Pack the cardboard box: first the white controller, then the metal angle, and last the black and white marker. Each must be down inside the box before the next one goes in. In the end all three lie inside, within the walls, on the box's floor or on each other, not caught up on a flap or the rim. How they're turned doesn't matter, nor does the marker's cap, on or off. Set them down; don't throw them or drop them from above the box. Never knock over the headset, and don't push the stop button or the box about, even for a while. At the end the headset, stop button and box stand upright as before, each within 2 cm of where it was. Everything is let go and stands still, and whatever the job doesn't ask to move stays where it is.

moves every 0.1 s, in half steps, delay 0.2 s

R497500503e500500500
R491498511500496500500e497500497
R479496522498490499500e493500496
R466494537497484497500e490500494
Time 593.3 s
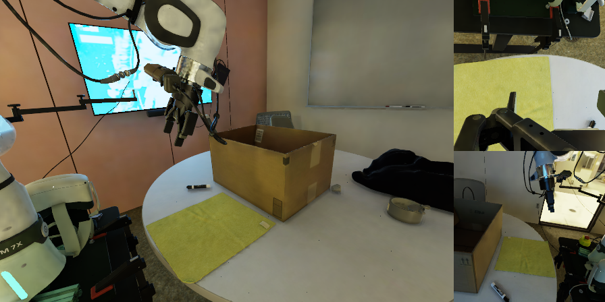C518 R456533378456590500447474580088e382434331

R451490548495478496500e483500489
R435488555495474493500e479498482
R420484558495470493500e474498472
R407480557495466490500e470500464
R394478557495462490500e471500454
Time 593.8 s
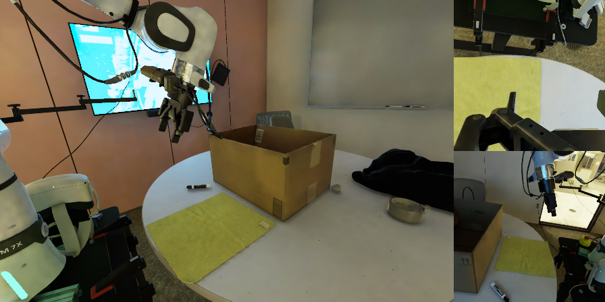C518 R446533390458590492434475571088e381434330

R382478555495458488500e475502450
R369478552496456489500e481502442
R361480547498452487500e489504436
R353480538498450487500e499506433
R349482527500448487500e510508430
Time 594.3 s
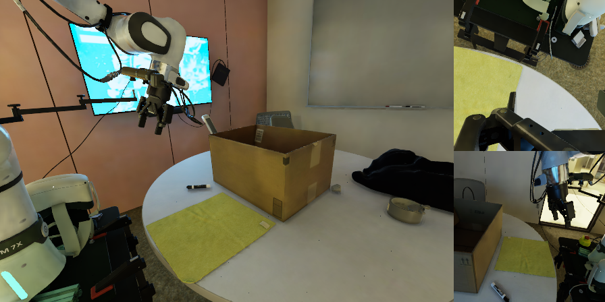C518 R423530405467592479414481548088e379434324

R344482517502446488500e521510429
R343484506502444488500e534512429
R343486493503444490500e548516434
R345488481505444491500e559518440
R349488471505444491500e571520447
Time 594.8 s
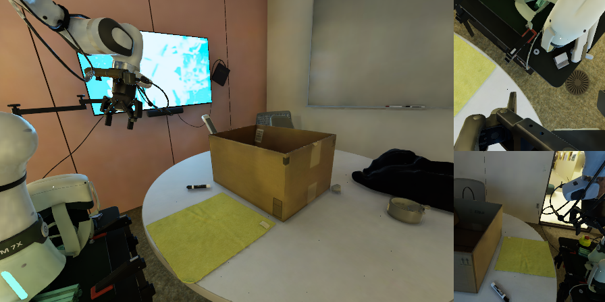C518 R395528411482594470402486516088e382435317

R355490461506444492500e579522457
R363492452508444494500e588524467
R372494444507446495500e592526478
R383496437508448496500e596528489
R391496434507450498500e594528501
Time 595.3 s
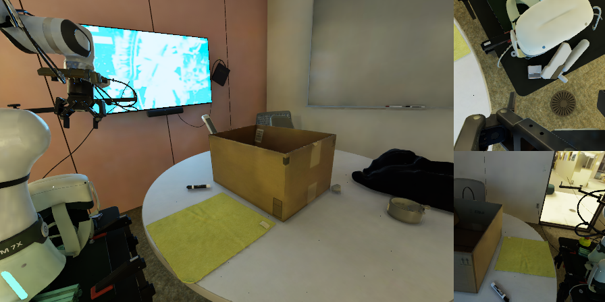C518 R365527406497595469403490478088e393437313

R404498431507452498500e593528511
R415498430507454498500e588528520
R426500432506458500500e583528526
R438500434506462500500e576528531
R448500440504468501500e569528533
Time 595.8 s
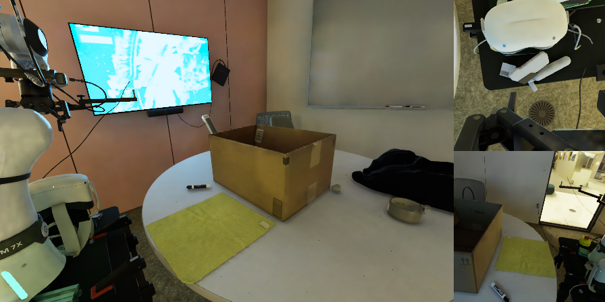C518 R342527394509596474417493445088e406441317

R462500446504472501500e562526532
R472500455504478501500e553524527
R483500465504484501500e544522522
R492498475502490501500e537518515
R502498486e529514509
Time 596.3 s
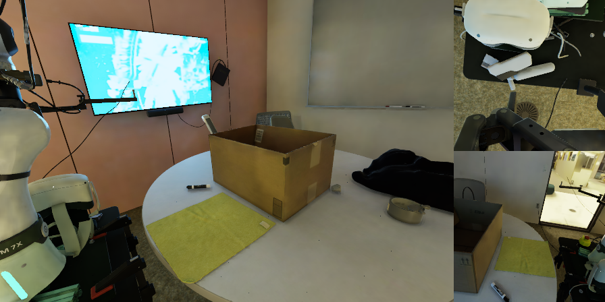C518 R333527386513597478428494431088e413443322

R506498492
R508498496
R510498498
R510496498
R508496496
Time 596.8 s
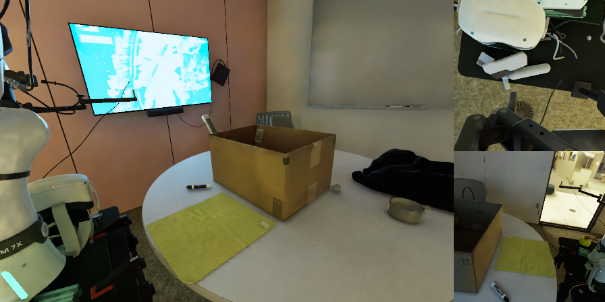C518 R333528385512597478429493430088e415444323

R505496497
R503498497
hold
hold
hold
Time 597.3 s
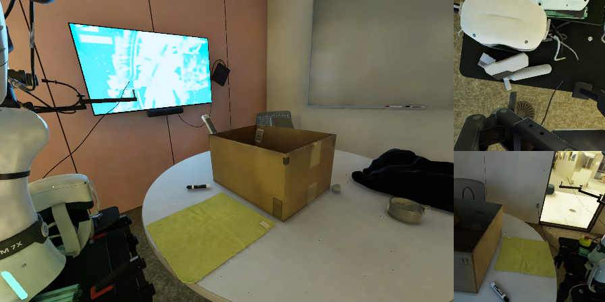C518 R334527384512597478429493430088e417445323

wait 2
R500510500499510492500
R501520498499522483500
R501540498492538472500
R498556499486548464500
R488584498470554464500
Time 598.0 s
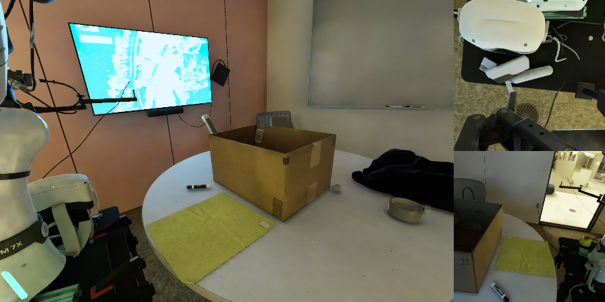C518 R335530383516596476421498439088e412442326

R477606499458556469500
R461618506454530498500
R449628514460506526500
R446620514474478546500
R450610510485464558500
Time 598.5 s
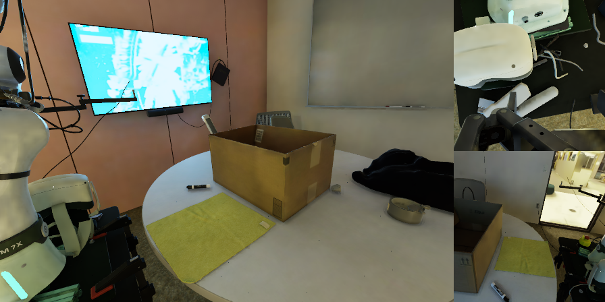C518 R331549381515586452411491456088e397437334

R456596505495452561500
R462588502502446562500
R469580503508442559494
R473574504513440556494
R478566505518436550492
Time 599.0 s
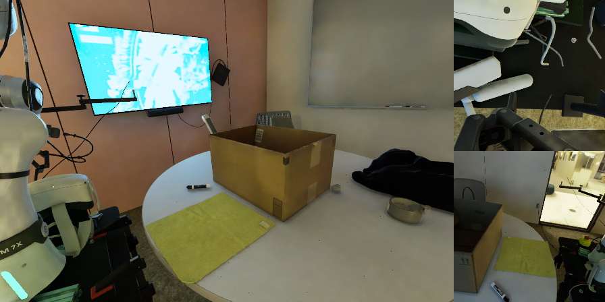C518 R325566381501588452437463431084e389435340

R481560507522434548500
R485552508526432540494
R491546511527430536500
R497542510528426529494
R499538510528424526500
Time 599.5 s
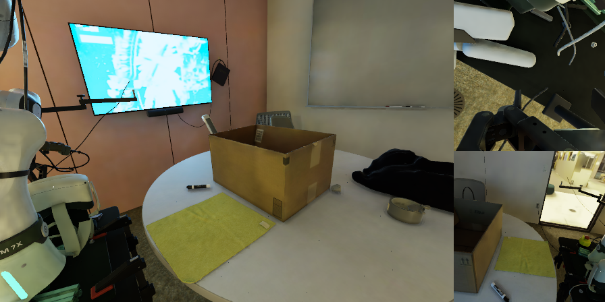C518 R323576381497593462477463410075e389435342

R499534507526422522494
R500532506524420518500
R502532504521420512494
R505532504518418507500
R507536504514418502494
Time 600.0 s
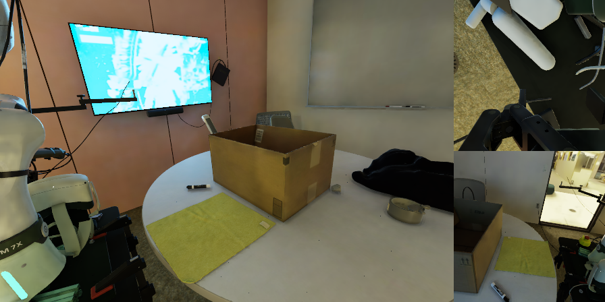C518 R323583381503597477532477408067e387435343

R510538503514418499500
R510536506510424498500
R510534506508430496500
R509528508505444497500
R505522510505456497500
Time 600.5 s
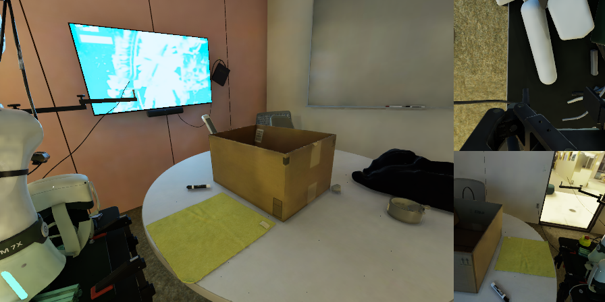C518 R325587379513598486568481429063e383435344

R504516511504472498500
R501510511503484500500
R500508513502492501500
R497506513502494504500
R496504515502494504500
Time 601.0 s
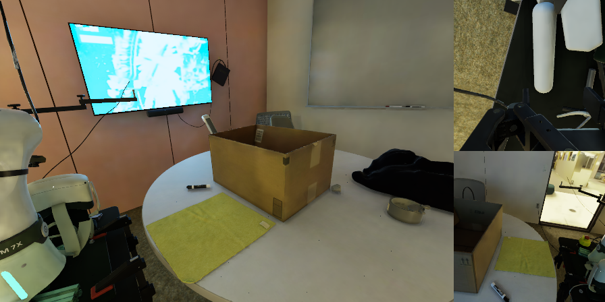C518 R326590378518598489578479441063e378435344

R497504513
R498504512
R501504508
R502502507
hold
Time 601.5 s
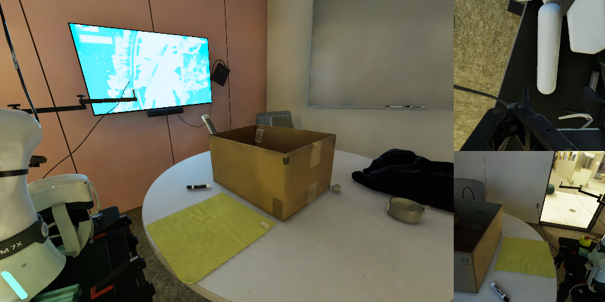C518 R325590379516598491580481443063e377435344

hold
hold
R497498497
R497498497
hold
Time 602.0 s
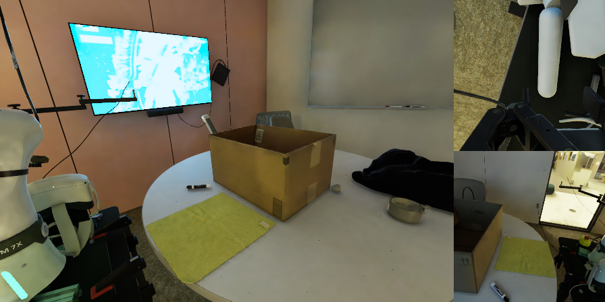C518 R326590380516598491580481443063e377435344

hold
hold
hold
R503522497
R506546492
R512570489
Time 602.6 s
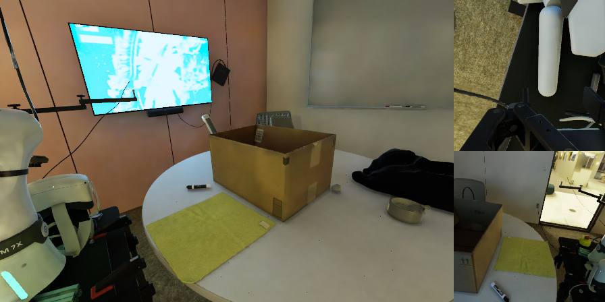C518 R325591380515598490580482443063e372435344

R519588487502498494500
R525592492505498491500
R527590499506496490500
R526576504506494490500
R522562508505494491500
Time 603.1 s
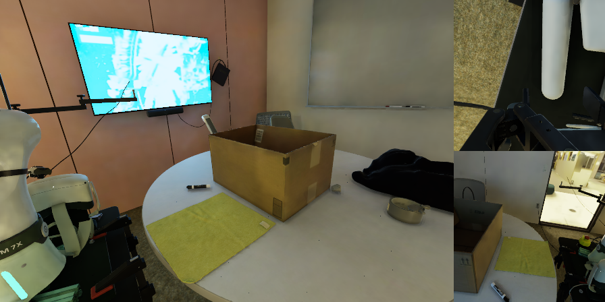C518 R326602376513598488579482442063e357437344

R515542513504496493500
R508528512
R504516511
R502510507
R500506506
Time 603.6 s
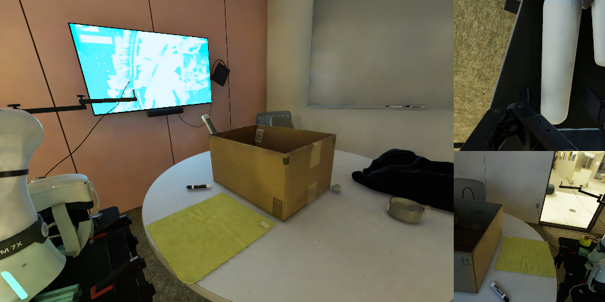C518 R328610376517598490580480443063e342443344

R502504504
R502502504502500501460
R502502504502500501460
R503502503500500500460
R502502501500500500460
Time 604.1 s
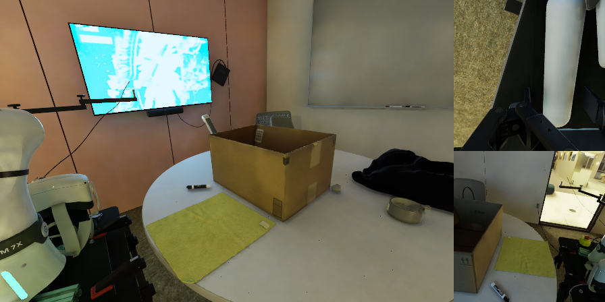C518 R328611377517598490580481443050e341443344

R502500501500500500460
R500500500500500500469
R500500500500500500469
R500500500500500500469
hold
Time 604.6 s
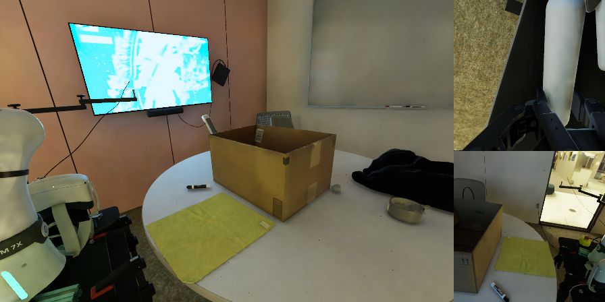C518 R329611377517598490580481443032e342443344

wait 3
R497484510
R493468518
R488446529
R480428527
R476422519496504502490
R475422511495506503490
R483442496495506503490
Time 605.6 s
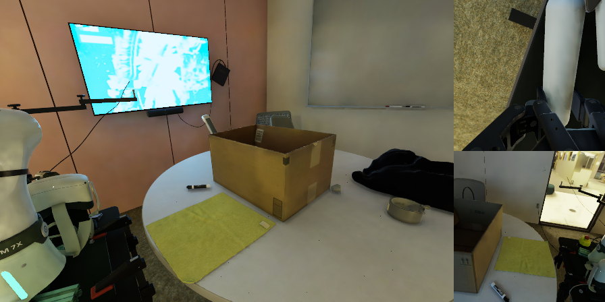C518 R328605385519598494581481445032e347441344

R488462487495506503490
R493478481496506502490
R498488480
R501492480
R503492481
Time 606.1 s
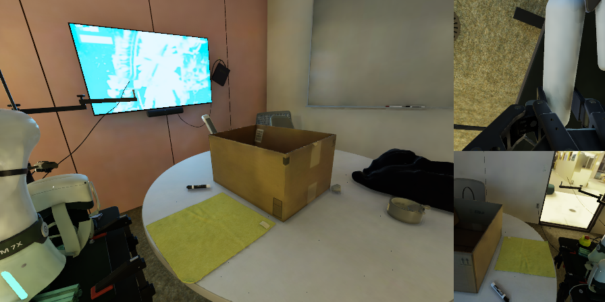C518 R325598387517598492580482443032e358437345

R500492484
R499492489
R498494493
R498498496
hold
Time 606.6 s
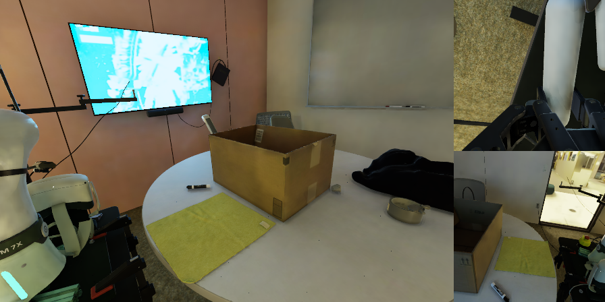C518 R326597385517598491580481442032e360437345

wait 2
R500502503
R500502503
R500502503
R500502503
R500502503
R500502503
R508484533500508506490
R516468561501518514490
R537442602506530524490
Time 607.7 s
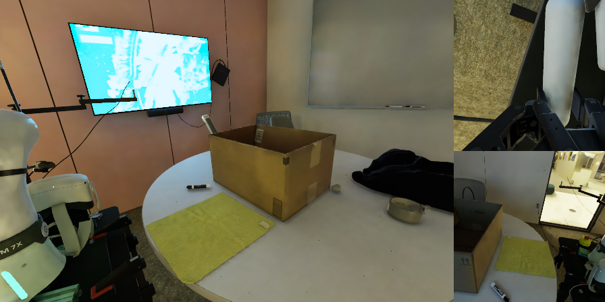C518 R326597386516598491579481441032e365436346

R554418628508538533490
R576404633513542534490
R588396628515542531490
R604398615519538521490
R614404610522534511490
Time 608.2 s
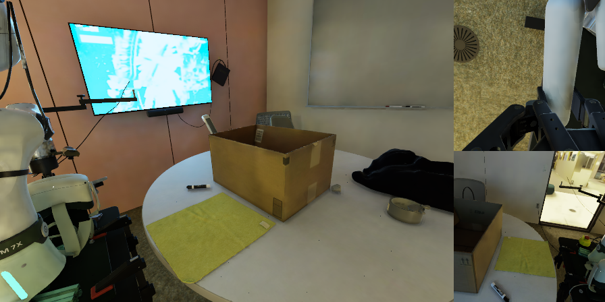C518 R340585410502600497565496424032e382436344

R627414600521530497490
R640420595520526486490
R651428588518524476490
R657434586516524469490
R665440580510524464490
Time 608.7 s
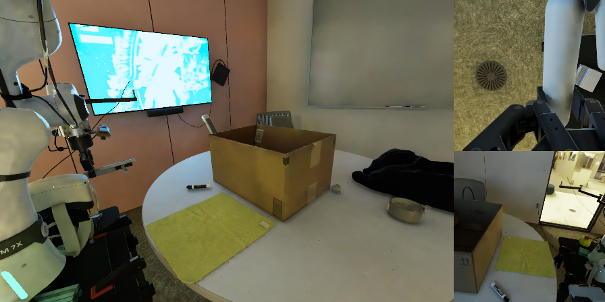C518 R363573426505600508551504414032e398437336

R669444576507524461490
R675448572502524460490
R680452572501524459490
R684454567497526461490
R688454565495526462490
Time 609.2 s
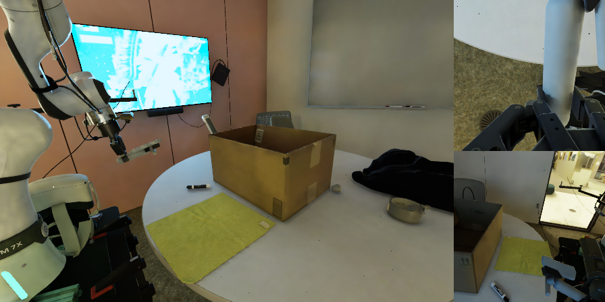C518 R394563439526596509536499407032e397436335

R691452562493526465490
R692448558492524467490
R690444554489522473490
R687440551489522475490
R686436550490520478490
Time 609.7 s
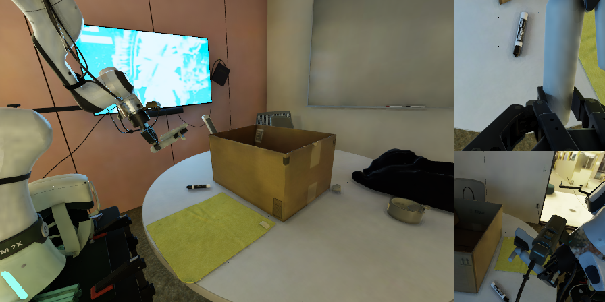C518 R429555447544590501517493402032e388436344

R684432552488518480490
R684434552486514483490
R686438553486512486490
R687448551485508490490
R689460550484506494490
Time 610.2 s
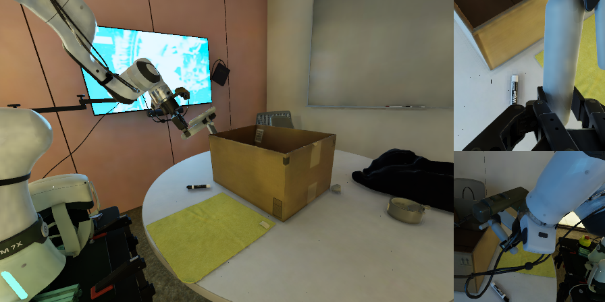C518 R462542453550586491502489401032e379440361

R690484546482502503490
R691506541482498509490
R679538534483494517490
R668562527483492523490
R631574522486490522490
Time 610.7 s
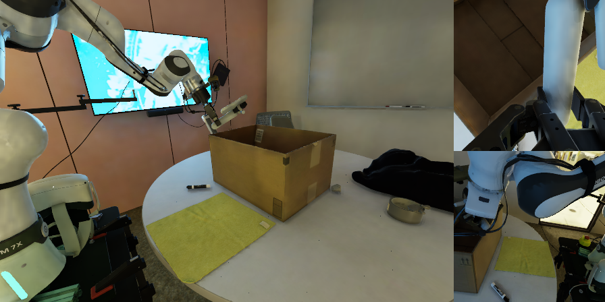C518 R496536457548586483498482402031e385453380

R601574520488490521490
R559556524491490513490
R528536526495492509490
R508520525498492506490
R499512523499494507490
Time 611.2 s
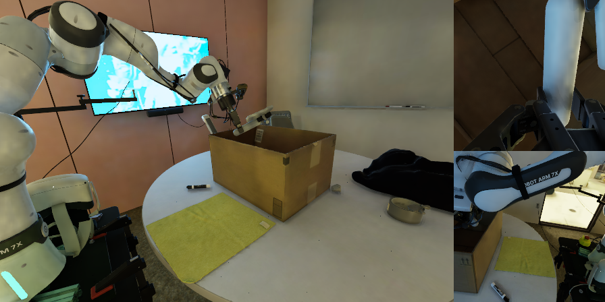C518 R515546457540589478501476403031e400466391

R499510517499494507490
R501512511500496506490
R505514507500496506490
R506512502
R504508501
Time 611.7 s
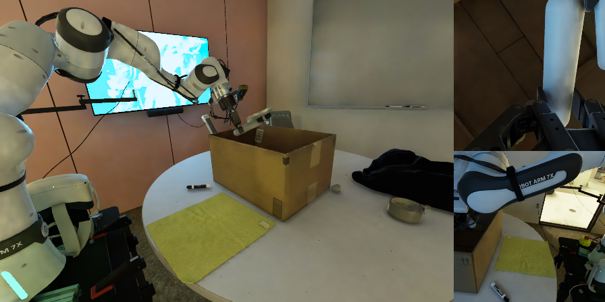C518 R515547459538590479504476403031e402468392

hold
hold
R496498502
R496498499
R496498499
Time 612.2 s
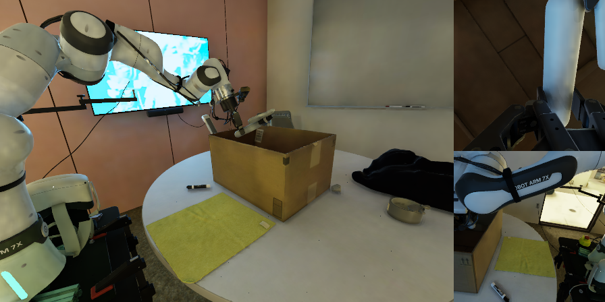C518 R515548460538590479505476403031e403470392

R497498497
R497498497
R497498497
R497498497
R497498497
R512526495502502507490
R527554489503502515490
R554596480504502527490
R580628474504500532490
R595650465504498535490
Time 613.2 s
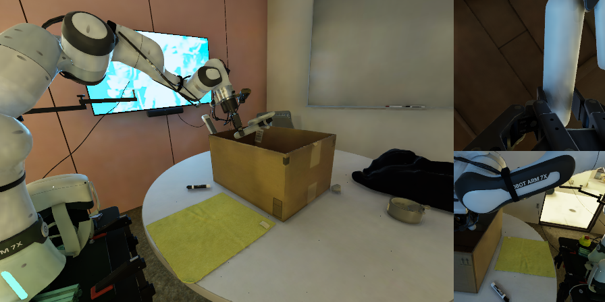C518 R517555457529594480505478403031e410475391

R599664461507494535490
R582668459507490535490
R565668461510488535490
R537648466508490531490
R516628472506494526490
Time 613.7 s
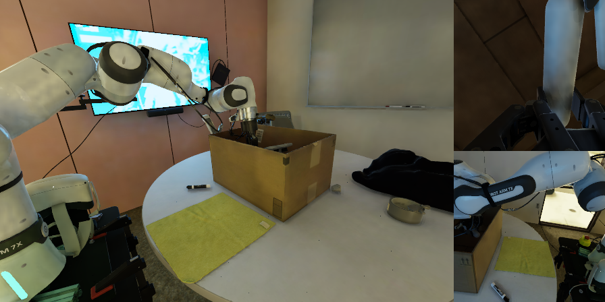C518 R530584446505599484513484402031e428493388

R506604487504496517490
R504588501502496507490
R505578510
R505576510e523574483
R506564508e521564481
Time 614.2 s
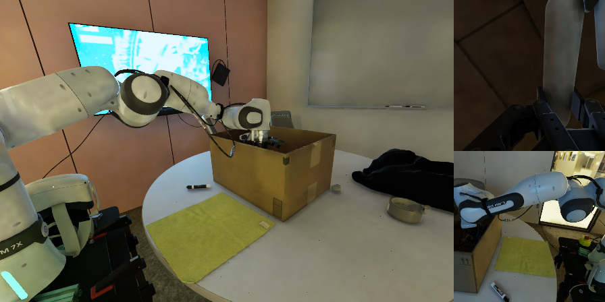C518 R530601442496599486516487402031e437507384

R516550500
R522532495
R522520495500504494490
R518514500500504494521
R516514500500502494521
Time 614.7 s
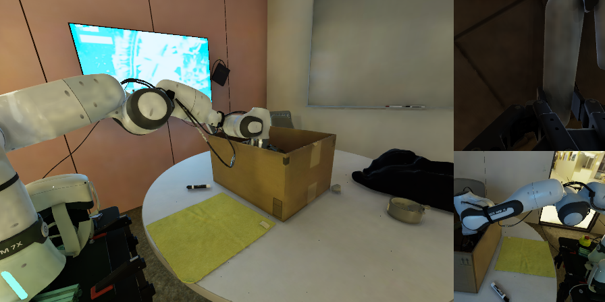C518 R529608443494599487518489402031e439513383

R511514496497502495521
R511516493497502495514
R508518494497504497505
R505516497
R504510498e501508498
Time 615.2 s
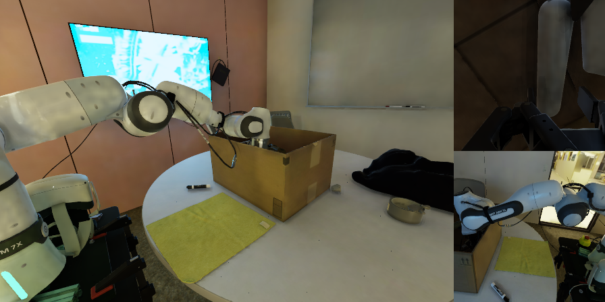C518 R530608443495599487517487402052e439515382

Re500500500
Re499492502
R496494502e497486503
R494494500e497484503
R496496499e497484503
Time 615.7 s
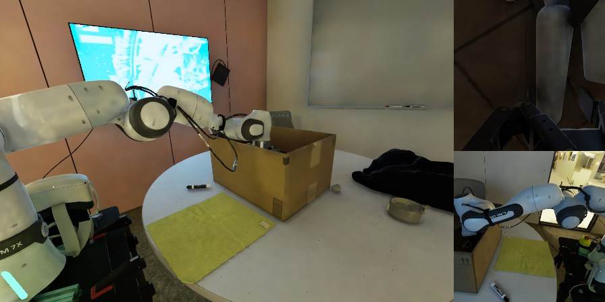C518 R531610443496599487516487402052e440518381

R497498497
R498498496e497484503
Re497484503
hold
hold
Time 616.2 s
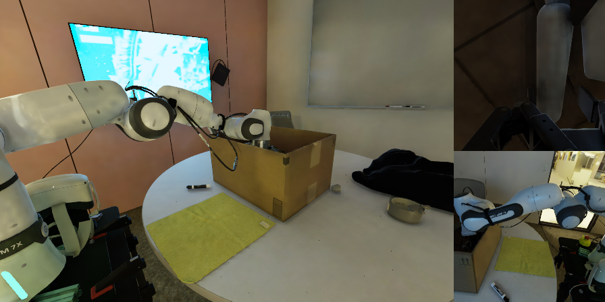C518 R531609443496599486516487402052e440516381

hold
R499466502
R497432503
R498380512507500504500e496400499
R496342517515500504500
R485318524527502512500
R475310526534504518500
R451312524538504527500
R437320522538504530500
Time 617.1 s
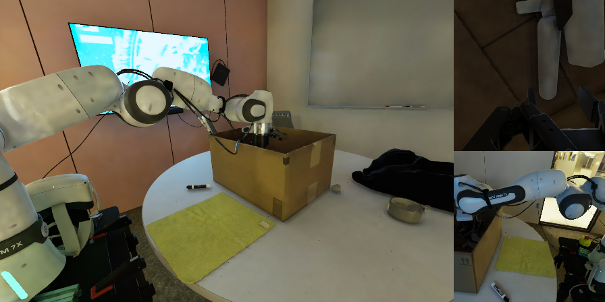C518 R533583448495600497513498401052e440503379

R413332513532500533500
R395340506528496535500e475366442
R369362491519490537500e467368443
R348378478512488539500
R331414459499484538500
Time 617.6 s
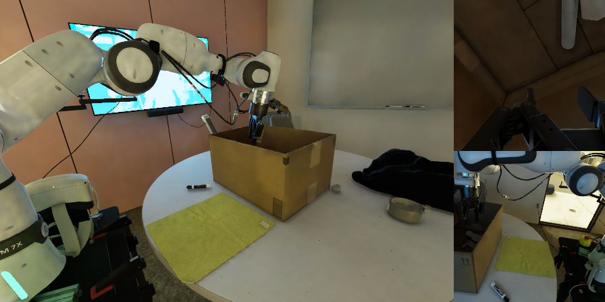C518 R521550452477596516510519402052e437483373

R314442450490480539500
R306478441482476537500
R304500434477474536500
R308524426473470532500e444424473
R312538422468466528500e446434477
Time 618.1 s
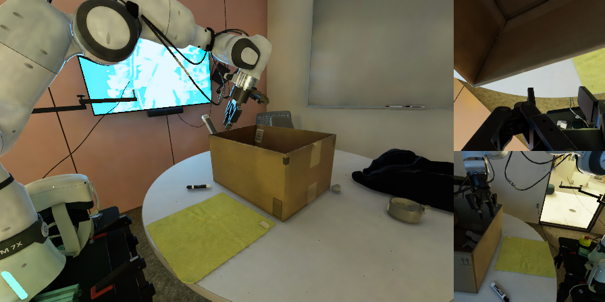C518 R486537444450587502519514403052e429466367

R319550417466462521500
R324558416465460517500
R331566417466456513505
R336572418467452511505
R342580421470450511505
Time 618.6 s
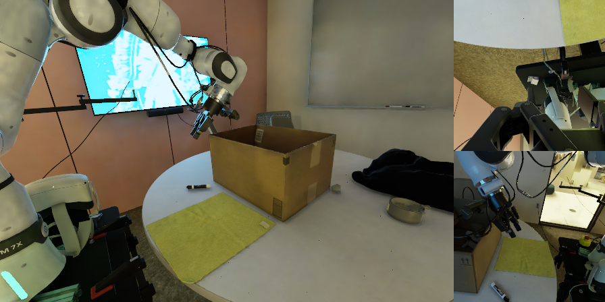C518 R456546433441576473539497408054e422459367

R346586422471448509500
R352592424478446507500e468486513
R357598431484444507500e473492514
R360604439492444506500
R364608444498444506500
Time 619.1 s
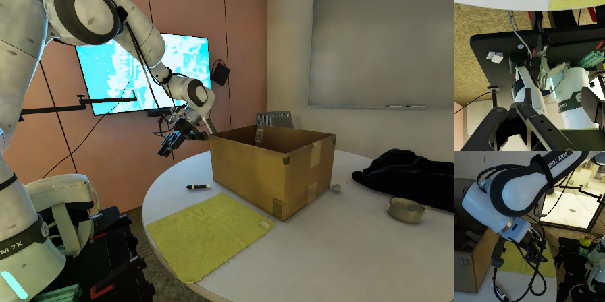C518 R425561421451563440567483428058e415457372

R363608452505440507500
R357606458510434506500
R354598465522430505506e460490516
R352590474529426506506e458484509
R359574480538426508500
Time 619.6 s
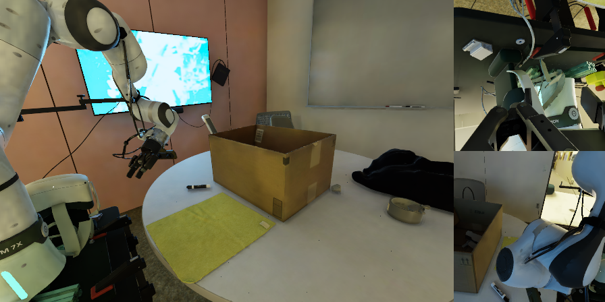C518 R396580413475561425590485459061e409456376

R367564487542428509500
R386550492545432512500
R402534495544436513500e462464473
R432518497538448511500e480470468
R452510498531458510500
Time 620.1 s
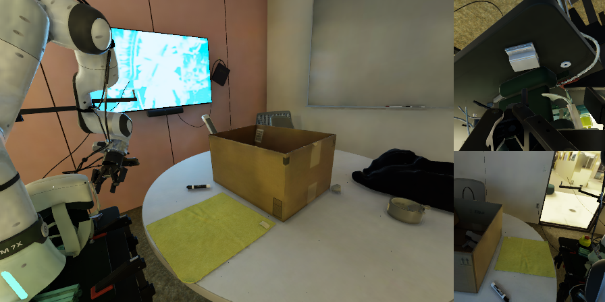C518 R368592411503576436600495499065e401454378

R479508500521476510500
R497508503513488506500e501488483
R506506505509494505500
R509504508506496505500
R505504507506496505500
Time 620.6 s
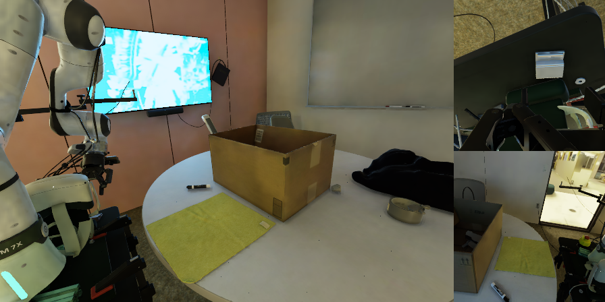C518 R361593410511583445599497516065e400452376

R502504507506496505500
R502502504505496504500
hold
R503498503
hold
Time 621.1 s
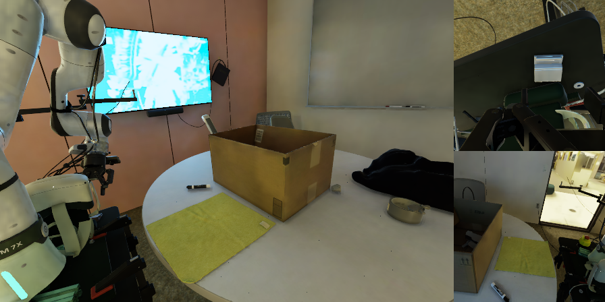C518 R361594410510584447599499517065e400451375

hold
hold
hold
hold
hold
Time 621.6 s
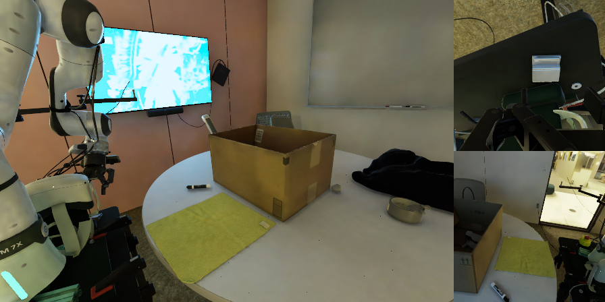C518 R362593411510585448598499518065e400451374

R500518487509500502500
R502536473517500504500
R508554457523498504500e525494477
R514564446526496504500e535500477
R513566448519500503500
R505568454513502503500
R496560468507506504500
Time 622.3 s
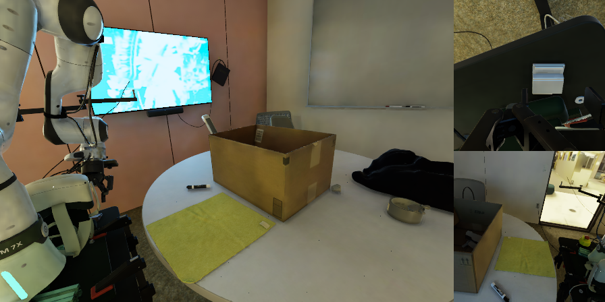C518 R364603404510591460598499522065e403451372

R490554478503506503500e545544533
R486542488502506501500e544544532
R484534494499506502500
R483526499499508502500
R486520504499508502500
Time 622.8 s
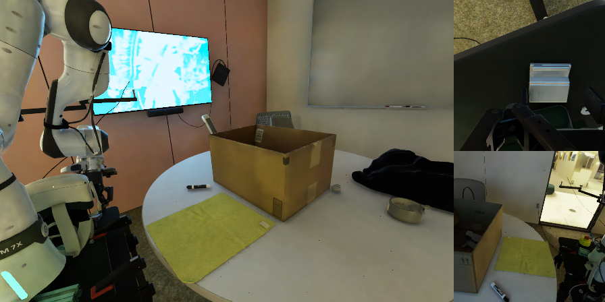C518 R365610399510592463597499522065e407453373

R488514508500508503500
R489512509500506503500
R491512511502506501460
R492512509500506500460
R491512508499506502460
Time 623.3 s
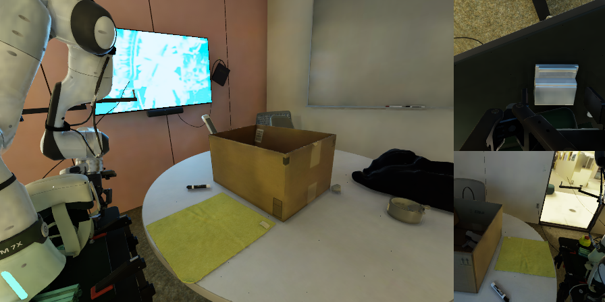C518 R365611399509592463598499521057e408455374

R490508505499504502460
R495506503499502502460
R495504503499502502460
R495504503499502502460
R495504503
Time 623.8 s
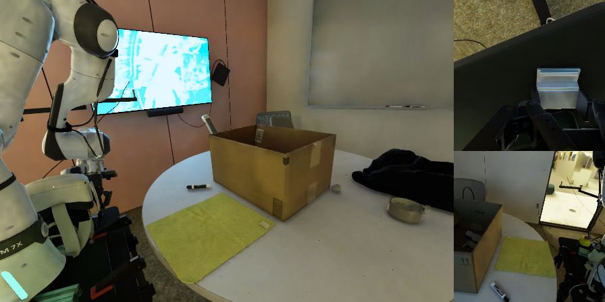C518 R364611399508592463598499520044e409455374

R493504502
R493504502
R493504502
R492488512
R490472521
R487450534
R489428538e508480462
R494422535e512478458
R501424530
R504446514
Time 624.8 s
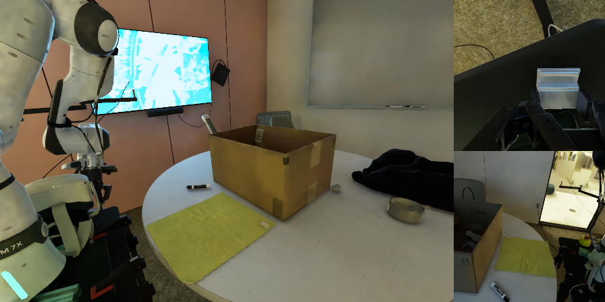C518 R361605406507593464598499518044e410454373

R506466500494496500490
R506478490493496499490
R504482485493496499490
R504484485493496499490
R505484488494496500490
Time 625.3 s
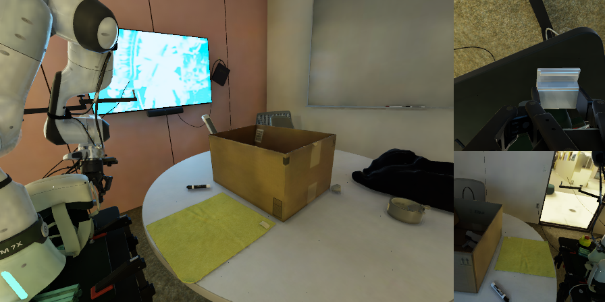C518 R361600409507593464598499517044e412453369

R506486492
R508490496
R510494498
R507496498
hold
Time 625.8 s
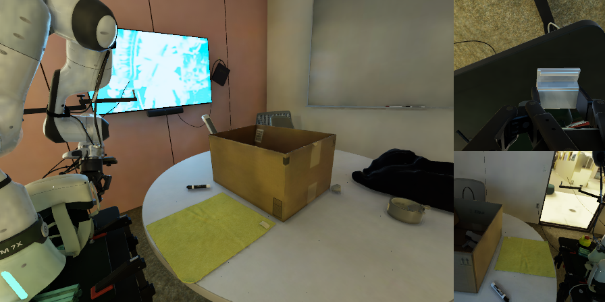C518 R362598408507592462598501519044e411452369

hold
R498502496
R498502496
R497502497
hold
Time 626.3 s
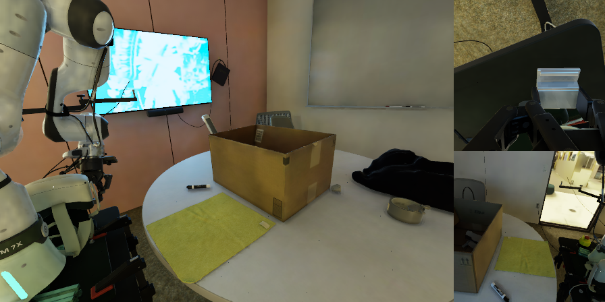C518 R362597408508592462598500519044e410451368

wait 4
R526500509496512492490
R555498518493522484490
R600492530486540470490
R634486540481550460490e509516518
R654480547481560455490e510520522
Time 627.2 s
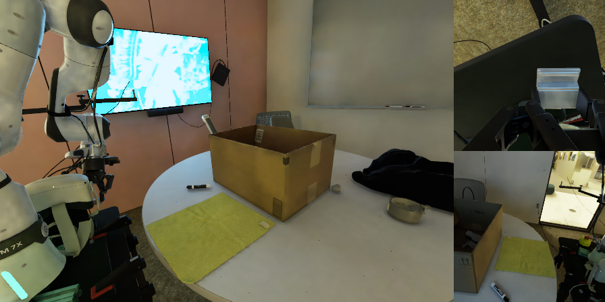C518 R368597408509591459599495512044e411452368

R663476549479564453490
R667468547481566458490
R667462547482564459490
R663452549486562464490
R657446550489558467490
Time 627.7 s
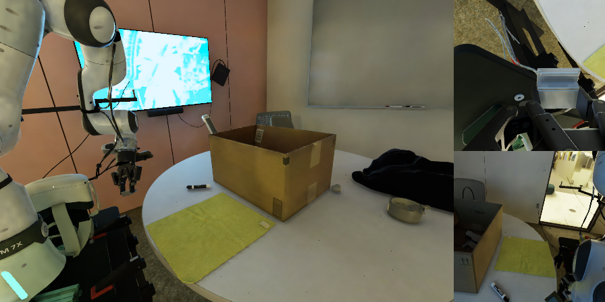C518 R404591417514582444590466473044e413453369

R650434552495554469490e504514517
R645426555498550472490e501512517
R641414557502544473490
R637402558505540473490
R632392557511538475490
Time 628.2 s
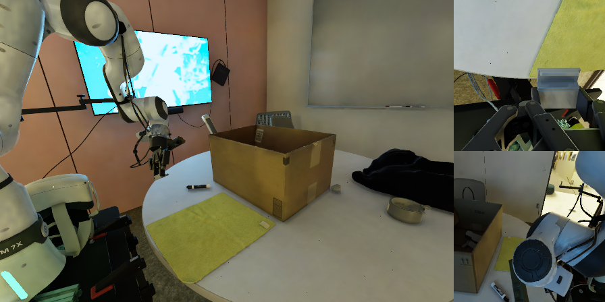C518 R433576428510581442571453447044e414453368

R630390558514536478490
R629390555517536483490
R632394554520536486490
R635400554525534489490e518514507
R639406555528534495490e524522512
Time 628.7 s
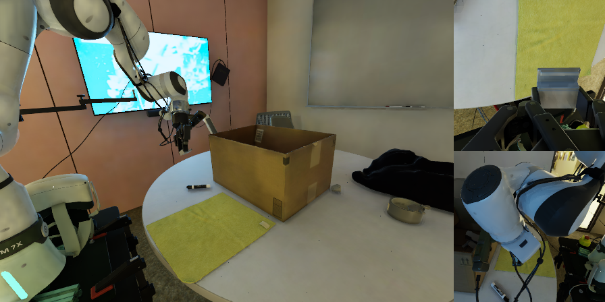C518 R457553441510588453553455428044e414452366

R644418559533530499490
R652430566537526500490
R658466576540524502490
R667502584542520507490
R666568583539516512490
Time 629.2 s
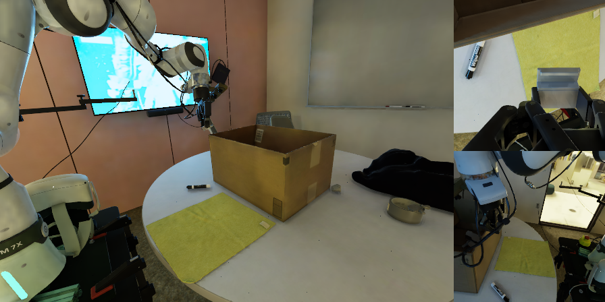C518 R482533453508597476538475411044e419456366

R660620581535514517490
R635672567529510522490
R610702556522506524490
R581720540516500524490
R561726531512498523490
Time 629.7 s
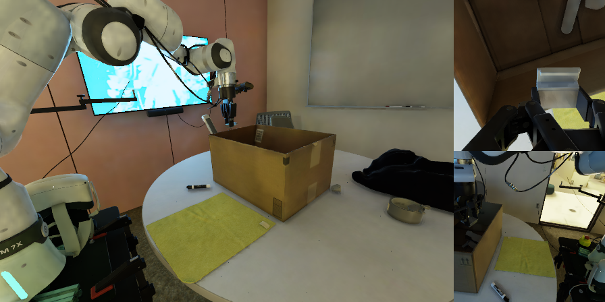C518 R504545464500600496535497406044e430471370

R541726519509494523490
R527724512507492522490
R512708505504492520490
R502692501501492517490
R498662499499496510490
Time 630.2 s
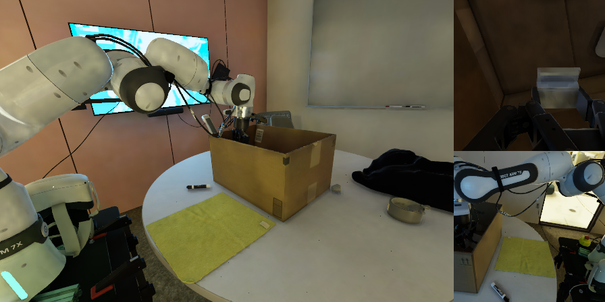C518 R511582468486599504540509409044e440496376

R500640497498498506490e496616526
R500624494
R502618491
R504606485494502500490
R504594485493502499490
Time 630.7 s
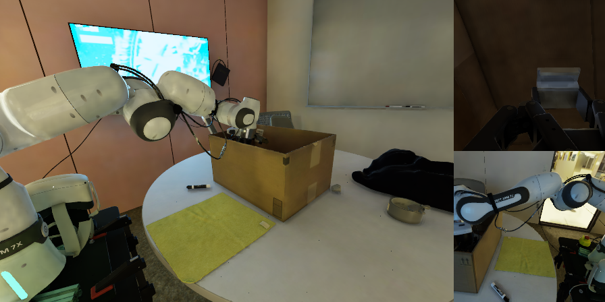C518 R510598469481598506542514410044e441509379

R504576483491502498490
R503564481491500498490e492548509
R501556480491500498521
R501552477491500498521
R501552477491500498521
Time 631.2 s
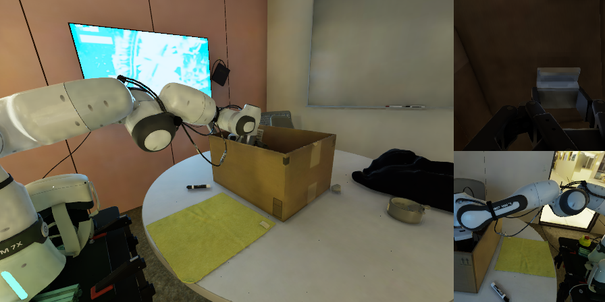C518 R510603470481598507541515410044e441516380

R499552476490500499513
R497548479490500499500
R497536485493502499500
R498518490
hold
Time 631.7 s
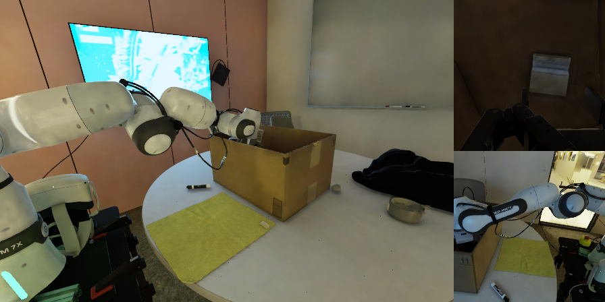C518 R510610467481598504542512410065e440518381

R503490500
R503490500
R498494499
R495498496
R495500496
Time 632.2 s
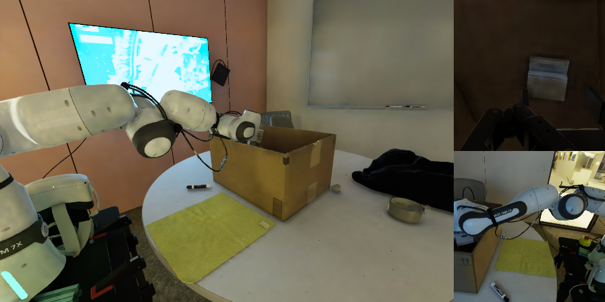C518 R511610468482598504541511409065e440520381

R497500495
R498498496
R497498497
R497498497
hold
hold
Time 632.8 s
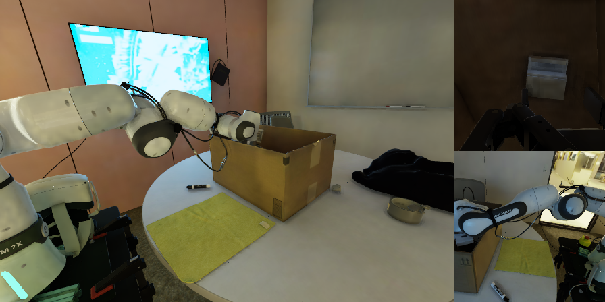C518 R510610467482598503541510409065e440519381

hold
hold
hold
hold
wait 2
R500500506
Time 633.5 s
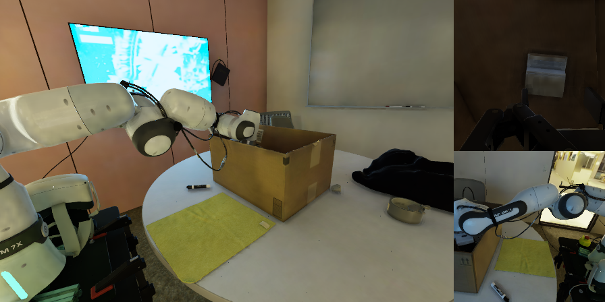C518 R510610467482598503541510409065e440519381

R500500506
R500500506
R500466506
R500432506
R507382511501512496500
R511344512499526492500
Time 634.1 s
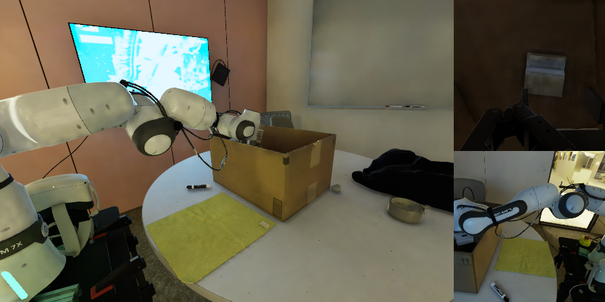C518 R511607467483598503541510409065e440515380

R510326513496546489500
R504324514495562488500
R491338511495572488500
R484354507493576486500
R473372501495580485500
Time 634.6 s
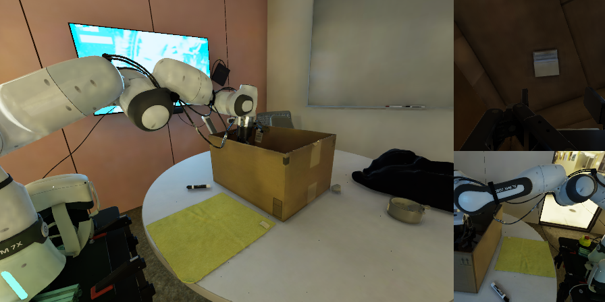C518 R515577472493600506514506401065e439497378

R469382497495580485500
R457390495496582486500
R451396493496582486500
R442404491499582486500
R434412488499582486500
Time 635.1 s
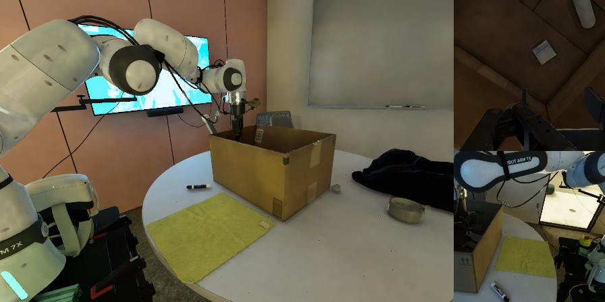C518 R509551472505600502458504409065e432476374

R425426483500582487500
R419436481502582488500
R414450477503580487500
R410462476505580488500
R407476474505580488500
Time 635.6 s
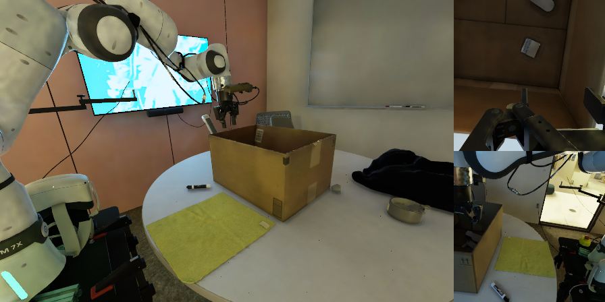C518 R498539469512599497421508440065e422462371

R404486474506580490500
R403500475508578488494e420444480
R403508478509578489494e423450482
R403522481510578488495
R404532484512576489500
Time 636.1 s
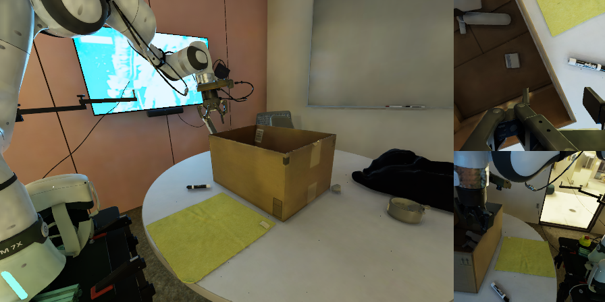C518 R483539463516598491402515489058e410451368

R408548488513576490500
R414560490515576492500
R422574496516576493500
R428584502518576491500
R435594508519576493500
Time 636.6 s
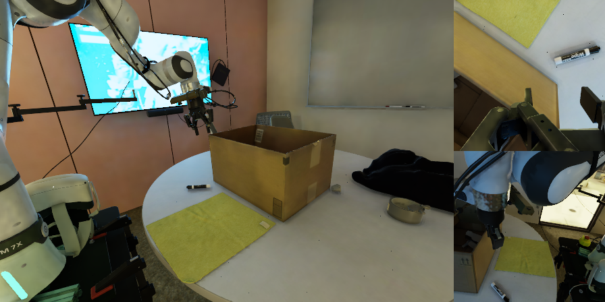C518 R466551457516598488413520545058e402447366

R441602513521576494500
R452608520521574494495
R460616526522574495495
R470622532523576498500
R476624537524576499500
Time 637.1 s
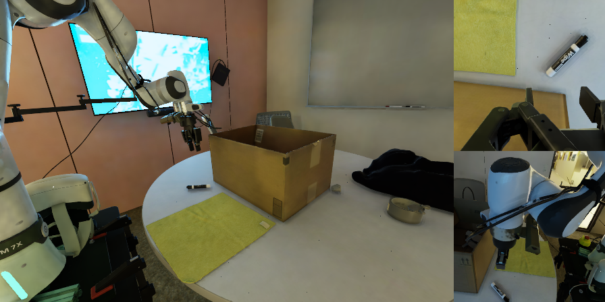C518 R458569455515598491444516581052e401448368

R483618541524570499500e510550569
R489610543521566500500e507552569
R492588543518552500500
R494568545514540499500
R493540542508522499500
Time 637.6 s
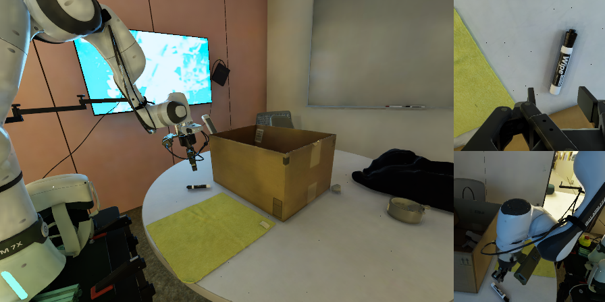C518 R456592455512599498492503600052e404453376

R493520539506510500500
R492508540
R492502540
R490502539
R490502539
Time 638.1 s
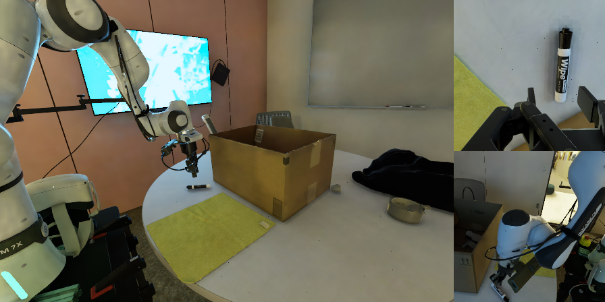C518 R456595455512599499501501600052e404456379

R493504536
R498506524
R502508513
R506506502
R504502498
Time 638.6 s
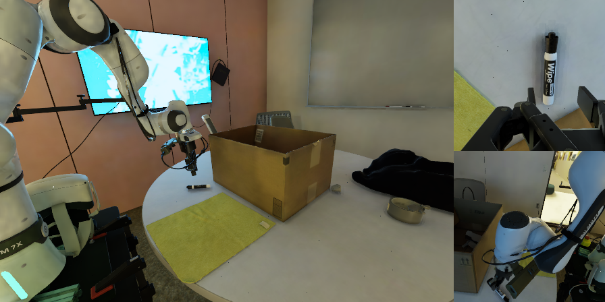C518 R454596460513599501499499600052e404457380

R503498497
R498496496
R498496496
R497496495
R497496495
R497496495
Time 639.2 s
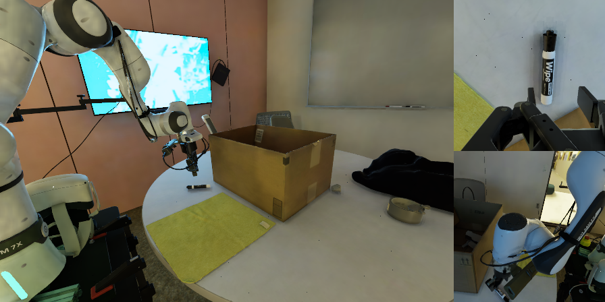C518 R455596461513599501499499600052e404458381

R497496495
R498496496
R498496496
R498494496
R503518500
R506544502500500503500
R510568503
R515590507502502504500
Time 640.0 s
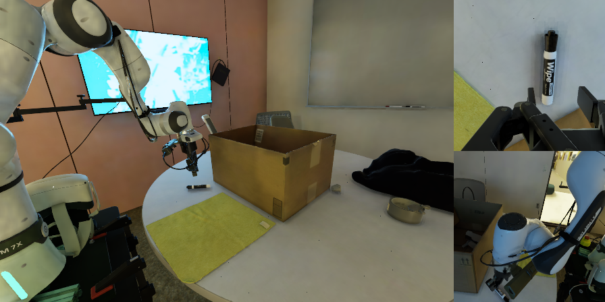C518 R455597460513599500499500600052e405459382

R518596516
R519598521
R516584524
R513568524
R512550523
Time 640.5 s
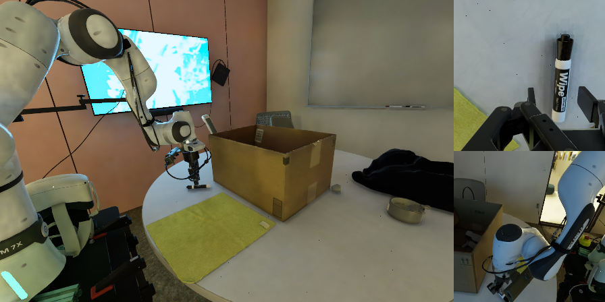C518 R457611458510599498500502600052e408465386

R510538522
R510526519
R509520518
R507518516
R507516514
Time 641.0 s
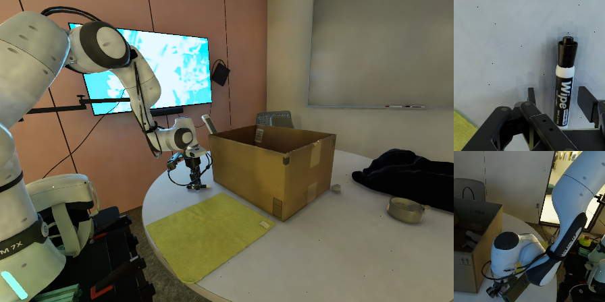C518 R457614459510599498500502600052e410469389

R507518514504500498460
R505516512503500500460
R504514508503500500460
R502508507501500498461
R499498502500500500470
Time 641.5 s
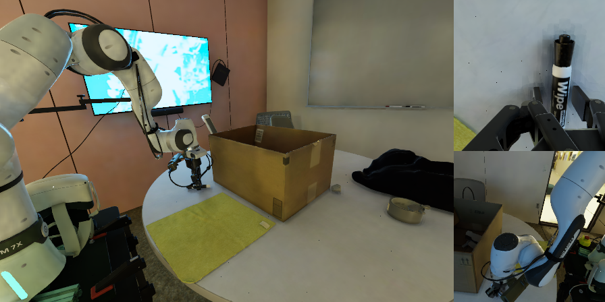C518 R458616461511599500500500600031e410470389

R497498497500500500479
R497498497500500500482
R497498497500500500482
R497498497500500500482
R497498497
R497498497
R497498497
R497498497
R494480498
R491460498
R487434497
R483410496
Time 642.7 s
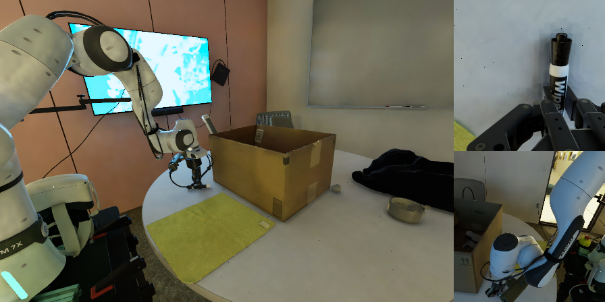C518 R458615462511599501499499600019e409469389

R479404488
R476404482
R478430476
R481456476495500503490
R484476476495500503490
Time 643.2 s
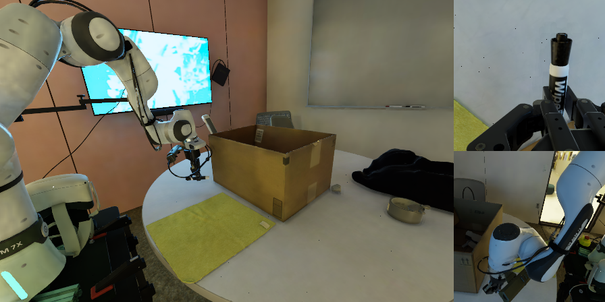C518 R457603464512599503499497600019e408464386

R487488478495500503490e482484493
R487490481e483488496
R490488484
R493486486
R498486490
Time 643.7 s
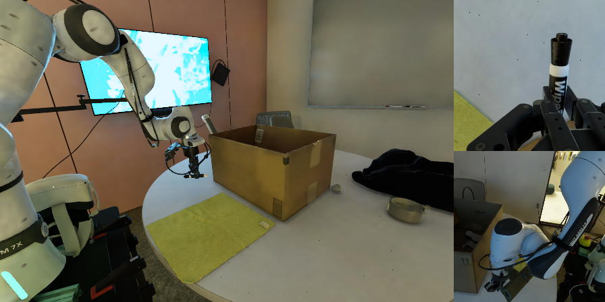C518 R456601462510599501499499600019e406461384

R501490493
R501496496
hold
hold
R500504503
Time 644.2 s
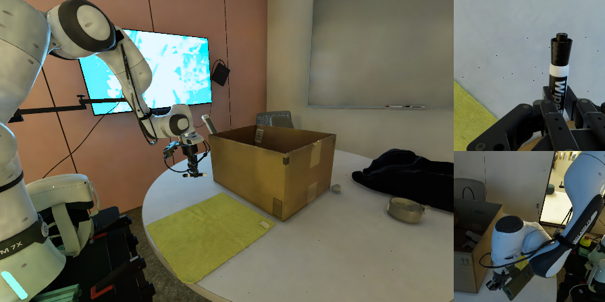C518 R455599461510599500499500600019e404459383

R502502504
R502502504
R502502504
R502502504
R502502504
R502502504
R494470492497508500490
R484436481493516502490
R481382470490530502490
R480338462489542501490
R497308463494554500490
R514296465497562500490
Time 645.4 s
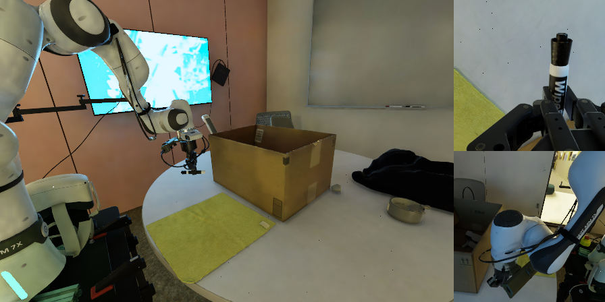C518 R454589458509599495509504600019e401455379

R545304475503570500490
R567316486506574500490
R595338502510580498490
R616356515513582498490
R641392528513586498490
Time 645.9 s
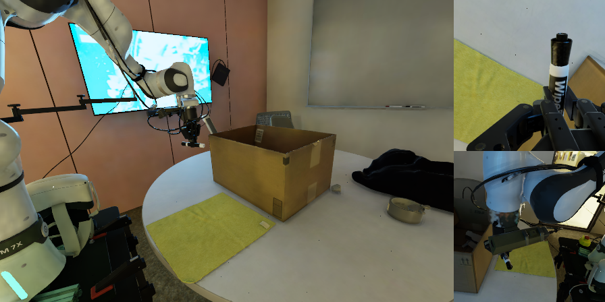C518 R461552455506600494548502588019e397445367

R659420538513588498490e551552564
R673468550511590496490e568580589
R682508557510588495490
R677558561505588497490
R671594558504588501490
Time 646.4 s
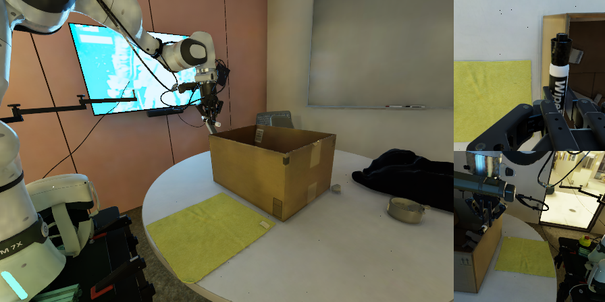C518 R490534459506600504588493547019e405453372

R657630547503590505490
R646654535504590508490
R625672522502590510490
R609682514502588513490
R587688506501584514490
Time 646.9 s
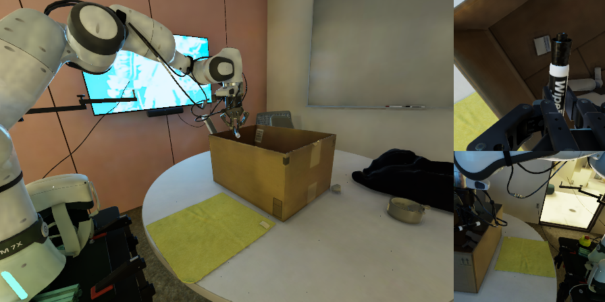C518 R512554464503600505600497500019e419473384

R572690498501582517490
R554676496500570516490
R539660494500560513490
R528630498501542508490
R520606501500528506490
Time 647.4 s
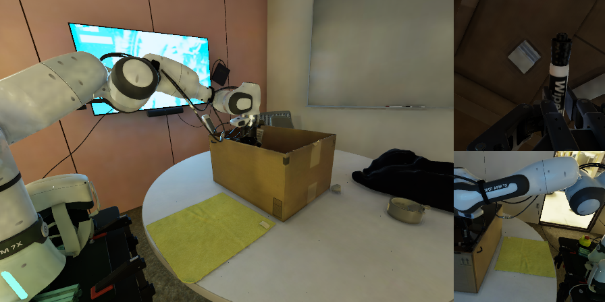C518 R522590462495600505589507455019e432500387

R516590503502518501490
R516582503503512500490e521610478
R516568500503510500490e518596479
R517554496501508498490
R512538495
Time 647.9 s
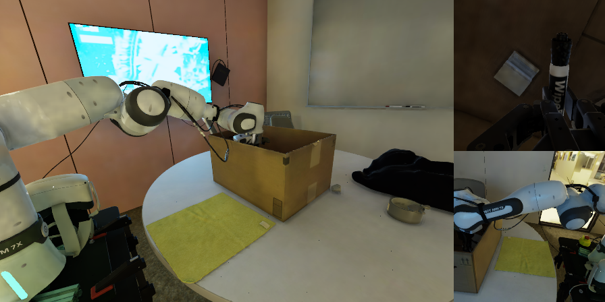C518 R523604463493600506585509448019e435515386

R510526495
R509516492498506499521
R512510489500508500521
R513510485500508500521
R513510485499508502512
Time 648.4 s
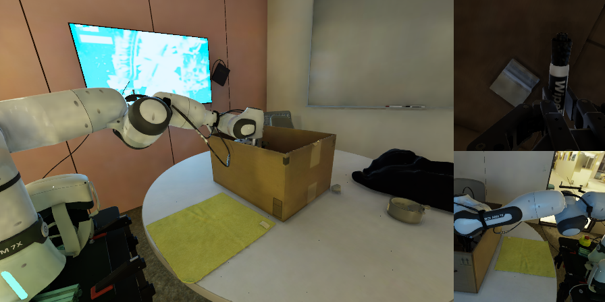C518 R523608465494600506586508449027e436522385

R510512485499508502500e510520485
R508510491
R507508495
hold
R499498504e497496503
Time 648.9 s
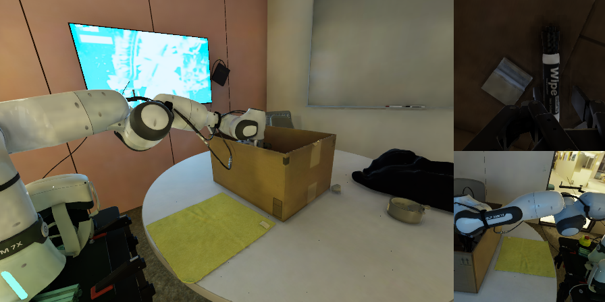C518 R525609462493600506583509446040e437524383

R496498505e495490506
R496496505
R499496504
R499496504e494482510
R497498503e492480512
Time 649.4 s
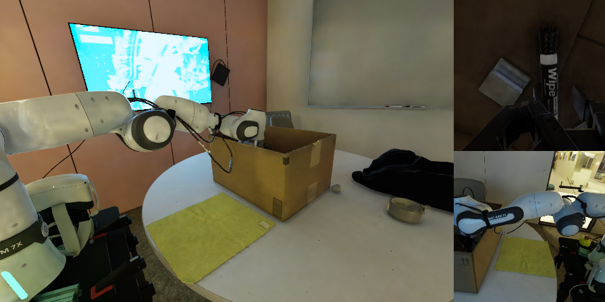C518 R525609462494600506583509445040e438526382

R497498503e492480512
Re492480512
Re494482510
R498502496e494482510
R498502496e494484510
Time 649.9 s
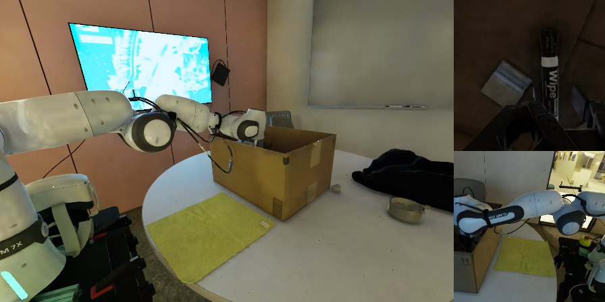C518 R525609463494600506584508446040e438526382

Re495488509
Re494490508
Re494494508
Re494496508
Re494496508
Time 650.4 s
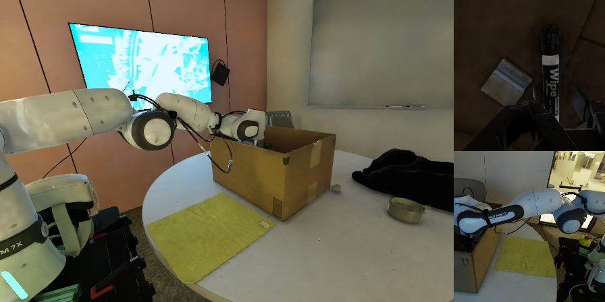C518 R524609463494600506584509446040e438524382

Re494498508
Re494498508
R502470501
R502442501
R500400500501500498500e490370512
R497368497e484346513
R488338495501498496512
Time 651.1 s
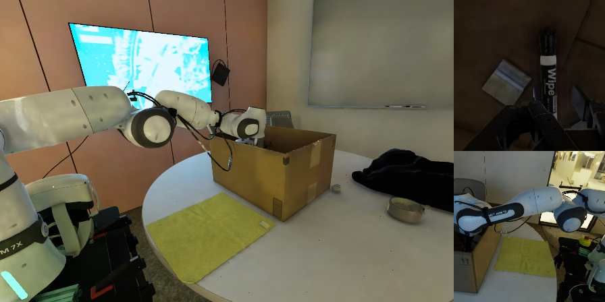C518 R526604463495600507583508445040e438518383

R485322493504496493512e455312507
R482314490505494488521
R480312486506494487513
R471314481507494485523
R465318476510494485515
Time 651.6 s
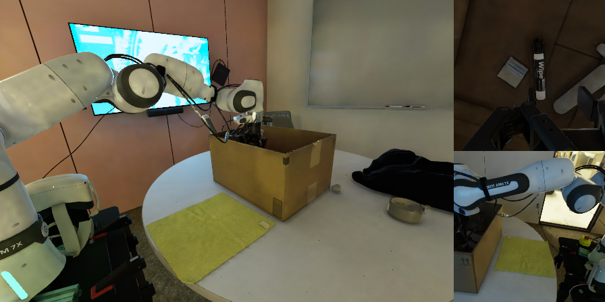C518 R527571465504600508584502446060e432492383

R441336458509494484516
R420350443508494481508e371322448
R395378426507494482511e354326431
R374402417506494484500
R376442421508494491505
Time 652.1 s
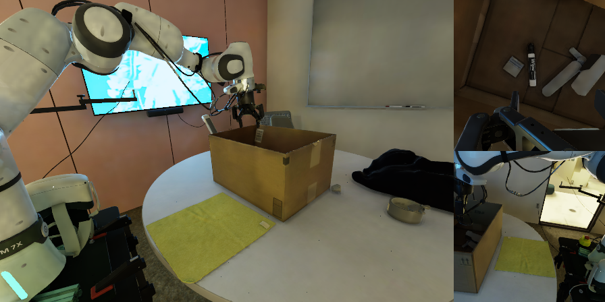C518 R522537461518597514584492447084e418464377

R391472421504494495500
R429492442
R462494468
R488492487
R503490497
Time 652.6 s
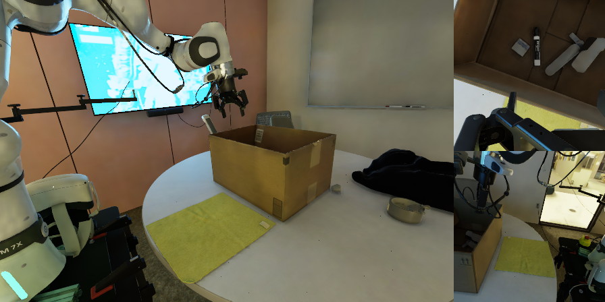C518 R504529450520596517586491449088e401446365

R510488503
R512486505
R510486506
R509488505
R506492505
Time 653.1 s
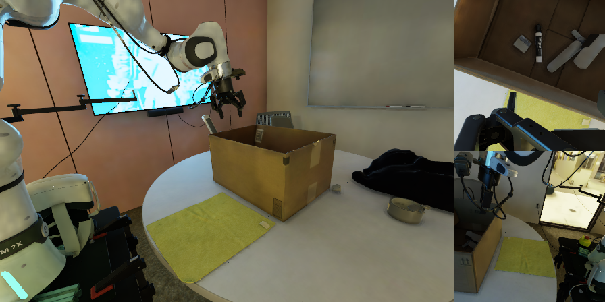C518 R504529449521596518586490449088e400444363

R505494504
R505496504
R503498503
hold
hold
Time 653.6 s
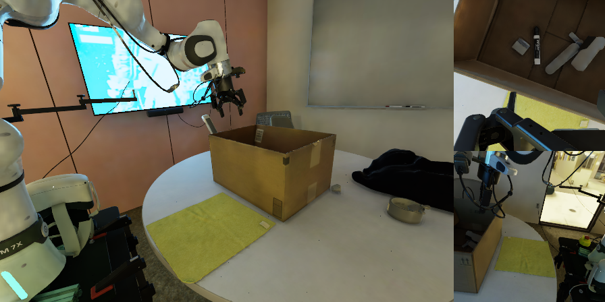C518 R504528450523596519585490449088e400444363

hold
hold
hold
hold
hold
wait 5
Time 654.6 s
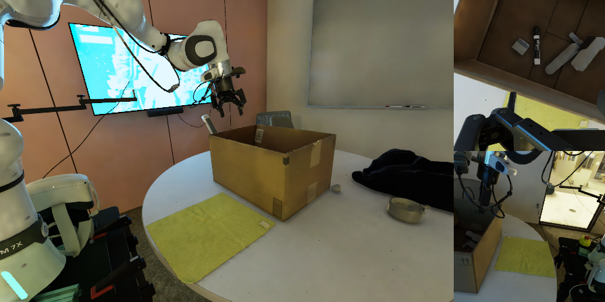C518 R504528450522596518585490449088e400444363

hold
hold
hold
hold
hold
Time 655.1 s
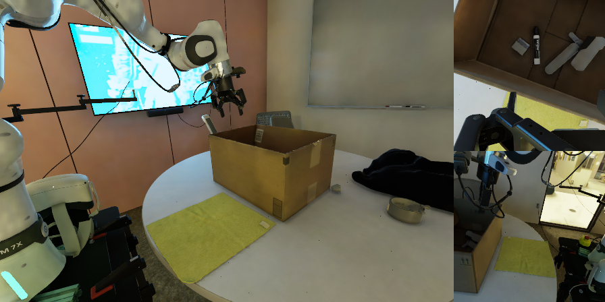C518 R504528450522596518585490449088e400444363

hold
hold
hold
hold
hold
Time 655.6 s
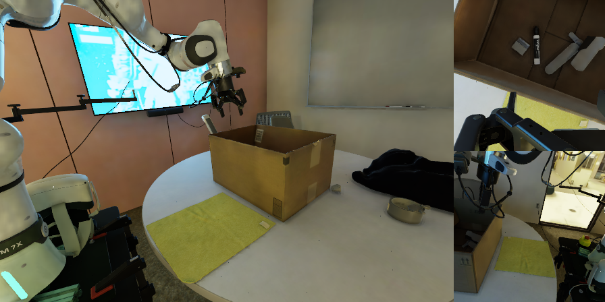C518 R504528450522596518585490449088e400444363

hold
hold
hold
hold
hold
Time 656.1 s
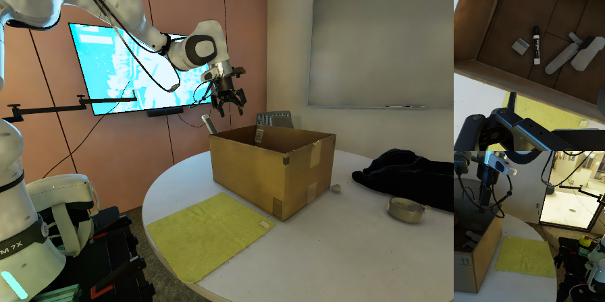C518 R504528450522596518585490449088e400444363

done
